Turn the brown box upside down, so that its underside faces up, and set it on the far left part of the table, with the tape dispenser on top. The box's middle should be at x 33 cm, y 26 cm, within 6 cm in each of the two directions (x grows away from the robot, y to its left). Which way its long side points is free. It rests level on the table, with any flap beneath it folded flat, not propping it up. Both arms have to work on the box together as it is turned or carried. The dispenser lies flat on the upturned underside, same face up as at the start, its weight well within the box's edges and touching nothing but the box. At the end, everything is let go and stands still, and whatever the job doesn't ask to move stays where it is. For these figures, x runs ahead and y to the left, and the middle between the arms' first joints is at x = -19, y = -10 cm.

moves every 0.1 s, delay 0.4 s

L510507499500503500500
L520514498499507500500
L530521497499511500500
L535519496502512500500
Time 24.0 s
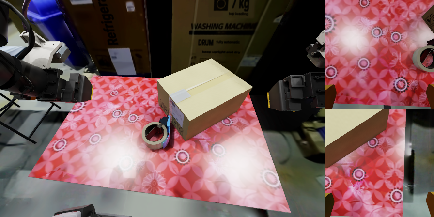C552 R573565303504587548600499494093 L437564315505587549600499491093

L534515497504511499500
L533514498506511499500
L533515500506511499500
L533517500506511499500
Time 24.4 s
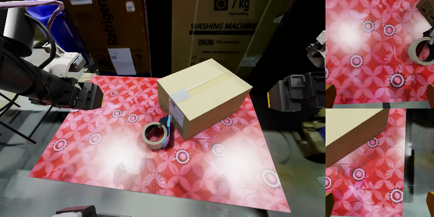C552 R573565303504587548600499494093 L444571314510590542598498483093

L534517500506511499460
L534517500506511498460
L533515500506510498475
L532516501506510498494
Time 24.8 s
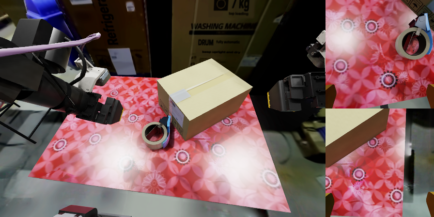C552 R573565303504587548600499494093 L455580311516591539595496468093

L533516501507511498500
L533517500507511498500
L533518500507511498500
L533519501507511497500
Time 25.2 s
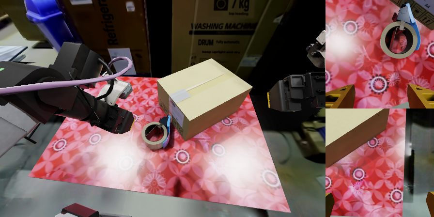C552 R573565303504587548600499494093 L466589309522591535589495455050

L531520502506510497500
L530524504506511498500
L530528505505512498500
L529530505505512498500
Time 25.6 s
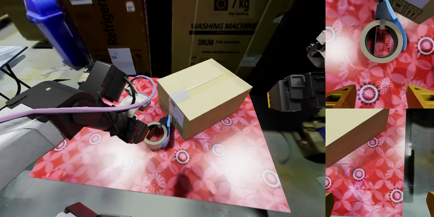C552 R573565303504587548600499494093 L477598307528591532582495443049

L522519506505510498500
L518515508506509498500
L516513509506509497500
L515518506505509498500
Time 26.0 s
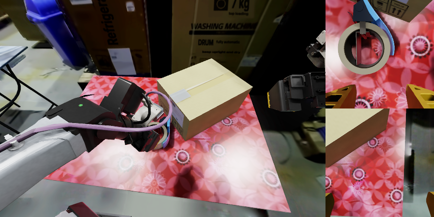C552 R573565303504587548600499494093 L485607305532590530575496434049

L514517504503509499500
L515512503503509498500
L514508504504508497500
L511505501503507497500
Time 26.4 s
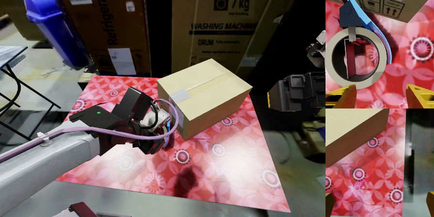C552 R573565303504587548600499494093 L488614307533589530571498429049

L510506501502506498500
L510507501501506498500
L509509500501507498500
L508510499501507498500
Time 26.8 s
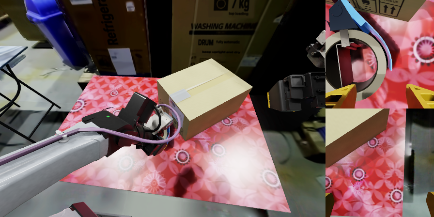C552 R573565303504587548600499494093 L490619308534589530567500426049

L508507499501506498500
L508503500501505498500
L507501500501504498500
L507501499501504498500
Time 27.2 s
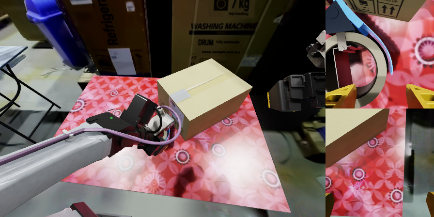C552 R573565303504587548600499494093 L491621308535589530565500424049

L507501499500504498500
L506501498500504498500
L505501498500503498500
L504500498
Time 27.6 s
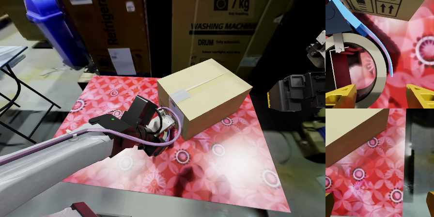C552 R573565303504587548600499494093 L491622309535588531564501423049

L503500499
hold
hold
hold
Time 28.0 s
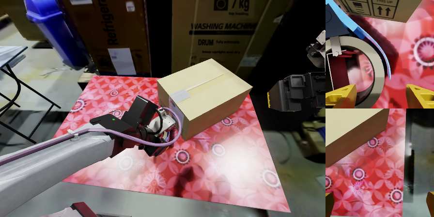C552 R573565303504587548600499494093 L492622308537588530562500422049

hold
L502510503
L505517506
L506520507
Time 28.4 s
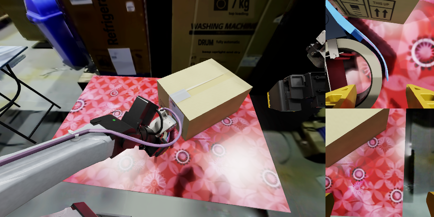C552 R573565303504587548600499494093 L493622308538587530562500421049

L506517507
L506511507
L506509507501499499500
L505509506
L503507505
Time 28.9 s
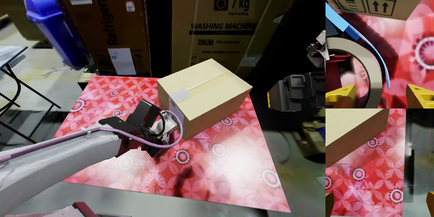C552 R573565303504587548600499494093 L494628309537589528561499421049

L503506504
L503506503
L502508503
L501507502
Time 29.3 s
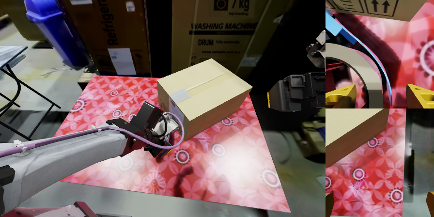C552 R573565303504587548600499494093 L495631310538588528561499421049

L500504502
L500502502
L499502501500498500490
L499503501500498501490
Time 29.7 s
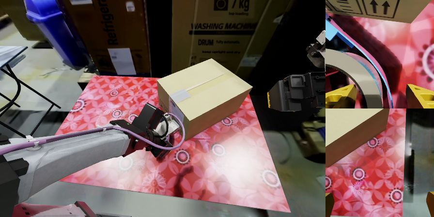C552 R573565303504587548600499494093 L496633311538588528560500420049

L499502500500498501481
L498503499499498501481
L497503499499498501481
L497503499499499501481
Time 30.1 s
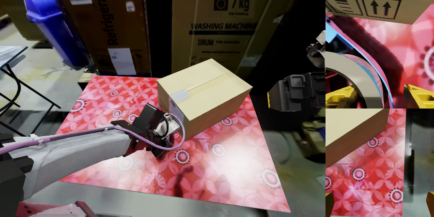C552 R573565303504587548600499494093 L497633311539588529560500420042

L497503499499499501490
L497503499499499501490
L497503499499499501490
L498503499
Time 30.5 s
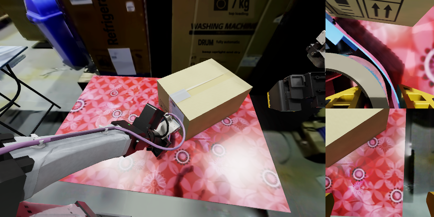C552 R573565303504587548600499494093 L497633312539587530561500421030

L498503499
L498502499
L498502498
L498503498
L498502498
L498502498
L498502498
L498502498
L498502498
L498502498
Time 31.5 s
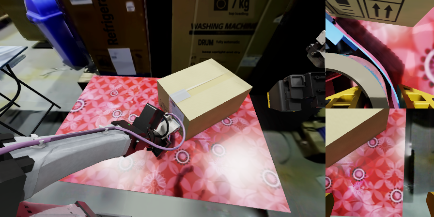C552 R573565303504587548600499494093 L497633312539587530561500421029

L498502498
L498498498498497501490
L498494498498495501490
L498488498497488500490
L498483498496483499490
L497475498496478498490
L495468498496475498490
L492458499498473498490
L490449502502472498490
L486443494507481500490
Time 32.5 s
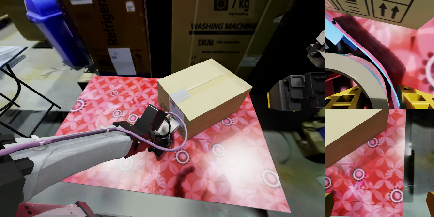C552 R573565303504587548600499494093 L497633312535588532569498428029

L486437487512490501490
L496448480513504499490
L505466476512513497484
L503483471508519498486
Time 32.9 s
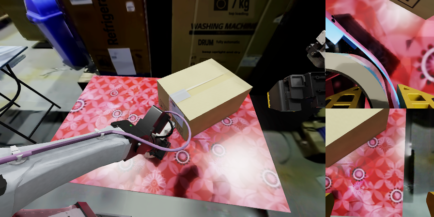C552 R573565303504587548600499494093 L493631306524592529584495447029

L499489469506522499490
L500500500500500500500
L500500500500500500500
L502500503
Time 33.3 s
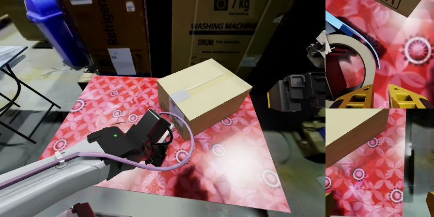C552 R573565303504587548600499494093 L492620298526590536583498444007

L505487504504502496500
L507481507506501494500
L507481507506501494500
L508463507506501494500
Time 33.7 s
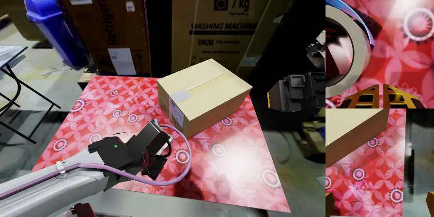C552 R573565303504587548600499494093 L489626292522593530580501440000

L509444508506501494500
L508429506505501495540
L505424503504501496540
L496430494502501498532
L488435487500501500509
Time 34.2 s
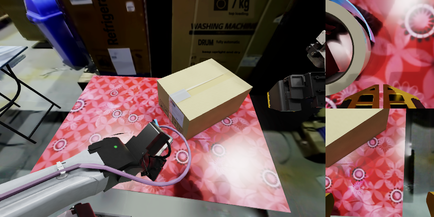C552 R573565303504587548600499494093 L489624292522593530580500440000

L489454487500501501505
L491471490
L494485493
L496487496
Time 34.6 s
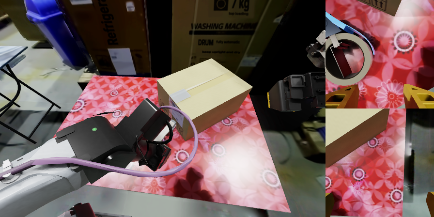C552 R573565303504587548600499494093 L491604294526590534580499440045

L499485499503501498500
L501484501504501497500
L502484502504501497500
L502487502503501497500
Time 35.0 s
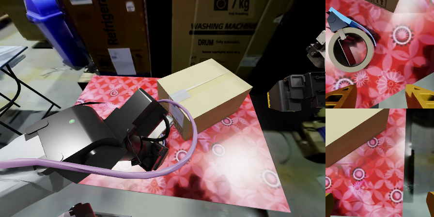C552 R573565303504587548600499494093 L489598291524592531580500440048

L501494501
hold
hold
hold
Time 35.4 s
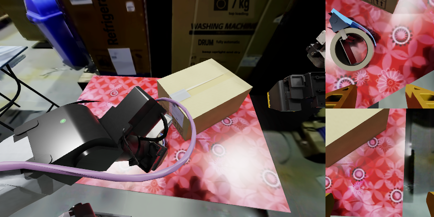C552 R573565303504587548600499494093 L489595291526591533580499440048

L503511509500496501500
L505522517500492501500
L507534525500487502500
L509545530499484502500
L509547533500482501500
L507533528502484500500
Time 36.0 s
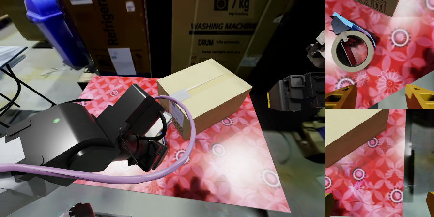C552 R573565303504587548600499494093 L489595291526590534580499440048

L505529525503485499500
L504527522503486498500
L502532520501486500500
L500532518500487500500
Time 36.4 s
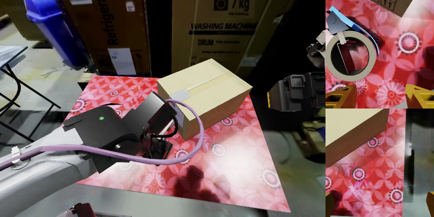C552 R573565303504587548600499494093 L491606297519592533586501449048

L500527516501488500500
L498523514501489500500
L498518511501492500500
L497519509501493501500
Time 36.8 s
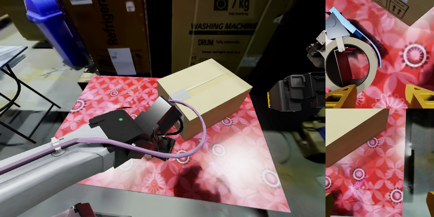C552 R573565303504587548600499494093 L493612301516592536590501457048

L495520508500493501500
L495523507500492502500
L495523507499492502500
L495522506499493502500
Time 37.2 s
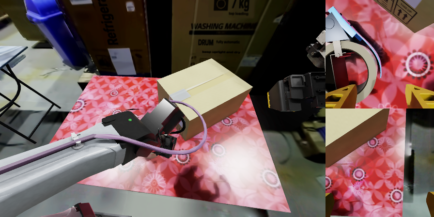C552 R573565303504587548600499494093 L494615304515591538593500463048

L495519505500494502500
L494517504500495502500
L494515504500495502500
L495514504499496502500
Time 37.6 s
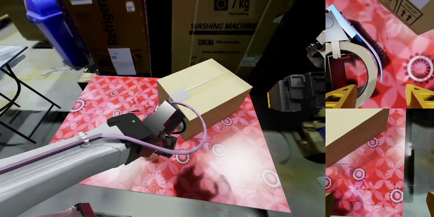C552 R573565303504587548600499494093 L495618305514591539594500466048

L494514503499496502500
L494514503499496502500
L494512503500497502500
L496507503
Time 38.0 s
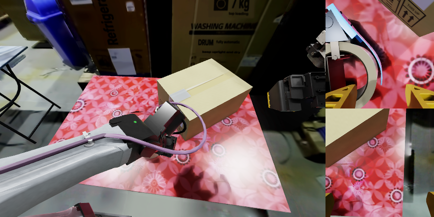C552 R573565303504587548600499494093 L495618305514591539595500468048

L499502502
hold
hold
hold
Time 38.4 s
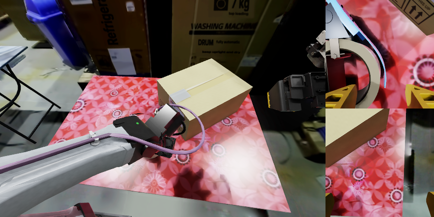C552 R573565303504587548600499494093 L493622305511592538595501470048

hold
hold
L499510502
L499518504499500500500
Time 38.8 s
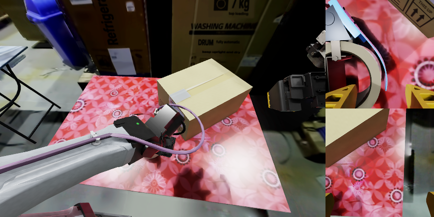C552 R573565303504587548600499494093 L493622306511591540596501471048

L499521505
L502518506
L506512506
L507510506501501497500
L506509505
L505507504
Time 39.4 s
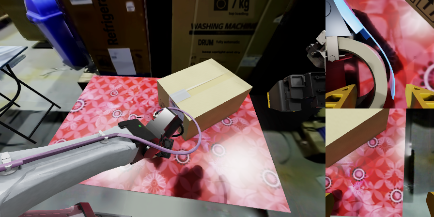C552 R573565303504587548600499494093 L492628307508592538596503473048

L505506503
L505507502
L504509502
L503507501
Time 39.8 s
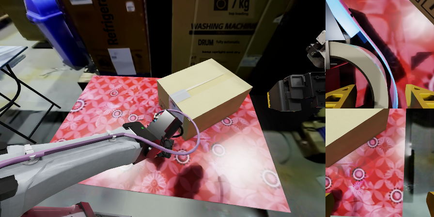C552 R573565303504587548600499494093 L492631308509592539596502474048

L503504500
L504502500499503499500
L504501499499503499490
L504501499498503499490
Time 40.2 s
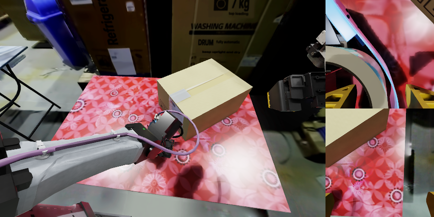C552 R573565303504587548600499494093 L493634309509591540597502474048

L504501499499503499481
L504501499499503499481
L504500498498502499481
L503501497498502499481
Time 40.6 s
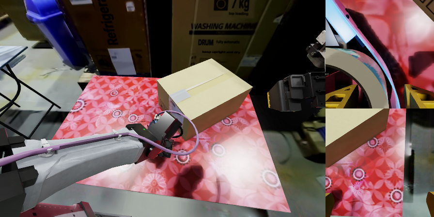C552 R573565303504587548600499494093 L493634309509591540597502474041

L503501498498502499490
L502501498499501500490
L502500498499501500490
L502501498
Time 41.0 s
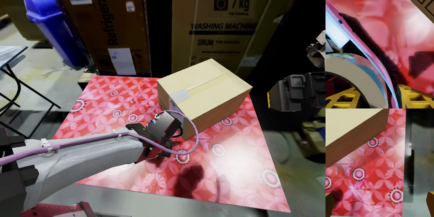C552 R573565303504587548600499494093 L493634310509591540596502473029

L502501498
L502500498
hold
L500494499500499498490
L500488499501498496490
L499474498504497491490
L499460497506495486490
L495443494509497487490
L491431495512498491490
L487446487509503498490
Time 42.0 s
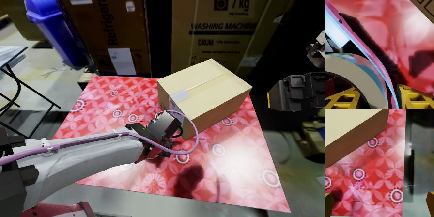C552 R573565303504587548600499494093 L493634310510591539596501472029

L487462479505508503490
L484479472503512507490
L481487467502514507490
L481490471503512506490
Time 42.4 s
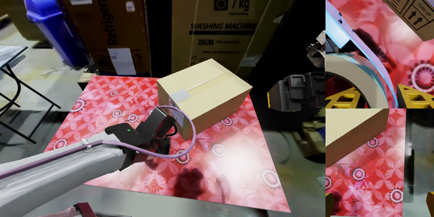C552 R573565303504587548600499494093 L493622306521588542595491471029

L477503472502510506490
L477512475501509506490
L481512482502506504490
L487507489503504502490
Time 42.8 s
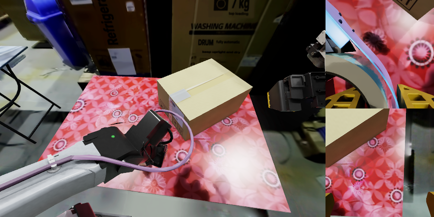C552 R573565303504587548600499494093 L489618297521590538592495461029

L493502496505503499490
L497503500506502498490
L499505503507501497490
L503505508508500496490
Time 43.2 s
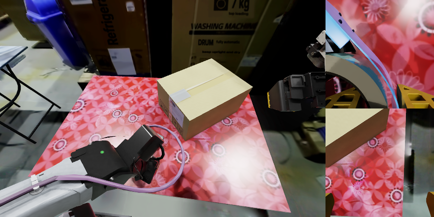C552 R573565303504587548600499494093 L482624288517594531588499453029

L505503510509500496490
L506501511509499495490
L506499511508499496490
L505499511508499497490
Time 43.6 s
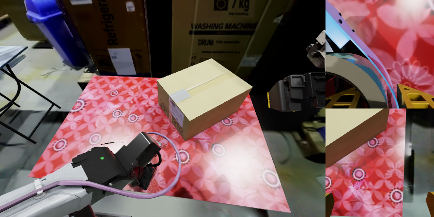C552 R573565303504587548600499494093 L480628285516595528587500451029

L505500511508499497490
L504502510508499497490
L504502509507499497490
L503499509507499498490
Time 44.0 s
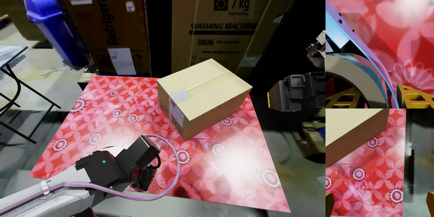C552 R573565303504587548600499494093 L480631285517594529587499451029

L502498508506499498490
L501497506506499499490
L500497506506499499490
L500497506506499499490
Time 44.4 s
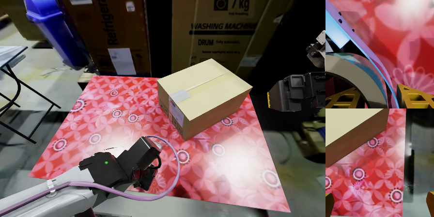C552 R573565303504587548600499494093 L481633286518594530587499451029

L500497506506499499490
L500497506505499499490
L499496505504499499490
L499495505504499499490
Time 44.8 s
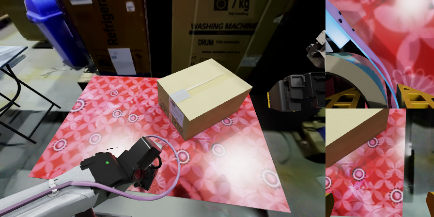C552 R573565303504587548600499494093 L481633286519593530587499451029

L499495505503499500490
L500495505503499500490
L500496504
L501497503
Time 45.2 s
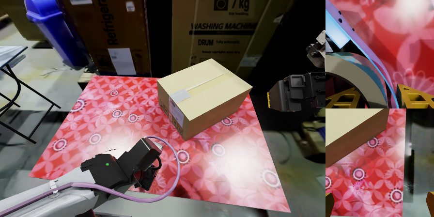C552 R573565303504587548600499494093 L481634286519593532587499450029

L501497503
L502497502
L502498502
L502497502
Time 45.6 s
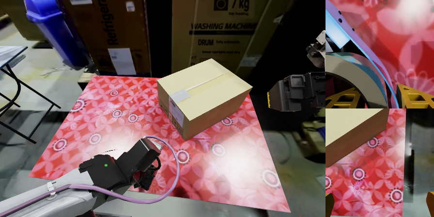C552 R573565303504587548600499494093 L481633287519592534587500451029

L502498501
L502498501
L502498502
L502498502
L502498501
L502498501
L502498501
L501500500
L499503499499500501490
L499504499499500501520
L498504498499500501520
L498504498499500501515
L496506495497500502500
L496507494496501502500
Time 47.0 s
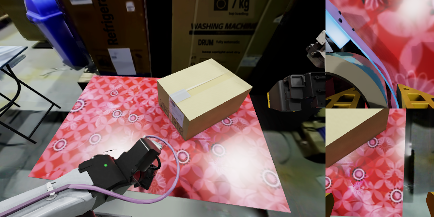C552 R573565303504587548600499494093 L481633287519592535587501451031

L496507493496501502500
L494498491496501502500
L493489488496501502500
L491472484496500502500
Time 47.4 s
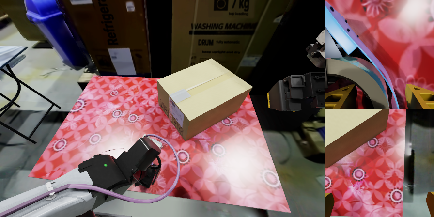C552 R573565303504587548600499494093 L482632289520591537587501451048

L490460481496500502500
L486455477495500503500
L480457474494499505500
L479477476493498507500
L480496481492498508500
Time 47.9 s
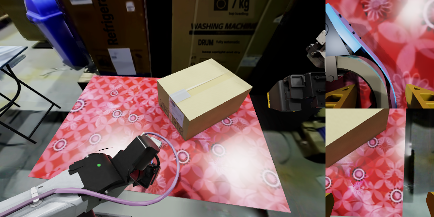C552 R573565303504587548600499494093 L482625288522590538587500451048

L482510485492497509500
L486511489493498507500
L489509492495498505500
L491508493496498504500
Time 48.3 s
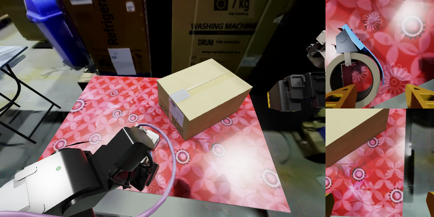C552 R573565303504587548600499494093 L482609285525588539586498449048

L493507495496498503500
L495505496497499503500
L497504498
L499503499
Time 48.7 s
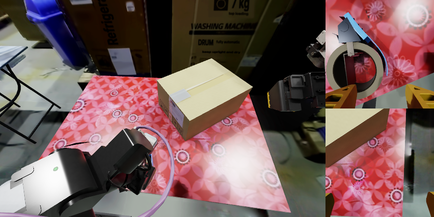C552 R573565303504587548600499494093 L479610283521591536586500450048

hold
hold
hold
R504504511501497502460 L504500509501503498460
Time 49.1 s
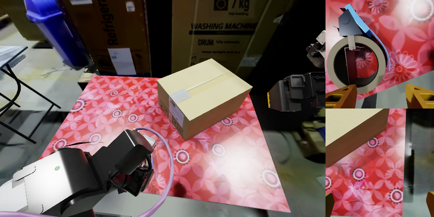C552 R573565303504587548600499494093 L478611281518592534587501451048

R509507522501494504460 L507498519501506497460
R514512534503490506460 L511497529502510495472
R515512543505486508460 L518494535504515491493
R513508546509484508460 L524489538506519488500
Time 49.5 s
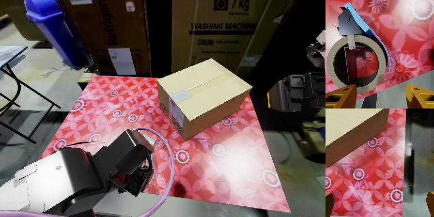C552 R573565304504588548600499494083 L478612281518592534587501451038

R511504547511482508475 L528486540508522486500
R511504547513482508493 L529485542509524486500
R510503545513482508500 L528485541509524486500
R510506544513482508500 L527484542510524485500
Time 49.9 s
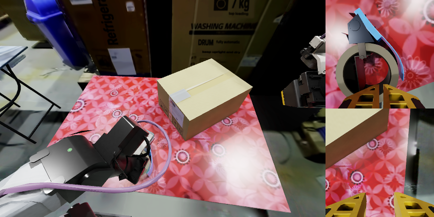C552 R578572311496589545600505498015 L476614289517593531586502449000

R510507545514481509500 L526484542511524484500
R509506540513483508500 L524484538511523485500
R509507539514483509500 L524484539512524484500
R509508539515483510500 L523484541513524484500
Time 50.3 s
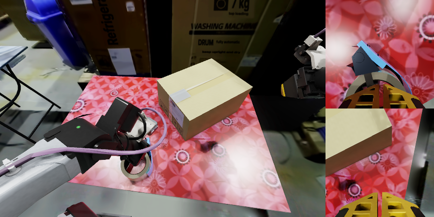C552 R583577324483586549598513511000 L479614300528592529578496437000

R507506534514485509500 L521484537512522485500
R507510534514485510500 L520485536513522484500
R506513534515485510500 L520485537513523483500
R504508530514487509500 L518486532512520484500
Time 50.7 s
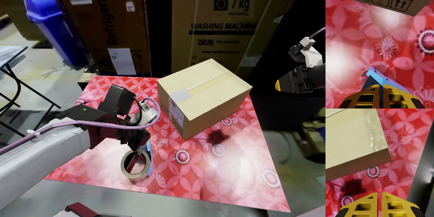C552 R588583335470580552595519526000 L481614310540588527567492426000

R503513529514486510500 L518489532513521483500
R503515531515485511500 L519490530514523482500
R502511526514488510500 L517489527512520484500
R500518525513488511500 L516491526513520483500
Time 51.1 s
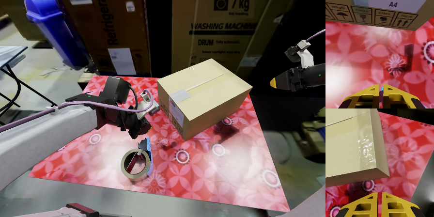C552 R592589345457572555589524538000 L483615320552582524555490417000

R497520524514487512500 L517492524514521482500
R497514522513488510500 L515492520513518483500
R493520521513488511500 L515496517513518483500
R490523521513488511500 L516496515513519482500
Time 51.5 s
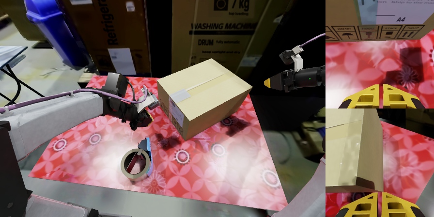C552 R594596353447564556583526549000 L485616328563575520541490409000

R489518518513489511500 L515495515513517483500
R486523519513488511500 L516498511512517482500
R482526519513488511500 L518499506513518481500
R480522518513488510500 L518499506512517482500
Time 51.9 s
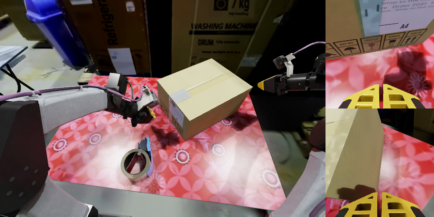C552 R594604360438555556576527559000 L487619333572567515527492404000

R475526517513488510500 L519502502511517481500
R474526517514488510500 L521502498511517481500
R476525516513489510500 L522502495510516481500
R477523514512490510500 L522502492509515482500
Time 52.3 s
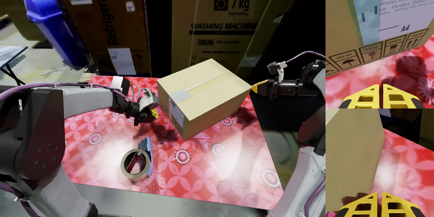C552 R593613366430546555569525568000 L490623336580559509514496401000

R479519510511491509500 L522500490508514483500
R481514507509493509500 L522499488507513485500
R484509506509494508500 L520499488506511486500
R485507504508495508500 L517498489504510487500
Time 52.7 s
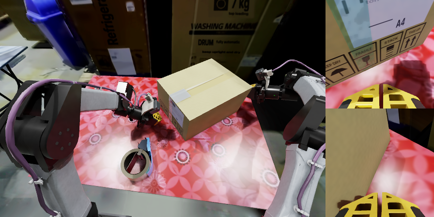C552 R587623371423538551561521576000 L493628335586550502502500400000

R487508503506495508500 L514499489503509488500
R489506502504496507500 L511499489501507489500
R489509500503496507500 L511498490501507490500
R487509498501496508500 L511498489501507490500
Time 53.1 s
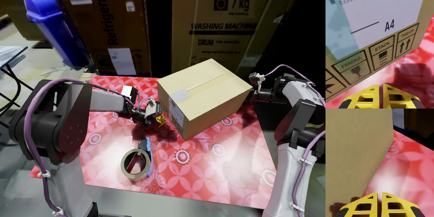C552 R583629373419532550557517581000 L498630334590544497494505400000

R486508499502496508500 L512500487500507490500
R486509499502496508500 L512500486500507490500
R487508499502496508500 L511499488500506490500
R489507498501497508500 L508498489500505490500
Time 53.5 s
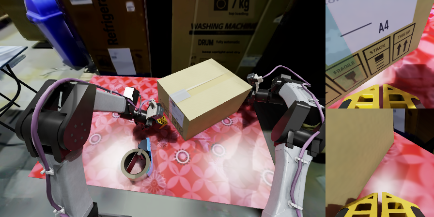C552 R583630375418530549555513583000 L499631332591542494490507401000

R491506497501497508500 L506498489499505491500
R492503497501497507500 L506498489498504492500
R492503497500497507500 L505499489498504492500
R491504496499498508500 L505499489498504492500
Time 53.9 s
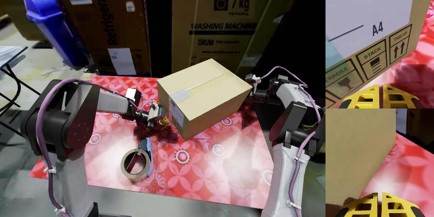C552 R581632376417529549553512584000 L501632332591540492488509401000

R491504494497498507500 L505499490498504493500
R493502495498499506500 L504497493499503495500
R497495499 L503495496500502496500
R499496500 L501496498
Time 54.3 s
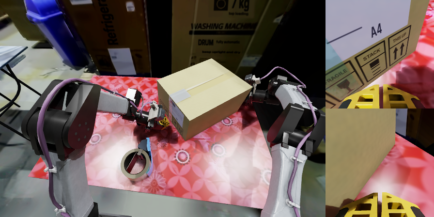C552 R581632376417527548552510585000 L501632331592538492487509401000

R501494502 L500498499
R502495502
R502495502
R502496501
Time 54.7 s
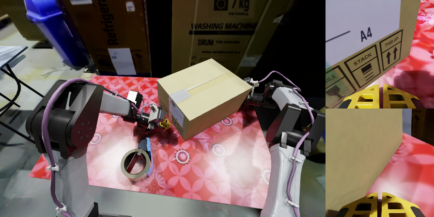C552 R578634374414522546550517585000 L503632329593534488485509402000

R502496501
R502496501
R502496502
R502496501
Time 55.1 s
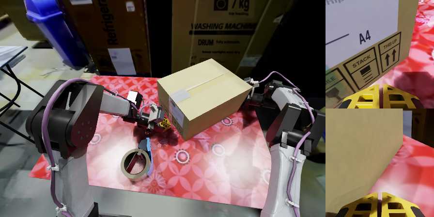C552 R578634374414520547550516585000 L503632329594533488484509402000

R502496501
R501495501
R501495501
R501495501
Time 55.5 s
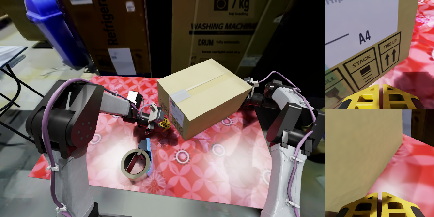C552 R578634374414522547550516585000 L503632329594533488484509402000

R501495501
R501496501
R500496501
hold
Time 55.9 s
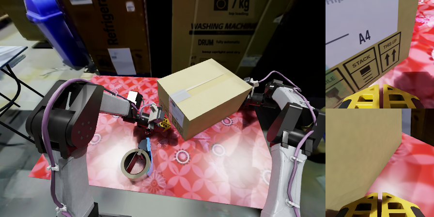C552 R578634375415523547551516585000 L503632329594533488484509402000

hold
hold
R495498497499499500500 L505500504
R492496495499499499500 L508499507
R490496494 L510499508
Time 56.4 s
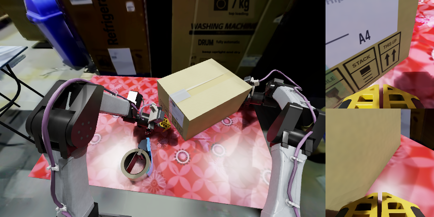C552 R579633375415523547551515585000 L503632329594533488484509402000

R489499494 L512499509
R489503497 L511500511
R490508497 L511500513
R491510498 L511501514
R491509498 L511503513
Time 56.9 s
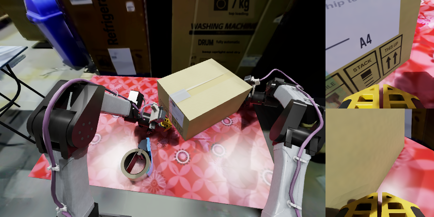C552 R577630373414523546550516585000 L504631329594532488484509402000

R491509499 L509504511
R492509499 L507503509
R492509500 L506503509
R492509499 L506502509
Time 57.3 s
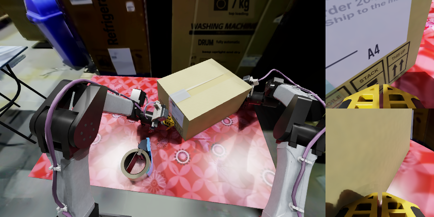C552 R575630372415523547550515585000 L507631330594532488484510402000

R492509499 L506503509
R492509499 L506503509
R492508499 L505502509
R492508498 L505501508
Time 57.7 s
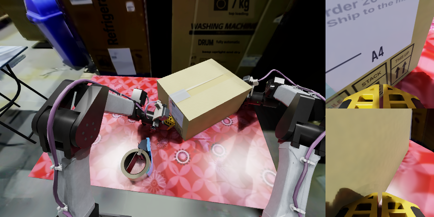C552 R575630372415524547551514585000 L507631331594532488485508401000

R491508497 L504501507503499501500
R491508497 L504501507503499501500
R492508497 L504501507503500501500
R492508497497499501500 L504501507504500501500
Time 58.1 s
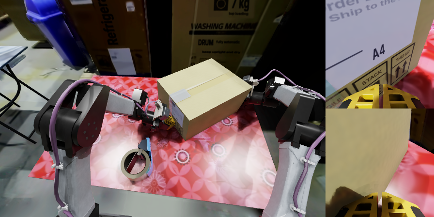C552 R575630372416524548552512585000 L508631331594532487485506401000

R492508497497499501500 L504501507504500501500
R492508497497499501500 L504501507504500501500
R492508497497499501500 L504501507504500501500
R492508496497498501500 L504501507504500501500
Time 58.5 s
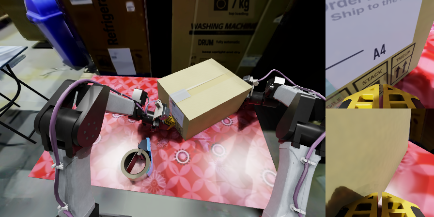C552 R575630372416524548552511585000 L508631331594532487485505401000

R492508496496498502500 L504501507504500501500
R492508496496498502500 L504501507504500501500
R488493498497496505500 L504506507506501499500
R485478499498494508500 L503512506509502496500
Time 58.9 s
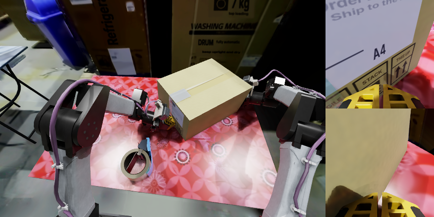C552 R575630372416524549552511585000 L508631331594532487485505401000

R484473500499494510500 L503513506509502496500
R483468500502493512500 L504506506510503494500
R485469497504494514500 L505496505510504492500
R486472495503494514500 L502490507508502493500
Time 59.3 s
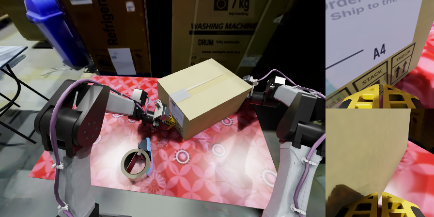C552 R575629373416525549552511584000 L508632331594531487485505401000

R487476493500495514500 L500486508507501493500
R487471492499496513500 L497480511506500494500
R487469491497496513500 L494475513505499493500
R486466490497497512500 L493470514504498493500
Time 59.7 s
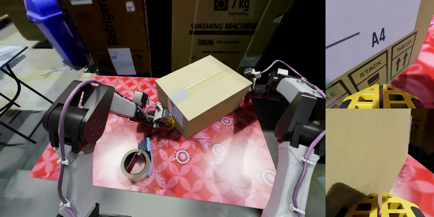C552 R574621374415524547550508586000 L508634332595528487484509402000

R485460490497497512500 L492465515504497493500
R485455491499497511500 L492460515504498493500
R485452492499497510500 L493454515505498492500
R485453492499497509500 L492450515506498492500
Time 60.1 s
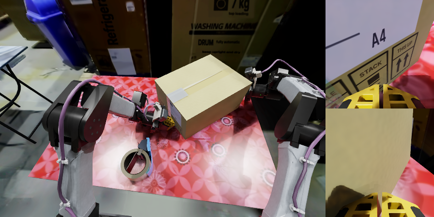C552 R573619373414522546549510587000 L507634333595528488485509401000

R485456491497498509500 L491445516506498492500
R485458491497498509500 L491444516506498492500
R486458491497498509500 L491443515506498491500
R485459493498497508500 L492443514506498491500
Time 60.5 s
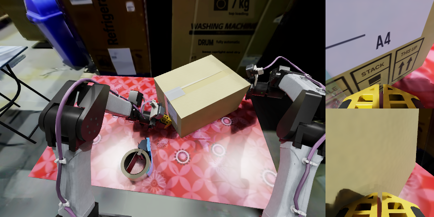C552 R571614372413521545548513587000 L504633335596527492490504401000

R484461493497497508500 L492444512505499492500
R484461493497498508500 L491445512505499492500
R483458493498498507500 L491446511505499492500
R481455493499497507500 L491446510505499492500
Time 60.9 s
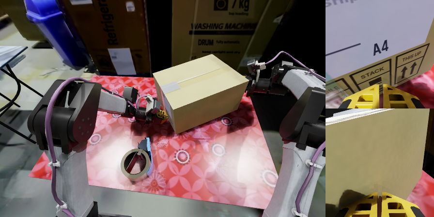C552 R569608370413521544548516586000 L500628339596526497496502400000

R480456495500497506500 L491445509505499492500
R481461495499497506500 L490446509504499492500
R481462494499497507500 L490446509504499493500
R481463494499497507500 L490447508504499493500
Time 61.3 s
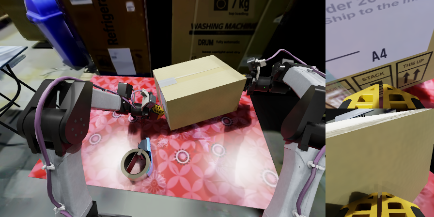C552 R567604368412522543548523585000 L496624342597526501502499400000

R481463493499497507500 L490447507504499493500
R480463494499496507500 L490447505503499493500
R480464494499496507500 L490447505503499493500
R483467495500497507500 L494451502504500493500
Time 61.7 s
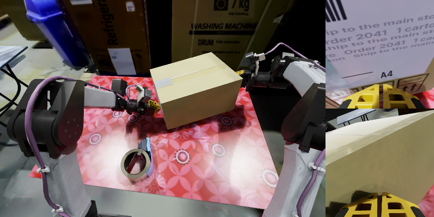C552 R563599368412523542547525585000 L492620346597525506507496400000

R487468496502497506500 L499456499505502493500
R492478496502499504500 L503457498505502495500
R495488498502500502500 L504458498505502496500
R496494498502500501500 L504457499505502497500
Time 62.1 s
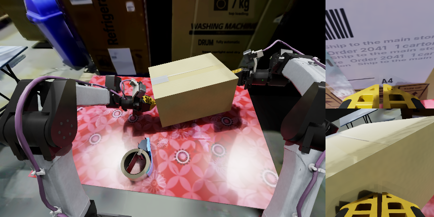C552 R560597367411524540546530584000 L487615349596525511513492401000

R497495500502500500500 L505457499506502498500
R497494501503500501500 L505457498506502498500
R497491501504500502500 L506458497506502497500
R496489501504500502500 L506459497506503497500
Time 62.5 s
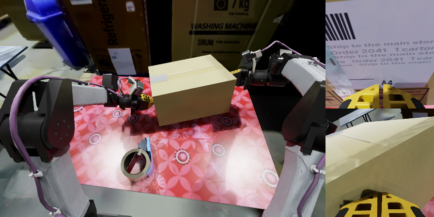C552 R559598366412525540547533582000 L485614350596525513516489402000

R497486502505500501500 L507460497506503496500
R498483503507500501500 L507462497506503497500
R498482503507499501500 L507464495505503497500
R498483503507499501500 L506465495506503497500
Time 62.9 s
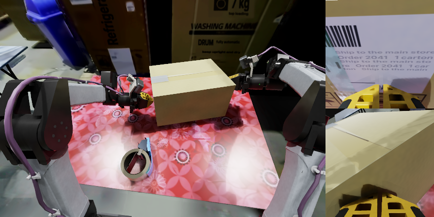C552 R560604366413529541549535580000 L485612351595528515519488402000

R498483503506499502500 L506465495506503497500
R498483503506499502500 L507466495506503496500
R498483503506499502500 L507467495506503496500
R498483503506499502500 L507468495506503496500
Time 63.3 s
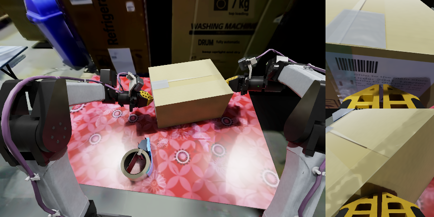C552 R560605366414531541550535579000 L485611351595529515520488403000

R498483502506499502500 L506470495506504496500
R498484502506499502500 L506478496505504496500
R498485501505499502500 L505486496503504497500
R498485501504499502500 L505489496502503497500
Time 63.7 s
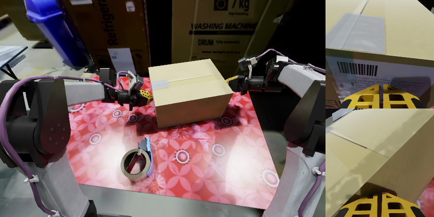C552 R560605366414531542551535579000 L485609351594529516520488403000

R498486500504499502500 L505490496502503497500
R498488500503499502500 L504492496502503498500
R497489499502499502500 L504494497502502498500
R498493499 L503496498
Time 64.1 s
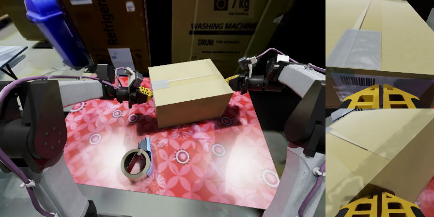C552 R560604366415530542551533580000 L485605351595528516520491402000

R497495498 L503498499
R498496499 L503499499
R497497499 L502500499
R497497499 L502500499
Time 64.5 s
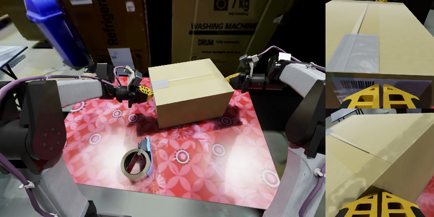C552 R560602367415529543551531580000 L485603351595526515518491402000

R497497499 L502500499
R497497499 L502500499
R497497499 L502500499
R497497499 L502500499
R497497499 L502500499
R497497499 L502500499
R497497499 L502500499
R491483497502495506500 L505497496503504497500
R485469496504492510500 L507493492506507495500
R483467496504491511500 L507493492506507494500
R481476494502491511500 L504492495505505495500
R479492492497492511500 L501491498503503497500
R474496491493492512500 L497484501502501496500
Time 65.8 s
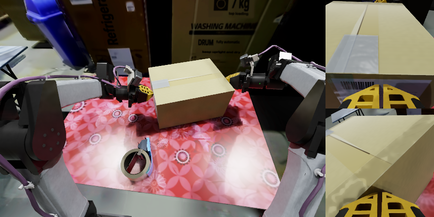C552 R560600367415529543551530581000 L486602350596524514517492402000

R468493491492491512500 L493476504502500495500
R464491492491491511500 L489471506500499495500
R461490492491491510500 L486469508500497496500
R460491492490492509500 L485471508499497497500
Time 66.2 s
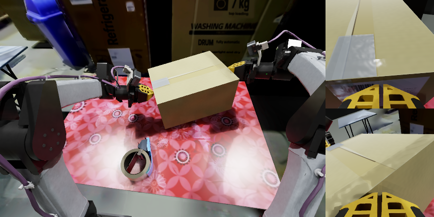C552 R560588367412522542547523585000 L486600349597520511513493401000

R459490492490492508500 L486475505496497497500
R459488491491492507500 L487478505495497497500
R459485492493491506500 L488481503493497497500
R458486492493491505500 L488482502492496497500
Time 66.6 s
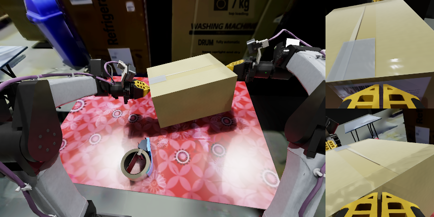C552 R556586366410518539543528586000 L482595351597517514516493402000

R458486492492491505500 L488481502492496497500
R457485491492491506500 L488482501491496497500
R457484491492491505500 L488482502492497497500
R457483490492492505500 L488484501491497497500
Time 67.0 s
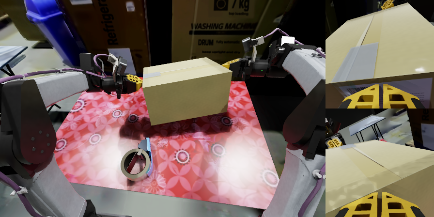C552 R552584365408517536540535585000 L476589353597516519521490403000

R457482490492491505500 L489486500490497497500
R455481490492491505500 L488488498488496496500
R455482490492491505500 L488489497487496495500
R453482489491491505500 L486488497486496495500
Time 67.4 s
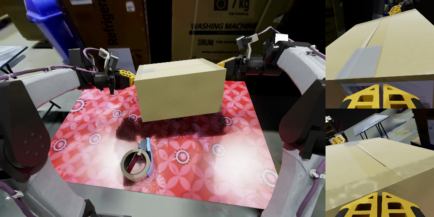C552 R546582365407517533537541584000 L470584355596515525527485405000

R451481489492491505500 L485488498486495495500
R449482490492491504500 L483489498485495494500
R448485490491491504500 L482491497484495493500
R446490492489491503500 L480492497482494492500
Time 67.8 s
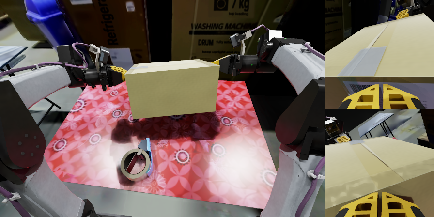C552 R540579364406517529533548581000 L464581357594515531533479408000

R445494492487491503500 L478493496480493491500
R441498493485492502500 L474496496477492490500
R439500494485492501500 L471497496475491489500
R437502496484494499500 L469499497474490487500
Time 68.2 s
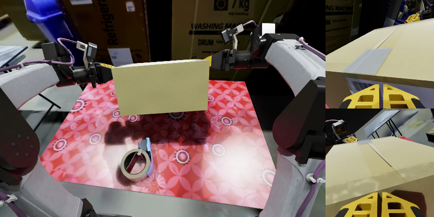C552 R531574362404516524529557577000 L455578358591515538541470414000

R436504499485495498500 L468505497471489485500
R450506501490497497500 L482510496475494486500
R450508504491498497500 L483511497474494484500
R448511506490499496500 L481514499473494482500
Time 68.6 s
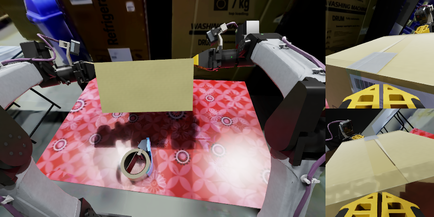C552 R518573360402515515522570568000 L442575359586516548550458424000

R454511506493500496500 L487518499475496482500
R447515507493500496500 L480524501474495480500
R445520510492501496500 L478529502472495478500
R452519511495501496500 L485527502475497480500
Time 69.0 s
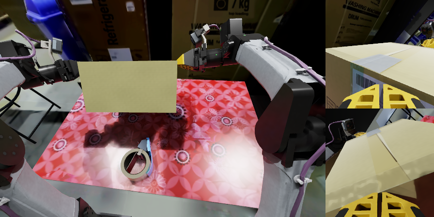C552 R507573359402516509519580557000 L430573359580518557556445438000

R448525513494502495500 L481529501474495479500
R455532520492506494500 L468535502473491481500
R483536536493513493500 L460542505474488485500
R494544550492519492500 L448553507472485486500
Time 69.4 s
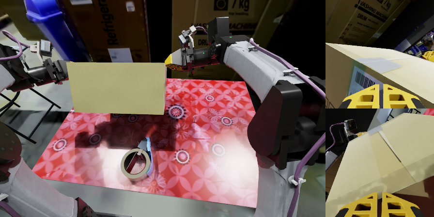C552 R495572357402517505517586548000 L422574360577517561554432451000

R491553555490522491500 L440558507471483486500
R495552553492520491500 L447553506475485489500
R494551549493519491500 L452551504477486491500
R491553549492521491500 L452553503476485490500
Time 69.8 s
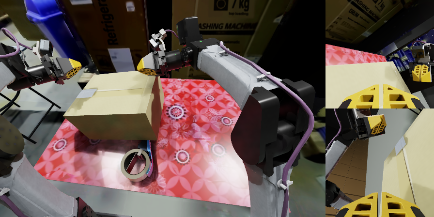C552 R475570348402516491511590542000 L421572361580512558542420458000

R487554551491524492500 L444558504474483489500
R492550550494523492500 L447557503476484490500
R494553549494522492500 L448557503477485492500
R504552550496521493500 L459550502481487496500
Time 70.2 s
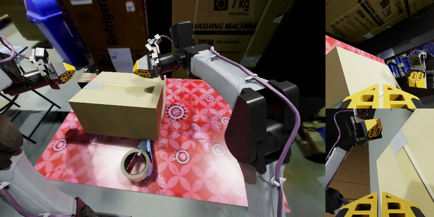C552 R470574350402518494515594532000 L413577362577512562537412471000

R510551550497520493500 L465545502484489498500
R506556550494524493500 L460553500480487496500
R506554548495523493500 L460553500481487496500
R501558547493525493500 L453559500479485495500
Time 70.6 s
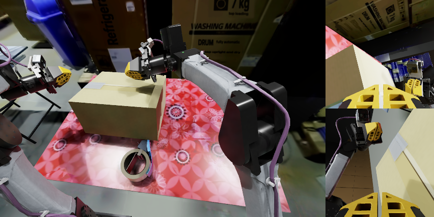C552 R463576351402519497518595525000 L406581363575513565531406483000

R504548546496523494500 L457558499480486496500
R505547547497524495500 L456558500480486497500
R507544551497526495500 L457556505481486498500
R507544556496528495500 L458554508481486498500
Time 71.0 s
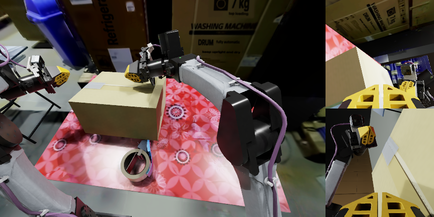C552 R461580353402521501521596517000 L404582364574513566528405486000

R512542557498527495500 L459552506482486500500
R516544555499525495500 L460549503484486502500
R518546553500522495500 L462547500485486502500
R520549552501521494500 L462546499486486502500
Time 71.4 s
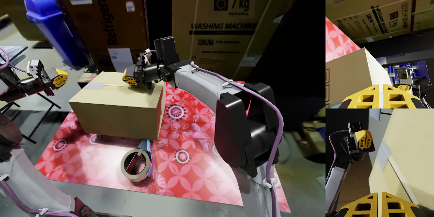C552 R457584354403522506522597509000 L400585365572514568525403493000

R520549550501520494500 L463546498486487502500
R521549550501520494500 L464546496486487502500
R522549550501520494500 L463546495486486503500
R522549549501520494500 L464545495486487502500
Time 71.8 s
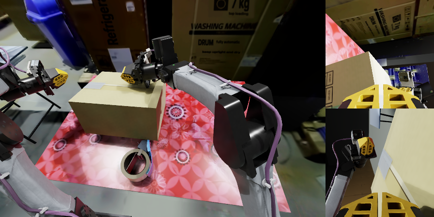C552 R456583356403522512522597505000 L399586366571515569525403496000

R522551550501520493500 L464544495486486503500
R522550548501520493500 L465544495486487502500
R521550547501519493500 L466543495486487502500
R522551549500520493500 L466542494487487502500
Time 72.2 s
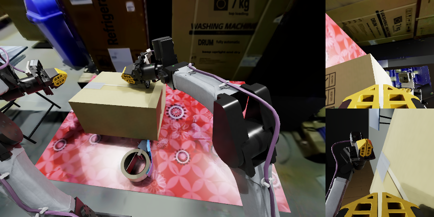C552 R456584357403522514523597505000 L397586367569516570526403497000

R522551548500519493500 L466542494487487502500
R522551548500519493500 L467542493487487502500
R522550547500519493500 L467542493487488501500
R522551547500519493500 L472538494488489501500
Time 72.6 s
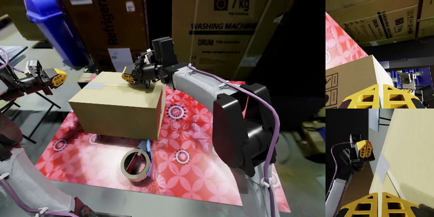C552 R456585358404522515523597505000 L397587367568518571527404498000

R522551547500519493500 L481531498490492501500
R522551547500519493500 L492528501491496501500
R521550544500518493500 L497521503494498500500
R518549538499516493500 L500511502496499500500
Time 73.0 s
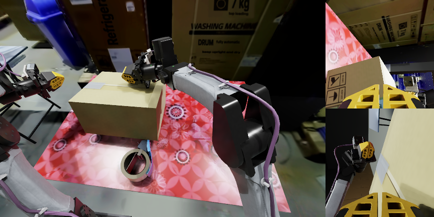C552 R456585358404522515523597505000 L392590366564521574528404503000

R516549533498515492500
R513549528496513492500 L502496500
R512549525495512492500 L502495499
R511549523494512492500 L502495499
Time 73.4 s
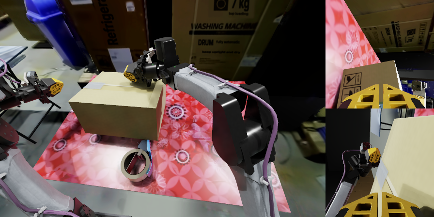C552 R458585362404520519522597507000 L388598365560527576527405512000

R511549523494512492500 L501495499
R511549522494512492500 L501495500
R510549522494511492500 L501495500
R510548520493511492500 L501494500
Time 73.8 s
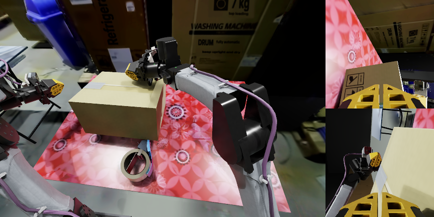C552 R459585364404519522521597509000 L387599365559528576527405514000

R509547517492510492500 L500495500
R508546513491508492500 L501495500
R506545511491507492500 L501495500
R506545510490507492500 L501495500
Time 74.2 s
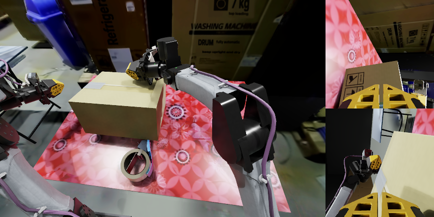C552 R460585366405518525521597511000 L387599365559528576527405514000

R506545510490507492500 L500495500
R506545509490507492500 L501495500
R506545509490507492500 L501495500
R506545508490506492500 L500495500
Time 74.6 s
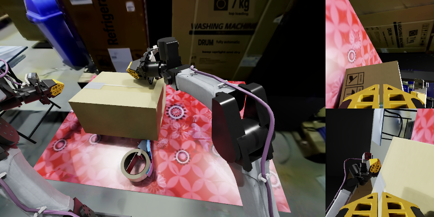C552 R460585367405517527521597512000 L387599365559528576527405514000

R506545508490506492500 L500495500
R506545508490506492500 L500495500
R506545508490506492500 L501496500
R506545508490506492500 L500496500
R506545508490506492500 L500496500
R500500500500500500500 L500500500500500500500
hold
R500502500
R501503501
R499518499495502497500 L504500500501502499500
R498534497490502494500 L507500500503504497500
R497542496488503492500 L509500500503504496500
R495541501487505494500 L506502506502503496500
R494538507487508495500 L503504512500502497500
R492544521484515497500 L499511525
R491550533483521498500 L496520536497500497500
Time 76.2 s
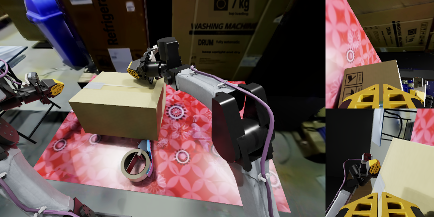C552 R460585367405517527521597512000 L388598365560526575527404512000

R492558540483524498500 L494536540495499496500
R492566540483526498500 L493549540491497494500
R491565528483521496500 L492547529491496495500
R500500500500500500500 L500500500500500500500
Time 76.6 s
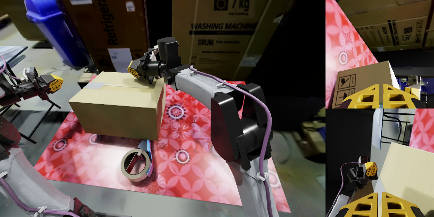C552 R460585371407517532520598508000 L389593368562524575528404507000

R500500500500500500500 L500500500500500500500
R499501490500496498500
R497503490498497498500 L501503501
R497503490497497498500 L499504501
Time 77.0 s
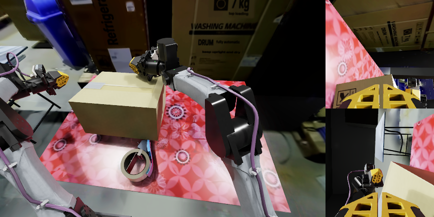C552 R461586379411513543517599504000 L389597377564523574525403508000

R497504491497497497500 L499504500
R497504491497498497500 L499504500
R497504491497498497500 L499505500
R498496491501498497500 L501507498500501501500
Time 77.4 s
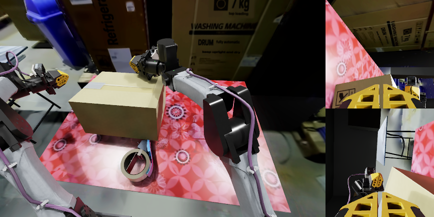C552 R461585380411511544516599507000 L389596377564522574526404507000

R499488492506497496500 L503509497501502502500
R502478491513497494500 L506513493503504504500
R506468491519497493500 L508516490504505506500
R513460489524497493500 L510520487505506507500
R519453488526496493500 L512523485504506507500
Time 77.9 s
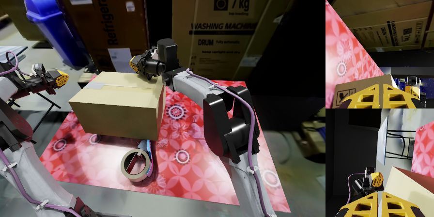C552 R461585380411511543516598508000 L389596377564523574526404507000

R527448486528495493500 L513522484505507507500
R531443483530494494500 L514519484506507508500
R534441478532493495500 L514517483507507508500
R535439474535492495500 L515518482506507507500
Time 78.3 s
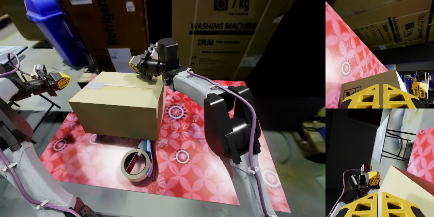C552 R461585379410511542522595522000 L391599375565523572533406500000

R536441472536490496500 L514515482507507507500
R538442471538490496500 L514513482507507508500
R526440474533491499500 L512509485505506505500
R511429478530493502500 L509505489503504503500
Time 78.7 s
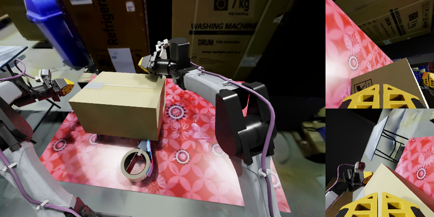C552 R472586378409513540530587538000 L394605371568525569541409493000

R499427480525494503500 L507502492
R494425482522495504500 L505502494
R493424482521495505500 L505502494
R493424483520496505500 L505502494
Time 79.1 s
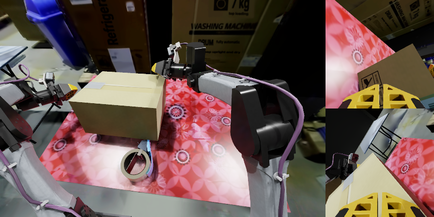C552 R485590375408514537533578553000 L396608368570526567547413484000

R494424483519496505500 L504501496
R495427485518497505500 L502500497
R508442481521496502500 L504503495501502501500
R522464480523495499500 L506506492503503503500
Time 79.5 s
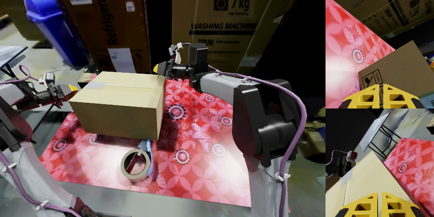C552 R486590374408514536533576556000 L397609367570526566549415482000

R528487482520496497500 L507508492504503504500
R535510485517497495500 L507509491505504505500
R539521487516498495500 L507509491506504506500
R536519485515497495500 L506508491506504506500
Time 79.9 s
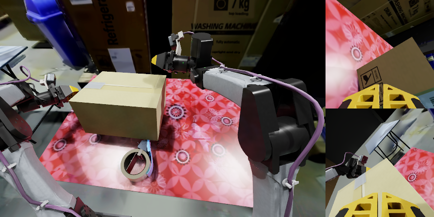C552 R485576370406506533528567569000 L398609366571526565548414481000

R533515481518497495500 L508510490505505506500
R530512477521496495500 L507510490506505506500
R527512477520496495500 L507510490505505506500
R525517477521496495500 L508513489505505505500
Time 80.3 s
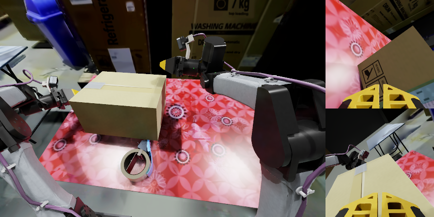C552 R495580365405504530528554580000 L400612363573526564551418475000

R524522476521496495500 L508514488505505505500
R520522477519497495500 L508514488504505505500
R515523477520497495500 L508514487504505505500
R511524476521497495500 L508514487505505506500
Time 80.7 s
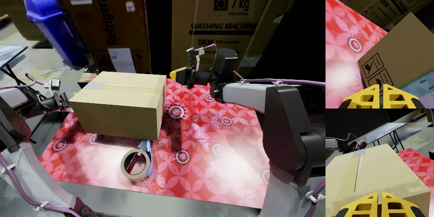C552 R503586359404504527526538589000 L403613360574526562554423468000

R509521478519497496500 L507515487504504505500
R505525479519497496500 L507514487504505505500
R502528479520498496500 L507512487504505506500
R500530481517499496500 L506512488503505505500
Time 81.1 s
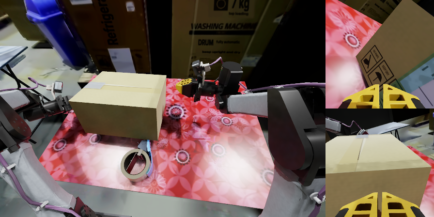C552 R508596351403504523524521595000 L405616357576526560557428460000

R494535480516498497500 L507514486503505505500
R490540481515498497500 L507515485503505505500
R487545481513498497500 L508517484502505505500
R484546481510499496500 L507516485501505504500
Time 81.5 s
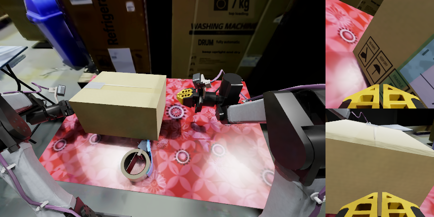C552 R508602344402503520520499598000 L408618354577526558558434452000

R485539485508500497500 L505514487500505504500
R488533489507501497500 L504514488499504504500
R490531493504502498500 L503515489498503503500
R493530495501503498500 L503516489496503502500
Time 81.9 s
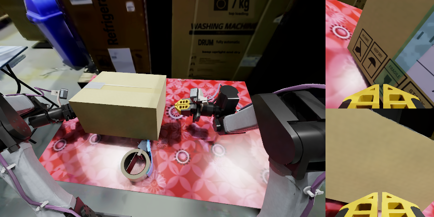C552 R506610337402502517516480597000 L410620351579526556558440445000

R495528497499504498500 L502515490496502502500
R497525499496505498500 L501514491495502501500
R498524500495505498500 L501515491494502501500
R497525499494504498500 L501514492494502501500
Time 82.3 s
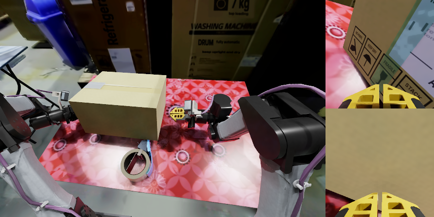C552 R501615332401502513512467594000 L412621349580525554558445440000

R497527498494504498500 L501515492494502501500
R496528497493504498500 L501515492494502501500
R497528498493504498500 L501515491493502501500
R498525500493504498500 L501516492493501500500
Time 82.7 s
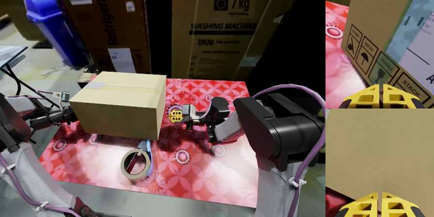C552 R499617331401502513511461591000 L412621348580525554558447438000

R500523501492505498500 L501515492492501500500
R501521502491505498500 L500515492492501500500
R502521502490505498500 L499514493493501500500
R501521501490504499500 L499513494494501500500
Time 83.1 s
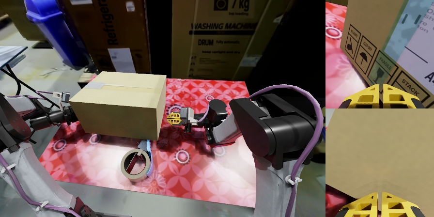C552 R498619330401502512510458590000 L413621348581525553558449437000

R501521501490504499500 L499511496495500499500
R501519501491503499500 L500510498496500499500
R501512501493503499500 L500508499497500498500
R500505501495501499500 L501507499498500498500
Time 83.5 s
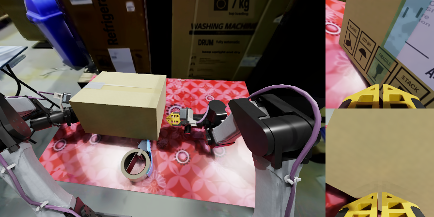C552 R498619330401502513511457590000 L413622347581527552558448437000

R500503500496501500500 L500505500
hold
L499499501
L499498502
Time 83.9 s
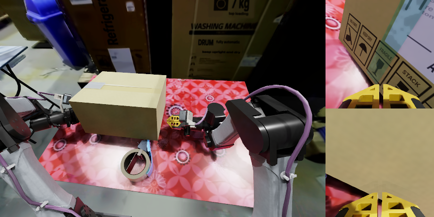C552 R498624330401504516513462591000 L413624346581529551558446439000

L499498502
L499498502
L499498502
hold
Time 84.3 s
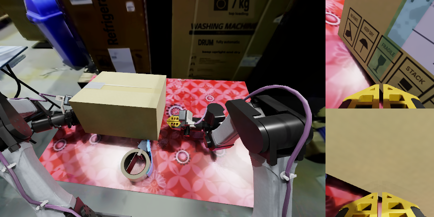C552 R498624330402504517514465592000 L413625345581529551557445440000

hold
hold
hold
hold
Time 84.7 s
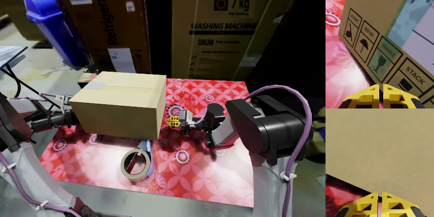C552 R498624330402504517514465593000 L413625346581529551557445439000

R496496503502497501500 L506497500
R492494506502496501500 L510495500
R490492508503495502500 L513494500501500500500
R489492507503496502500 L514492500
R490494504502497501500 L514488503504500502500
R490495503502497501500 L514483504506500503500
R490494504 L513482505507500504500
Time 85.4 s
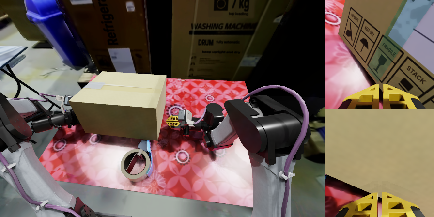C552 R497625331401504516514465593000 L413626345581529551557444440000

R490495506 L512482505507500503500
R493495506 L511483505506500503500
R496495506 L510483505505501502500
R496495505 L511483504505501501500
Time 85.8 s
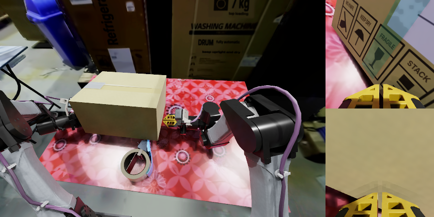C552 R494624331401503513511465593000 L416628344581529550557441442000

R496495505 L511483504505501501500
R496495505 L511483504505501501500
R496495505 L511483503505502501500
R496495505 L511483503504502501500
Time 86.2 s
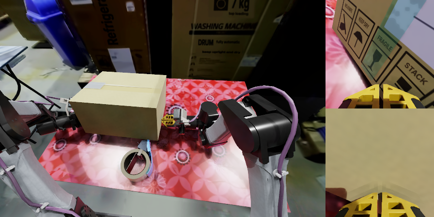C552 R492624331401503512510465593000 L417628344580530552558443442000

R497496503 L511484502503502500500
R497497502 L511487501
R497497501 L511491500500501497500
R497498500 L511495499498501496500
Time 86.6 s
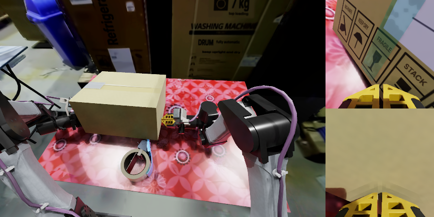C552 R492624332401503512510464593000 L416627345580530552560445441000

R497498500 L511495499498501495500
R497498500 L511495499498501495500
R497498499 L511495498498501495500
R497498499 L510495498498501495500
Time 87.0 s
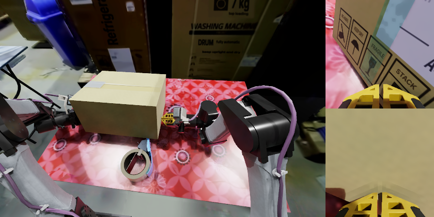C552 R492623333401502513511464593000 L416625346579531553561450439000

R497498499 L510495498498501495500
R497498499 L510495499498502495500
R497498499 L510495499498502495500
R497498499 L510495498498501495500
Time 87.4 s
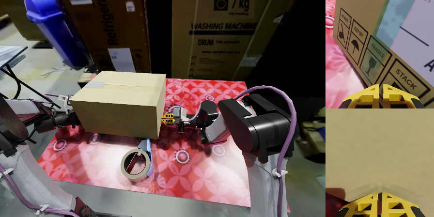C552 R492623333401502513511464593000 L416625346578531554561450439000

R497498499 L510495499497501495500
R497488497503498500500 L513499499497502492500
R496478496505497501500 L515504501497503489500
R496472497507497501500 L515499503500502488500
R496465498510497502500 L514494505501501486500
R496461499510497502500 L515490503500500486500
R496458499510497502500 L514488503499501487500
R497454500510497503500 L515484502498501489500
R498450500510496503500 L516480502498502490500
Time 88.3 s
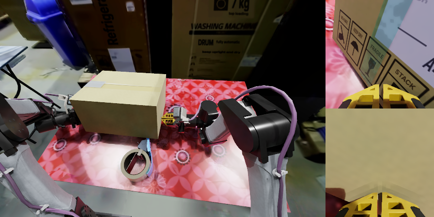C552 R492623333401502513511464593000 L417624346579530554561451437000

R499448501510496504500 L517475502498502492500
R500447500510496504500 L518468502498502493500
R500447499509496503500 L519463503499502493500
R501447499509495503500 L519462503499503493500
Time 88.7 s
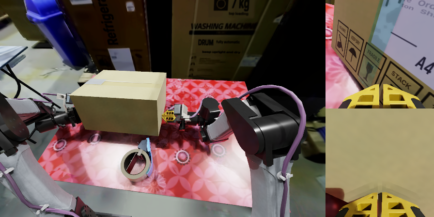C552 R493619334401502514512463592000 L417621347580524555559450437000

R502447500508495503500 L521466502498503493500
R503448501507496503500 L522468502496504493500
R505450502505496503500 L524466503496504493500
R505449502504496503500 L525464504496504494500
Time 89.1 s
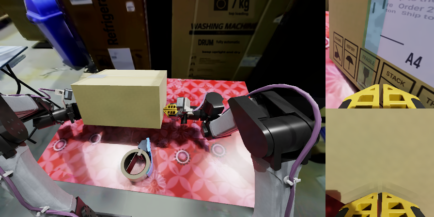C552 R495612337401499516515462591000 L419615348580523555558450436000

R501456498504496502500 L521471502496503495500
R496464492505495501500 L517478502497503495500
R492479488504494500500 L511487501497502498500
R491490488503494500500 L508492500497502499500
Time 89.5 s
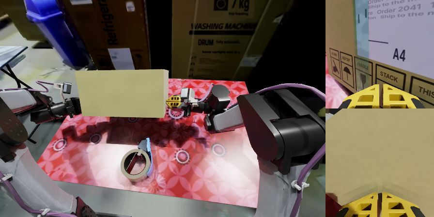C552 R498604341402497517517462591000 L422608349581522554556448435000

R491495489503495500500 L508492500497502500500
R492499490502495500500 L507493500496502501500
R492503490502495499500 L507493499496501502500
R492505490502495499500 L506493499496501502500
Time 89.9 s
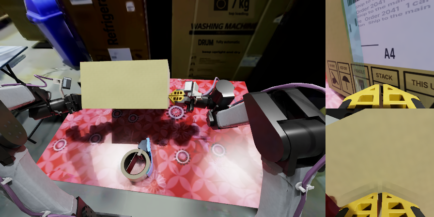C552 R501600344402496519519463591000 L424604349582522553555446436000

R492507490501495499500 L506494499496501503500
R492509490501496499500 L506496499497501502500
R492511491501496499500 L505496499498501502500
R492513491500496499500 L505496499498501502500
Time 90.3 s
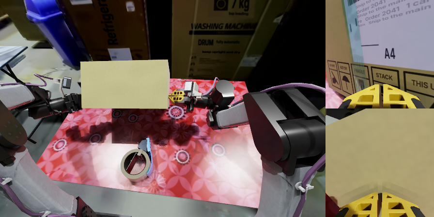C552 R501600344402496519519464591000 L424603349582524553556446437000

R492513491499496499500 L505496500
R493512491498496499500 L505496500
R493512491498496499500 L505496500
R492512491497496499500 L505496500
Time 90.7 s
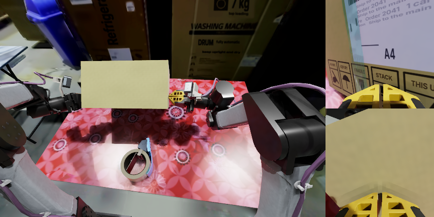C552 R501601343402495519519463591000 L424603349581527553558446439000

R492512491497496499500 L505496500
R492512491497496499500 L505496500
R493512492497496499500 L505496500
R493512492496496499500 L505496500
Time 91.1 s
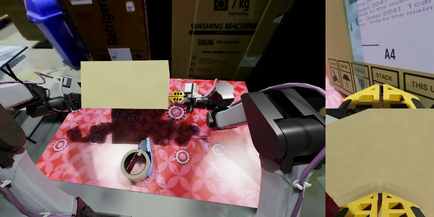C552 R501601343402495518519461590000 L424603349580528552558446439000

R493511492496496499500 L505495500
R493511492495496499500 L504496500
R493511492495496499500 L505496500
R493511492495496499500 L505496500
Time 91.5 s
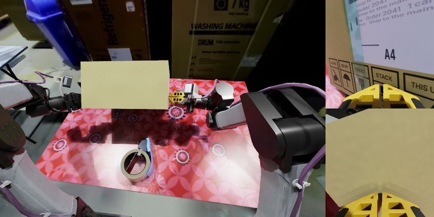C552 R501601343402494518519460590000 L424603349580529552559446440000

R493511492495496499500 L505496500
R493511493495496499500 L505495500
R493511493495496499500 L505496500
R493511493495497499500 L505496500
R493510493495497499500 L505495500
R493510493495497499500 L505495500
R493510493495497499500 L505496500
R493510493495497499500 L505495500
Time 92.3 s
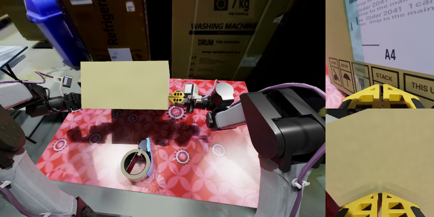C552 R501601343402494518519459589000 L424603349580529552559446440000

R493511493495497499500 L505496500
R493510493495497499500 L505496500
R490496490497495499500 L510493501501503495500
R487482487499494499500 L515490501502504491500
R487477487500493499500 L516489501502504490500
R488471489501494500500 L518482502503505489500
R490465491504494501500 L521474503504505487500
R493456494505495501500 L526464504503505486500
R496448498506496502500 L530456504503505484500
R498445499506496502500 L532450504502506484500
R497444499506496503500 L533445504503506485500
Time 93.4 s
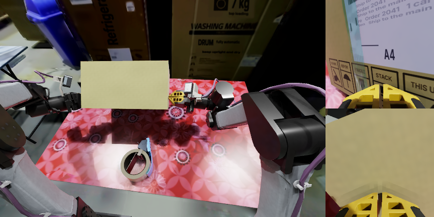C552 R500601343402495518518463591000 L424602349580529552559448439000

R494445496505495503500 L530446503501506485500
R492448494503494502500 L529448500499505485500
R500500500500500500500 L500500500500500500500
R500500500500500500500 L500500500500500500500
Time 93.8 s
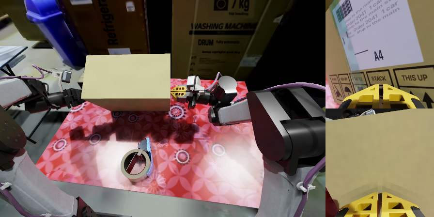C552 R503596347402494520521466592000 L426597351581527552557445439000

R498500497 L500504499
R497500496 L500503500
R497499496 L500503500
R495500497 L503502500
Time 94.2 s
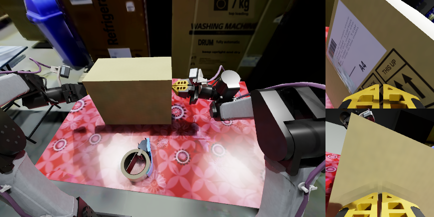C552 R504593349402494520521470593000 L427594351581527552557443440000

R492501497 L505501500
R491501497 L507501500
R490500497 L508501500
R490501497 L508501501
R490500497 L507501501
R490500497 L507500501
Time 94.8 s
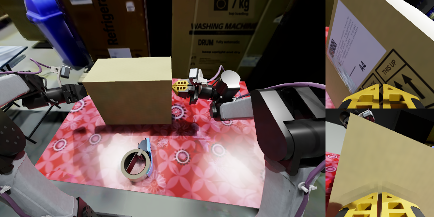C552 R504593349402494520521470593000 L427594351581527552558444440000

R490500497 L507500501
R490500497 L508500501
R490500497 L508500501
R490500497 L507500501
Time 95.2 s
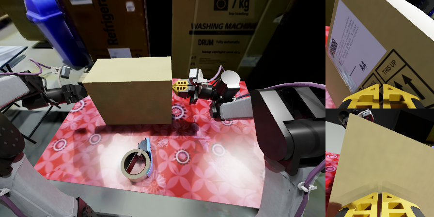C552 R504593349402494520521470593000 L427594351580528553559444441000

R490500497 L507500501
R490500497 L508500501
R490500497 L508500501
R490500497 L507500501
R490500497 L507500501
R490500497 L507500501
R486489492504496500500 L513497501503505494500
R482478487506494500500 L519494500505507490500
R483472491507494501500 L521485502506507489500
R483466495508495501500 L522477504507508487500
R484459500508496502500 L525467506507508486500
R484456503507497503500 L527458509507509485500
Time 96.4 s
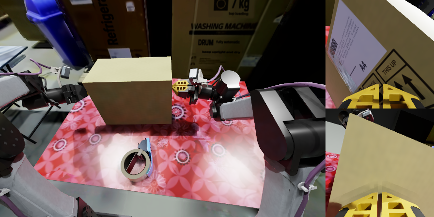C552 R504593349402494520521470593000 L427594351580528553559445441000

R483458504505497503500 L527455510506509485500
R482461503502496503500 L526452510506508485500
R480466501500495503500 L524455508503508483500
R478469499497495503500 L523458506501507483500
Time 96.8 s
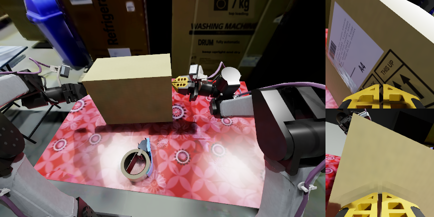C552 R504589352403492521522469592000 L428593351580528553559446440000

R473471497494494503500 L518455508501506483500
R468472496491493504500 L514457508499505482500
R459473492487491505500 L506459507496502481500
R451474487484489506500 L498461507493500480500
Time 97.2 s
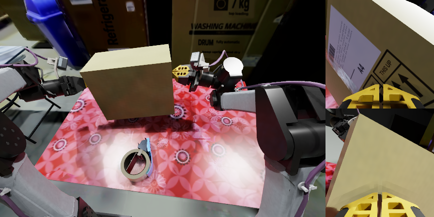C552 R504581357403489524526470592000 L428586354580526553558444441000

R444481481481487505500 L490470505489498478500
R438485476479485505500 L484474504487496478500
R437490473479484504500 L482485503485495477500
R438490472480483504500 L483495501482495476500
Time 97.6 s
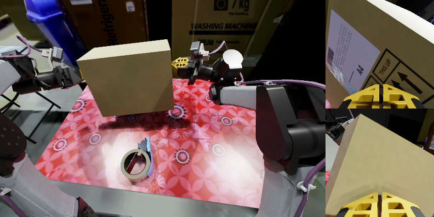C552 R503575362405487528530482594000 L427579357580525555557437447000

R440488471482484503500 L485500500481495475500
R440486470484484503500 L485501500481495475500
R441484468486484503500 L485503498481494476500
R441483468488484503500 L485506498481493476500
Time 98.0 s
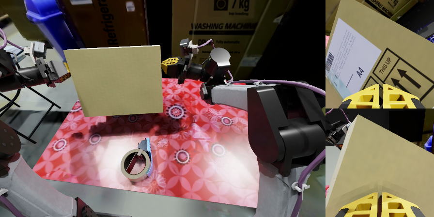C552 R493576362404488527526507596000 L416574357574524562555425464000

R441485467489485503500 L485511497481493476500
R441486467490485503500 L485516497480493476500
R442486466490487503500 L483522496480492476500
R443484466490488504500 L482528495479491476500
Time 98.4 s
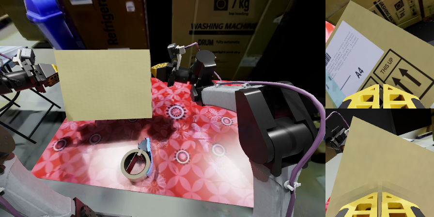C552 R483580360403492524520530593000 L406575355569525568546412485000

R446483466490491504500 L480534493479491476500
R448483467490494505500 L480539492480490477500
R456483469494493505500 L488534496485494481500
R461490467491497505500 L492533496489496484500
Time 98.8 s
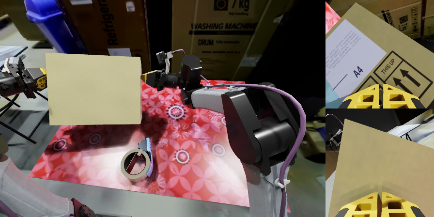C552 R473587358402497521517550585000 L397577352563526573533406505000

R465496466489499505500 L495530499493497487500
R469496466492498504500 L499525500496499489500
R471496472492497503500 L501521508497501490500
R474494479493496502500 L505514517499503492500
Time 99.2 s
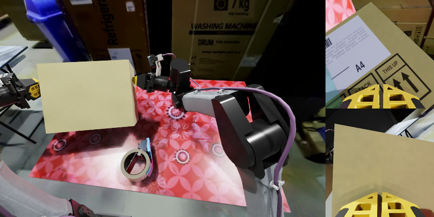C552 R465588357403497526518562577000 L388584348557530576518405524000

R475494479494494501500 L506513518500503493500
R477495480497494501500 L504512516501503495500
R479496480499492501500 L503511513501502497500
R480497480500492500500 L502510510
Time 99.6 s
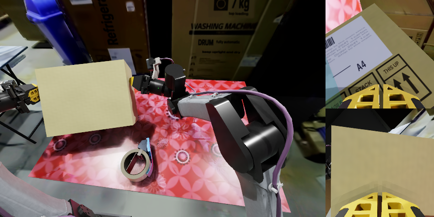C552 R463589358407495536523568569000 L386588347555531578512405529000

R481498481501492500500 L501509509501502499500
R483499483501493500500 L500509507501501500500
R484500485501494500500 L499508507
R484501486501494500500 L498508506501501501500
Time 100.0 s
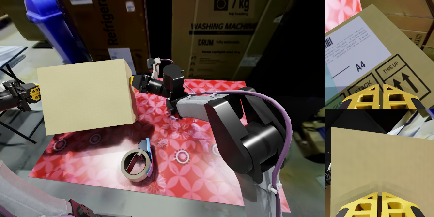C552 R463589359409496541526572565000 L385588349555531578510405531000

R484500485501493500500 L499507506
R484500484501493500500 L499507506
R484500484502492500500 L499507506
R485500484502492500500 L499507505
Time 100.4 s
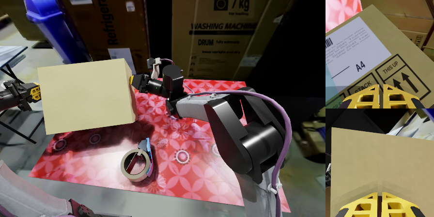C552 R462590360410496543527572564000 L385589349554531578509406531000

R485500484502492500500 L499507505
R485500483502492500500 L499507505
R485500484502492500500 L499507505
R485500484502492500500 L499507504
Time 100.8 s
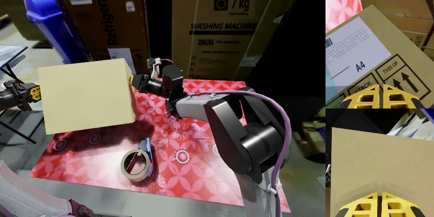C552 R462590360410496544528572563000 L385589349554532578510406532000

R485500483502492500500 L499506503
R485499483502491500500 L500506502
R485498483502491500500 L500505501
R485498483502491500500 L500505501
R485498483502491500500 L500505500
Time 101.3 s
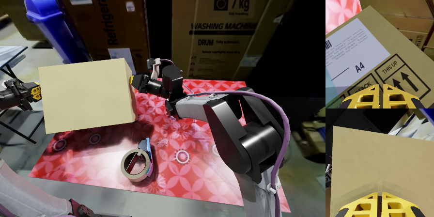C552 R462590360410496544528572563000 L385589350554531578511405530000

R485498483502491500500 L500505500
R485498483502491500500 L500505500
R485498483502491500500 L500505500
R485498483502491500500 L500505500
R485498483502491500500 L500505500
R485498482502491500500 L500505500
R485498483502491500500 L500505500
R500500500500500500500 L500500500500500500500
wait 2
R499500498
R499500498
R490496486500493500500 L504502500499502497500
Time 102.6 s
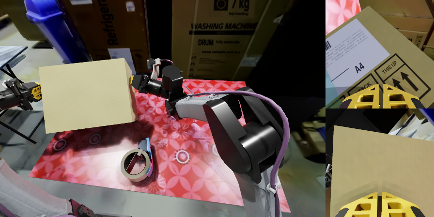C552 R462590361411496545528572563000 L385589350554531578512405529000

R481492474500487499500 L507504501499503494500
R475489464500482499500 L510505502499505492500
R475487475499485500500 L510503510500505492500
R475486485498487502500 L511502519500504493500
R475488499498492503500 L512504530501504494500
R475490510499496505500 L513506540502505495500
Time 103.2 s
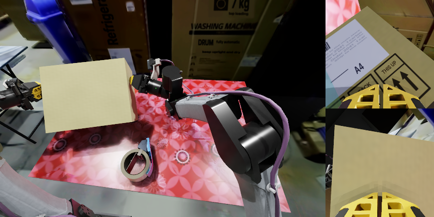C552 R462590361411496545528573563000 L385589351555530578512405528000

R476490515499499506500 L515507546502506496500
R478492518500501506500 L517508547503506497500
R479493520501502506500 L518507546504506497500
R480489515503501506500 L519502539504506496500
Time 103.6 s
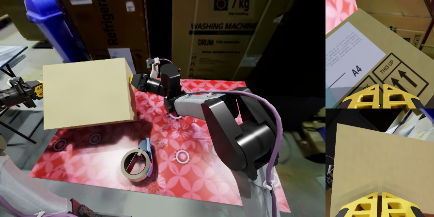C552 R461593364411499546529576558000 L383591356556528578511404527000

R482490515504502507500 L520501539505506496500
R483491516504502507500 L520499538506507496500
R483488513505501507500 L520495534507507497500
R485491512506502507500 L519498532508508497500
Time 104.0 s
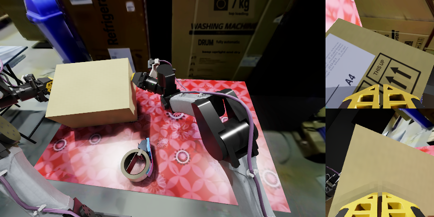C552 R460600376416502555533581549000 L382599369556529578512404527000

R486493512506503508500 L518500530508507497500
R487500510506504508500 L517505526508507496500
R488510507505505507500 L516511522507507496500
R488513501503504505500 L516513516506506496500
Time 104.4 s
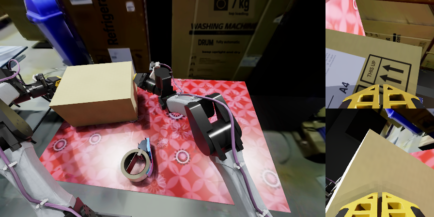C552 R460608385422502563536583542000 L382605379556529578510404528000

R487515498501502503500 L514517513504506496500
R495512500500502502500 L508515509501503497500
R502510503499503500500 L502515506500501498500
R506508504499504500500 L498513505499499499500
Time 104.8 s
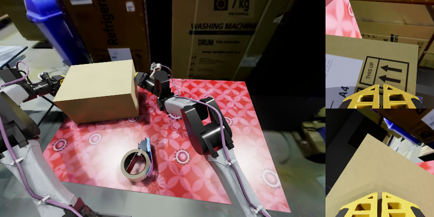C552 R461610391428495569534584542000 L382608385557524578510403522000

R507507504499503499500 L498512505
R511507504499503499500 L494512504
R514507504499503499500 L490511504
R516507504499503499500 L488510503
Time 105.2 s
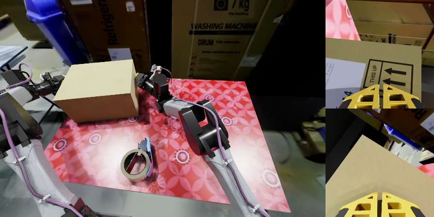C552 R461611392431492571533584542000 L382609386558521578510402519000

R519506504 L485509501
R521500505 L482508499
R524496507502503500500 L479508498499497501500
R525490508503503500500 L478507497499497502500
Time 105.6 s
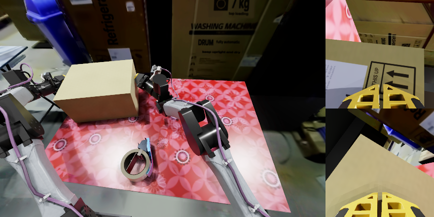C552 R461612392431493572534585541000 L382610388559521578509402519000

R525486509504503501500 L478507496500496502500
R525483510505504501500 L478507496500495503500
R525481511505504501500 L478506496500495503500
R525480511505504501500 L478506495500495503500
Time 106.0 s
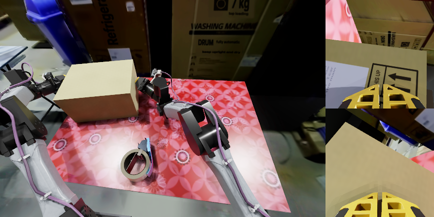C552 R461617391430496571534586538000 L382610388562520576508402520000

R525480512506504501500 L478507496500494502500
R525480512506504501500 L478507496500494502500
R521479510506504501500 L478507496500494502500
R520478510506505501500 L481507497500495502500
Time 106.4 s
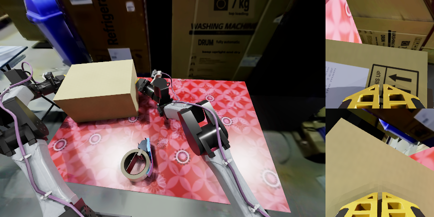C552 R461618390429497571534586538000 L382611389562520575508402520000

R516477509505504502500 L483506497500495502500
R509476506505503502500 L485504498500496502500
R502478503504502502500 L490501500500497502500
R498485500503501501500 L496500502
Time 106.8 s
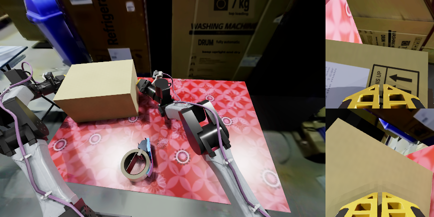C552 R463619391429498571535586538000 L382611389562520576508402520000

R498495500 L500499503
R498502500 L501497503
R499505501 L501497502
R499505501 L501496501
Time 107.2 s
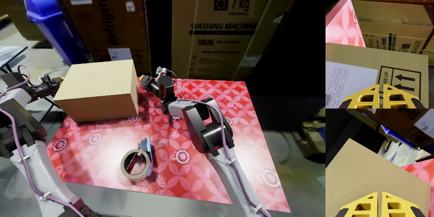C552 R467614393431494572534585540000 L377613387560521577508402520000

R500505501 L501496501
R500505501 L501496501
R500505501 L500496501
R500505501 L500497500
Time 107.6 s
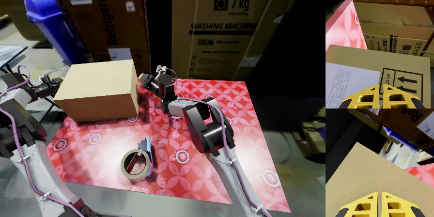C552 R467612393431492572534584542000 L377613387559522578509403521000

R500505501
R500505501
R500505500
R500504500
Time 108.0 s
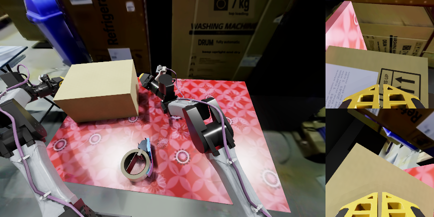C552 R467612393432492572534584541000 L377612388558521578509402520000

R500504500
R500505500
R500504500
R500504500
R499504500
R500503500
R500503500
R500502500
R499502500
R500502500
R500502500
hold
R500502500
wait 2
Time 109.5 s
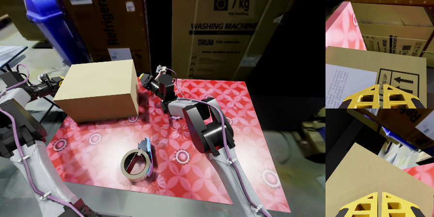C552 R467613393432493573535584541000 L377612388558521578509402520000

hold
R506499501499501499500 L495497501500497504500
R513495502498502498500 L490495502500495507500
R522491501496504497500 L485486500500491514500
R531485500494506496500 L482474499501489520500
R539472500495507495500 L487456493501489524500
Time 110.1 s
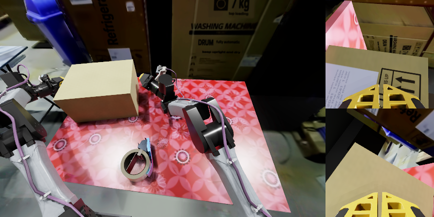C552 R467613393432493573535584541000 L377613388559522578509403521000

R543457500498508496500 L490435489502489528500
R532456499501506497500 L492435491504492525500
R527464495500505497500 L500437488504494524540
R524475491498504496500 L507448485501495522540
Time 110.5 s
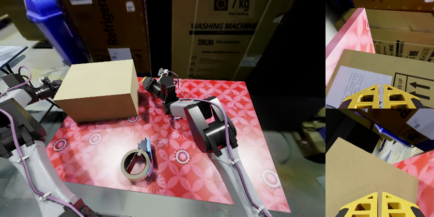C552 R471618392433502574539586533000 L375617387552530580514405527000

R525483489496504496500 L512458480497495519533
R528481490496505496500 L519455480498496519509
R529476490498505497500 L525452479499498519505
R529473489498505497500 L529452478499499519500
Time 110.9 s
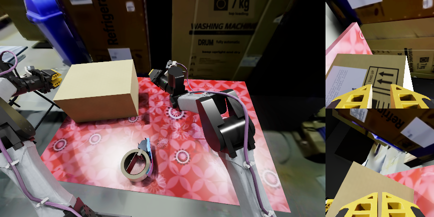C552 R480608393438505578543585530000 L374602383539539584531409528027

R526473488499504497500 L530455478499500518500
R525475487499504497500 L531460476499500517500
R524478487499504497500 L533465475498501516500
R524481486498504497500 L534469475498501515500
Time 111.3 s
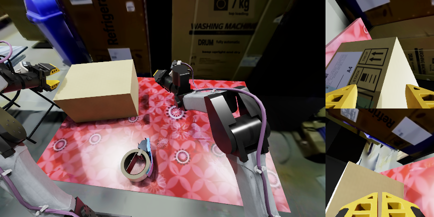C552 R487607390441512580548585522000 L380594376531549582542416534047

R524481486498504497500 L535471475499502514500
R524481485498504497500 L535473474499502513500
R523480485499504497500 L535475473499502512500
R522481484499503497500 L535477473500502512500
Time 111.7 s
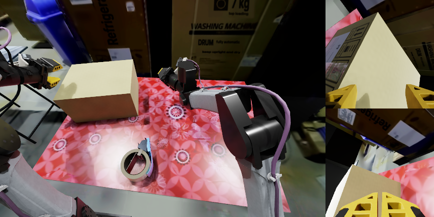C552 R493603387444516581551584519000 L391586369526555579552423537048

R522482484499503497500 L536479473500503512500
R522483483499503497500 L535481473500503511500
R522484483499503498500 L534483473500503511500
R521484483499503498500 L533486472500503510500
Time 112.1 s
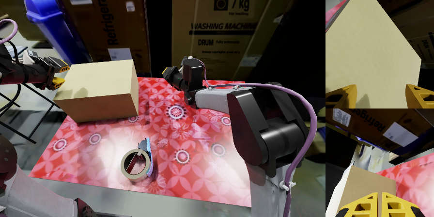C552 R498601384447520582553583514000 L403583361525561575560429538048

R521484483500503498500 L533488471500504510500
R521484482499504497500 L533489471500504510500
R521484481499504497500 L533491471500504509500
R521484481499504498500 L532493470500504509500
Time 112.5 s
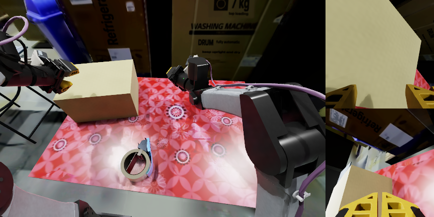C552 R503599380449523583555583511000 L416581353525565572566435537048

R521485481500503498500 L531495470500505509500
R522487481499503498500 L529497470501505509500
R522488481499503497500 L528499470501505508500
R521488480499503497500 L528500469501505508500
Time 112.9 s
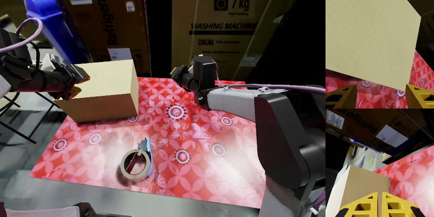C552 R508597377452526583557582508000 L428581344526569567572440535048

R520488479499503497500 L527500470501505508500
R521488478499503497500 L526502470501506508500
R521489478499504497500 L525504469501505508500
R522490477499504498500 L524506469500505507500
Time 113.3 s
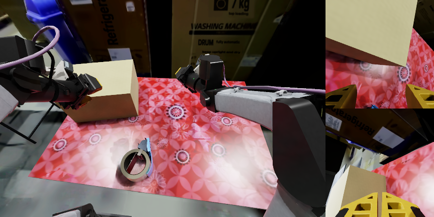C552 R513595373454528584559581505000 L440584334528573563577444530048

R522491477499504498500 L523507469500506507500
R522491476498503497500 L521508470501506507500
R523491476498503497500 L520510470501506507500
R522491475498503497500 L519511469501506507500
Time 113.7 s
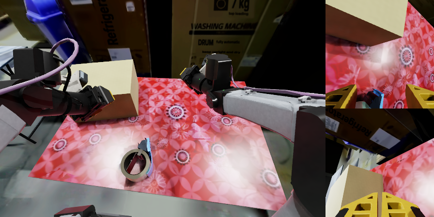C552 R517592368457531585561580502000 L451587324530576558583449523048

R522493474498504497500 L518511470501506506500
R522494473498504497500 L518512470501506506500
R523495472498504497500 L517513471501507507500
R525495471498504497500 L516514471501508507500
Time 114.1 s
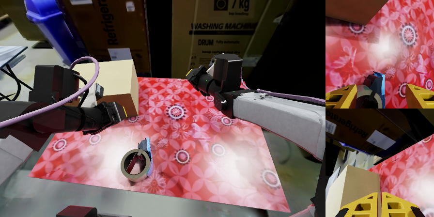C552 R523590363460533586562578499000 L460593313532579552588455514048

R525495471498504497500 L515514472502508507500
R525495469497504497500 L513516472503509508500
R525496467497504497500 L513516473504510509500
R522498469497504497500 L509513479504507508500
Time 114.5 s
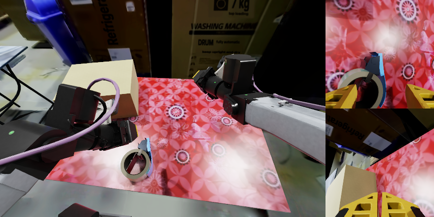C552 R529588357464535586564577495000 L469599302535583544592460503048

R525499466497504497500 L508515481505508509500
R528500463496505496500 L508517481507509510500
R523502469496504497500 L505511488507506508500
R522500467497504497500 L504509495510506507500
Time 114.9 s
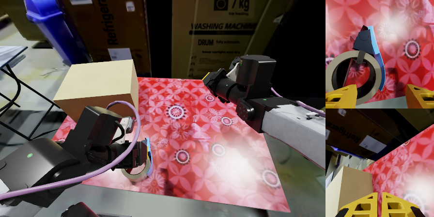C552 R536585350468537587565576491000 L476607290535586537594467487048

R520503467496504497500 L503507502512505507500
R520506466496504497500 L505508502512505507500
R519504469497503497500 L505504508512504506500
R516505473497503498500 L505501514513501504500
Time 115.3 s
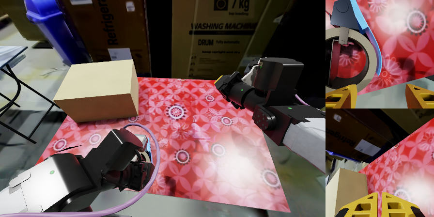C552 R544582342474539588566574487000 L479614281531590531593477472048

R513507476497502498500 L504501516513500503500
R510507478497502499500 L504501515512501503500
R508507480497501499500 L504498515511501502500
R507506482 L504496514511501502500
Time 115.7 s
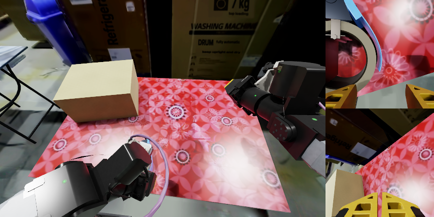C552 R550581335480541589567572483000 L480619278526591533592487463048

R505506483498501499500 L504495514510500501500
R504507483 L504496514510500501500
R503507483 L503497515510500502500
R504506485 L502497514509500501500
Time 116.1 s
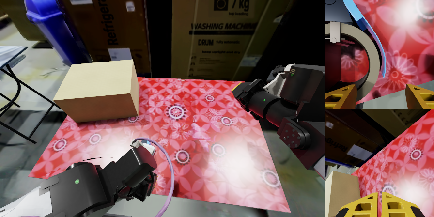C552 R554580331484542589568570479000 L480622279521591536592494461048

R502506488 L503495512509500500500
R499506490 L503493511508499499500
R497506491 L503492511507499499500
R497506491 L503492510507499499500
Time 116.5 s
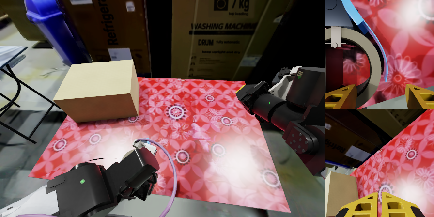C552 R556580328486543589568570477000 L480623281519590538591498459048

R497505492 L504492510507499499500
R497504493 L503493509506499498500
R498502496 L503494506504499498500
R499501498 L502496504503499499500
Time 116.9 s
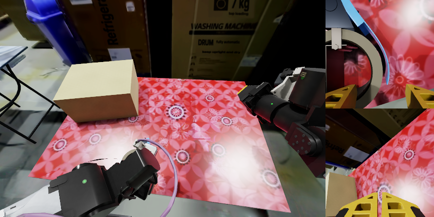C552 R557580327486544589568569477000 L480623281519590539591499459048

L501497502
L501498501
hold
hold
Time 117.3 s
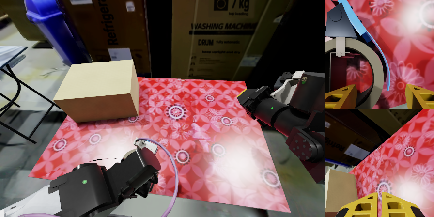C552 R556581325484544589568570478000 L480622283519588544591501459048

hold
hold
hold
hold
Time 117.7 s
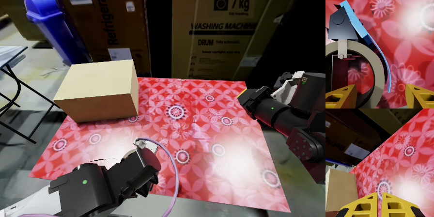C552 R556581325484544588568570478000 L480622284518587545591502459048

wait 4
L503508503
L504516506499501499500
L504520506
L502525505
L503523504497502500500
L503521503498502500500
L503519502497502500500
L502516500497502500500
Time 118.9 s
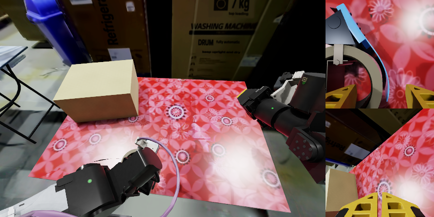C552 R556581325484544588568570478000 L482624285520587546592501460048

L501516500497502500500
L500517499497503501500
L499519499497503501500
L498516498496503501500
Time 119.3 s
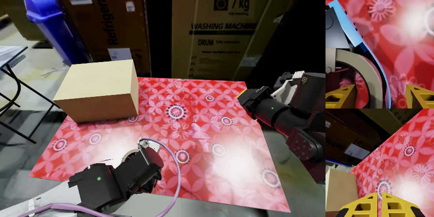C552 R556581325484544588568570478000 L483628287520586547592500460048

L498514497496502501500
L499512497496502501500
L498512496496502502490
L497512495496502502490
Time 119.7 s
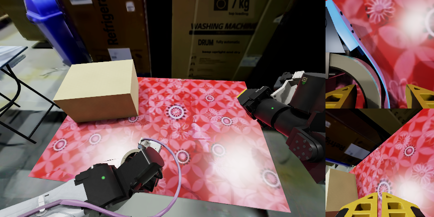C552 R556581325484544588568570478000 L483630288520586547592500460048

L497511495496502502481
L497511495496502502481
L498509496497502501481
L497508496497502502482
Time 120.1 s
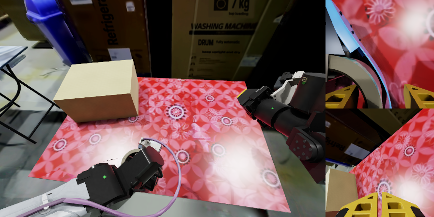C552 R556581325484544588568570478000 L483631288521586547592500460041

L497508496497501502490
L496508496498501502490
L496508496498501502490
L496508496498501502490
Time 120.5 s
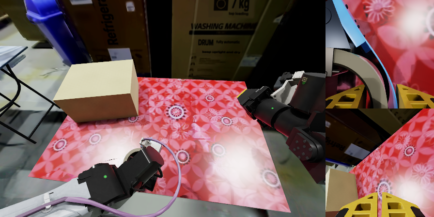C552 R556581325484544588568570478000 L484631288521586546591499460027

L496508496497501502490
L496508496497501502490
L496508496497501502490
L496508496498500502490
L495508496498500502490
L495508496498500502490
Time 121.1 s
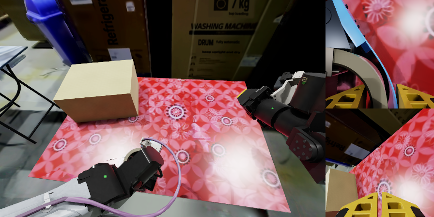C552 R556581325484544588568570478000 L484631288522586546591499459027

L496508496498500502490
L496508496498500502490
L496508496498500502490
L496508495497500502490
L496508496497500502490
L496497495497500502490
L496486494497500501490
L495465496498498501490
L494443499499497500490
L493425509502494499490
L491416518506492498490
L483420524507490499490
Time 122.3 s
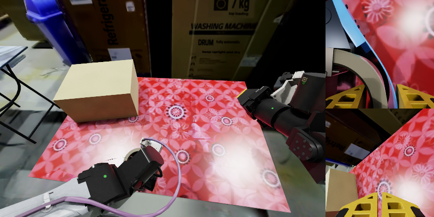C552 R556582325484544588568570478000 L483631288521587545591499458027

L477426526507490501490
L472431532506489503490
L473433537506489504490
L473440544504489505490
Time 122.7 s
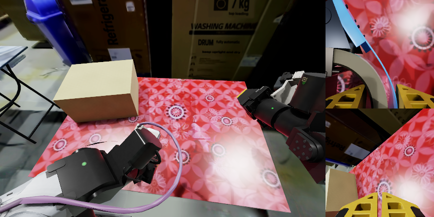C552 R556582325484544588568570478000 L483612291521587545593497463027

L473445546503490505490
L475455543503491504490
L478462538503494503490
L480467534502495502490
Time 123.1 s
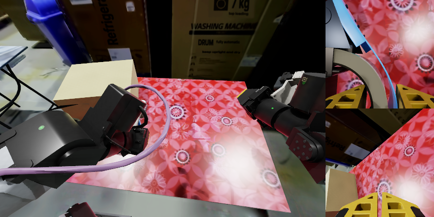C552 R556582325484544588568570478000 L476593303514585551597499477027

L486472524503497501490
L486473526503497501490
L485474528503497500490
L480472537503495500490
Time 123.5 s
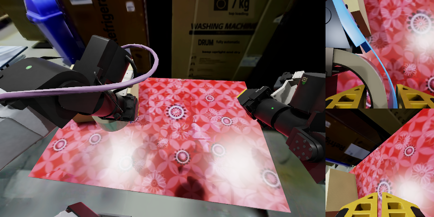C552 R556582325484544588568570478000 L469583317504586552599502489027

L485475529504496500490
L486477528504497501490
L485478529503498500490
L480478537503496500490
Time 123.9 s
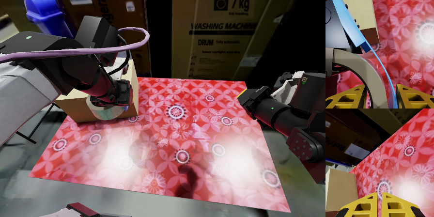C552 R556582325484544588568570478000 L464580327501587550600502494027

L483479529503497500490
L484483527503498500490
L484484528502498500490
L480485536503497499490
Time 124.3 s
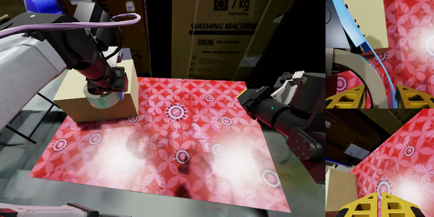C552 R556582325484544588568570478000 L459578337498588548600502499027

L484486529503497500490
L485489527503498500490
L485490528503498500490
L481491536504497499490
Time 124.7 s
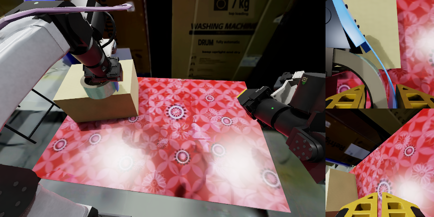C552 R556582325484544588568570478000 L453578347497588547600501504027

L483490528504498500490
L483494526503498500490
L485494527503498500490
L484494531504498500490
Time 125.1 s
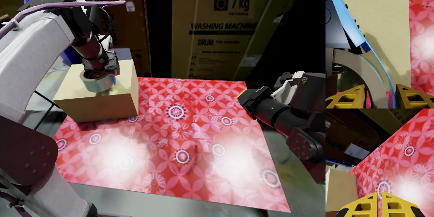C552 R556582325484544588568570478000 L448580357496589545600500508027

L487493522504498500490
L489493515503499501490
L491490512504499501490
L494490512505500501490
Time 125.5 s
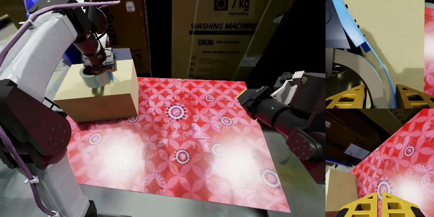C552 R556582325484544588568570478000 L442583367496589545599499511027

L495495508505500501490
L497498506505500501490
L498499506505500501490
L499494504506500501490
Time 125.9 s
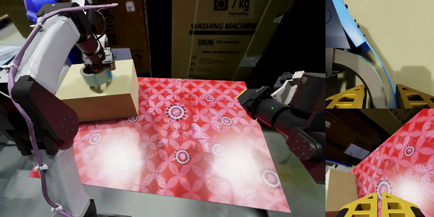C552 R556582325484544588568570478000 L439587372495590544599499513027

L499492500505500500490
L499494498504500500490
L499496498
L499498498
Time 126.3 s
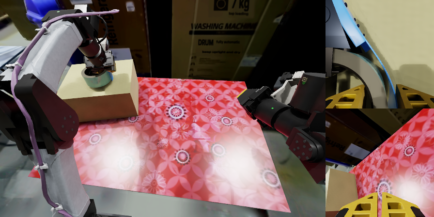C552 R556582325484544588568570478000 L438590374494589544599500514027

L499498498
L499498498
L498498499
L498498499
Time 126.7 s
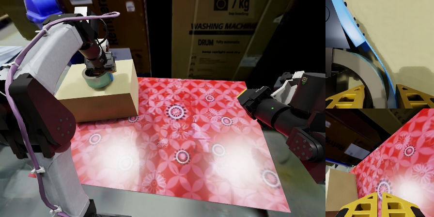C552 R556582325484544588568570478000 L438591374494588547599499514027

L498498499
L498498499
L498498499
L499498499
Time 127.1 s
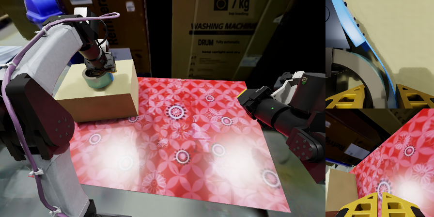C552 R556582325484544588568570478000 L438591374495588547599499513027

L499498499
L499498499
L500498499
L499498499
L499498499
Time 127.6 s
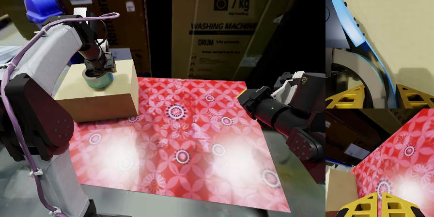C552 R556582325484544588568570478000 L438591374495588548599498513027

L500498499
L500499499
L501501500500500499490
L501500500500500499522
L501500500500500499522
L501500500500500499516
L502498501
L502497501
L502497501
L502488498
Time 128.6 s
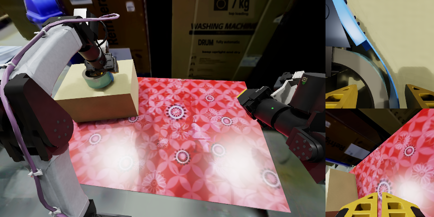C552 R556582325484544588568570478000 L438592373495588547599499513047

L502479494
L502463488
L503451483
L503456476496500499500
L504470469489500499500
L504502472483500499500
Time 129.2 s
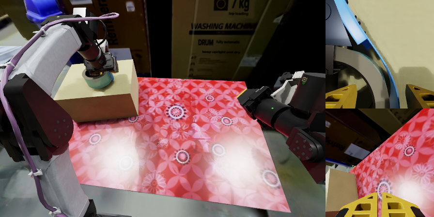C552 R556582325484544588568570478000 L438590373495588547599499513048

L504532477478500499500
L504548480476500499500
L504542487481500499500
L504529491487500499500
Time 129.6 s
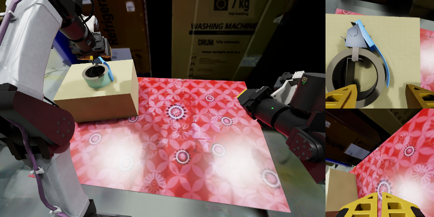C552 R556582325484544588568570478000 L438569369495584554599498513048

L504522493490500500500
L504524493489500500500
L504526494489500499500
L504528494488500499500
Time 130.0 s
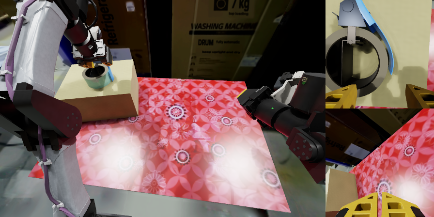C552 R556582325484544588568570478000 L438577365495592540599500513048

L505525495490500499500
L504521495491500499500
L504518496492500499500
L504516497493500500500
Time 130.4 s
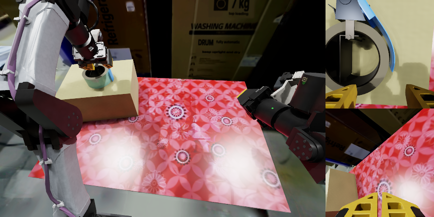C552 R556582325484544588568570478000 L438579364495593537599500513048

L504516497493500500500
L504514498494500500500
L503510498495499499500
L502505498
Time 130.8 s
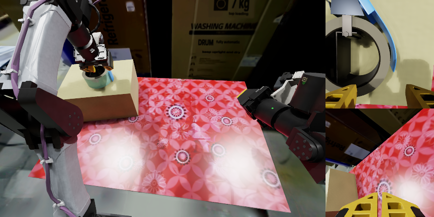C552 R556582325484544588568570478000 L438581363495594534599500513048

L502500498
L502499498
hold
hold
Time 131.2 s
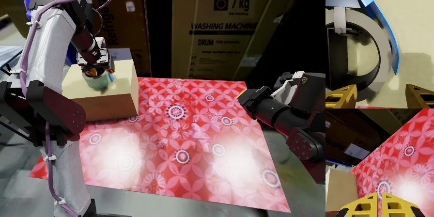C552 R556582325484544588568570478000 L438585363495596529599501513048

L501502501
L501502501
hold
hold
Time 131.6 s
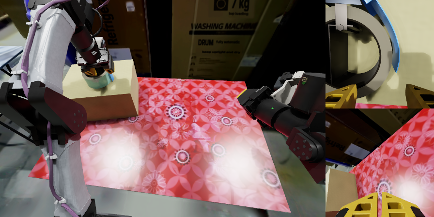C552 R556582325484544588568570478000 L438584363495596528599501514048

hold
L501494501504501500500
L501487501508501500500
L500471498515500501500
L500454496522500501500
L500441487527500501500
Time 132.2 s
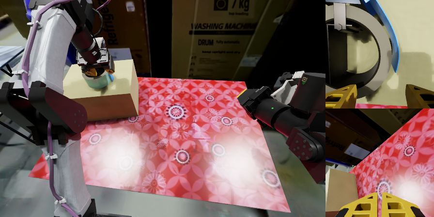C552 R556582325484544588568570478000 L438585363495596528599501514048

L500432483531500501500
L500431476533500500500
L500434472533500501500
L500449481527500501500
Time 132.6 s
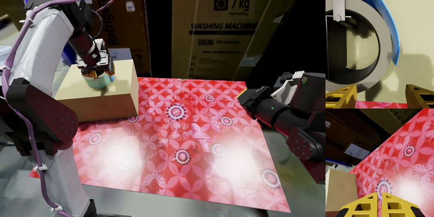C552 R556582325484544588568570478000 L439584360495595532599500514048

L500461492521500501500
L499473501516500501500
L498482500512500501500
L498482498511499501500
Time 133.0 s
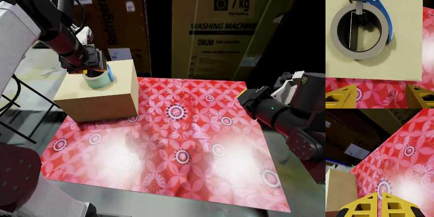C552 R556582325484544588568570478000 L439569348495585552599497513048

L498476498512500501500
L498474499512500501500
L498476499511499501500
L498479499510499501500
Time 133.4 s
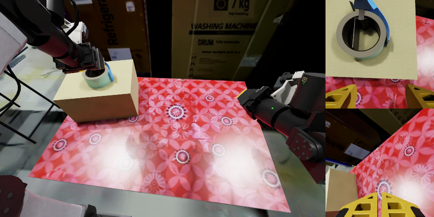C552 R556582325484544588568570478000 L439567347495581558599496513048

L498480499509500501500
L498481499508499501500
L498487501506500501500
L498495502
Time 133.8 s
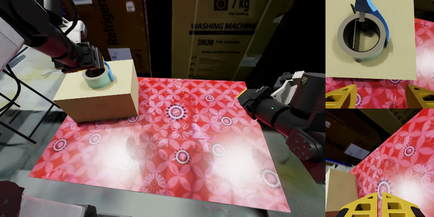C552 R556582325484544588568570478000 L439565346495580560599496513048

L498501502
L498503501
L498503500
L498502500
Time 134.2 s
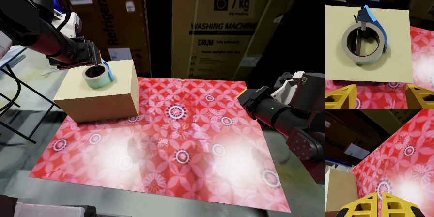C552 R556582325484544588568570478000 L439560346495575566599495512048

L499502500
L499502500
L499502500
L499502500
L499502500
L500502500
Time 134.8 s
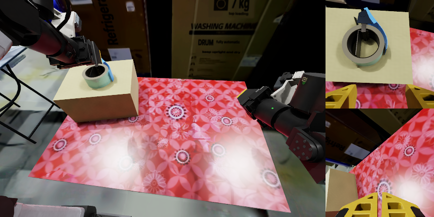C552 R556582325484544588568570478000 L439560346495574567599495513048

hold
hold
hold
hold
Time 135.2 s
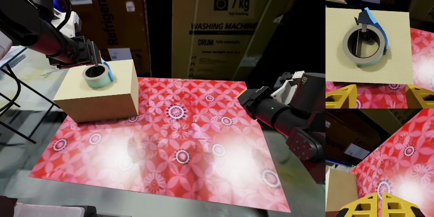C552 R556582325484544588568570478000 L439560346495574567599495513048

hold
hold
hold
hold
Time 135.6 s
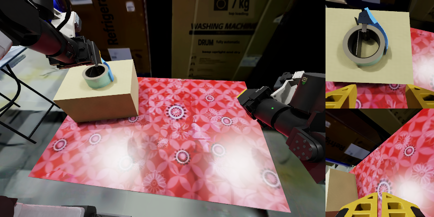C552 R556582325484544588568570478000 L439560346495574567599496513048

hold
hold
hold
hold
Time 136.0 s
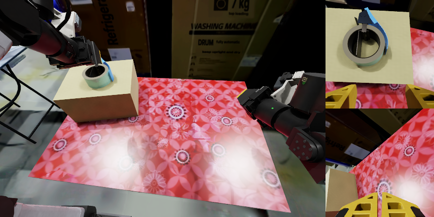C552 R556582325484544588568570478000 L439560346495574567599496513048

done
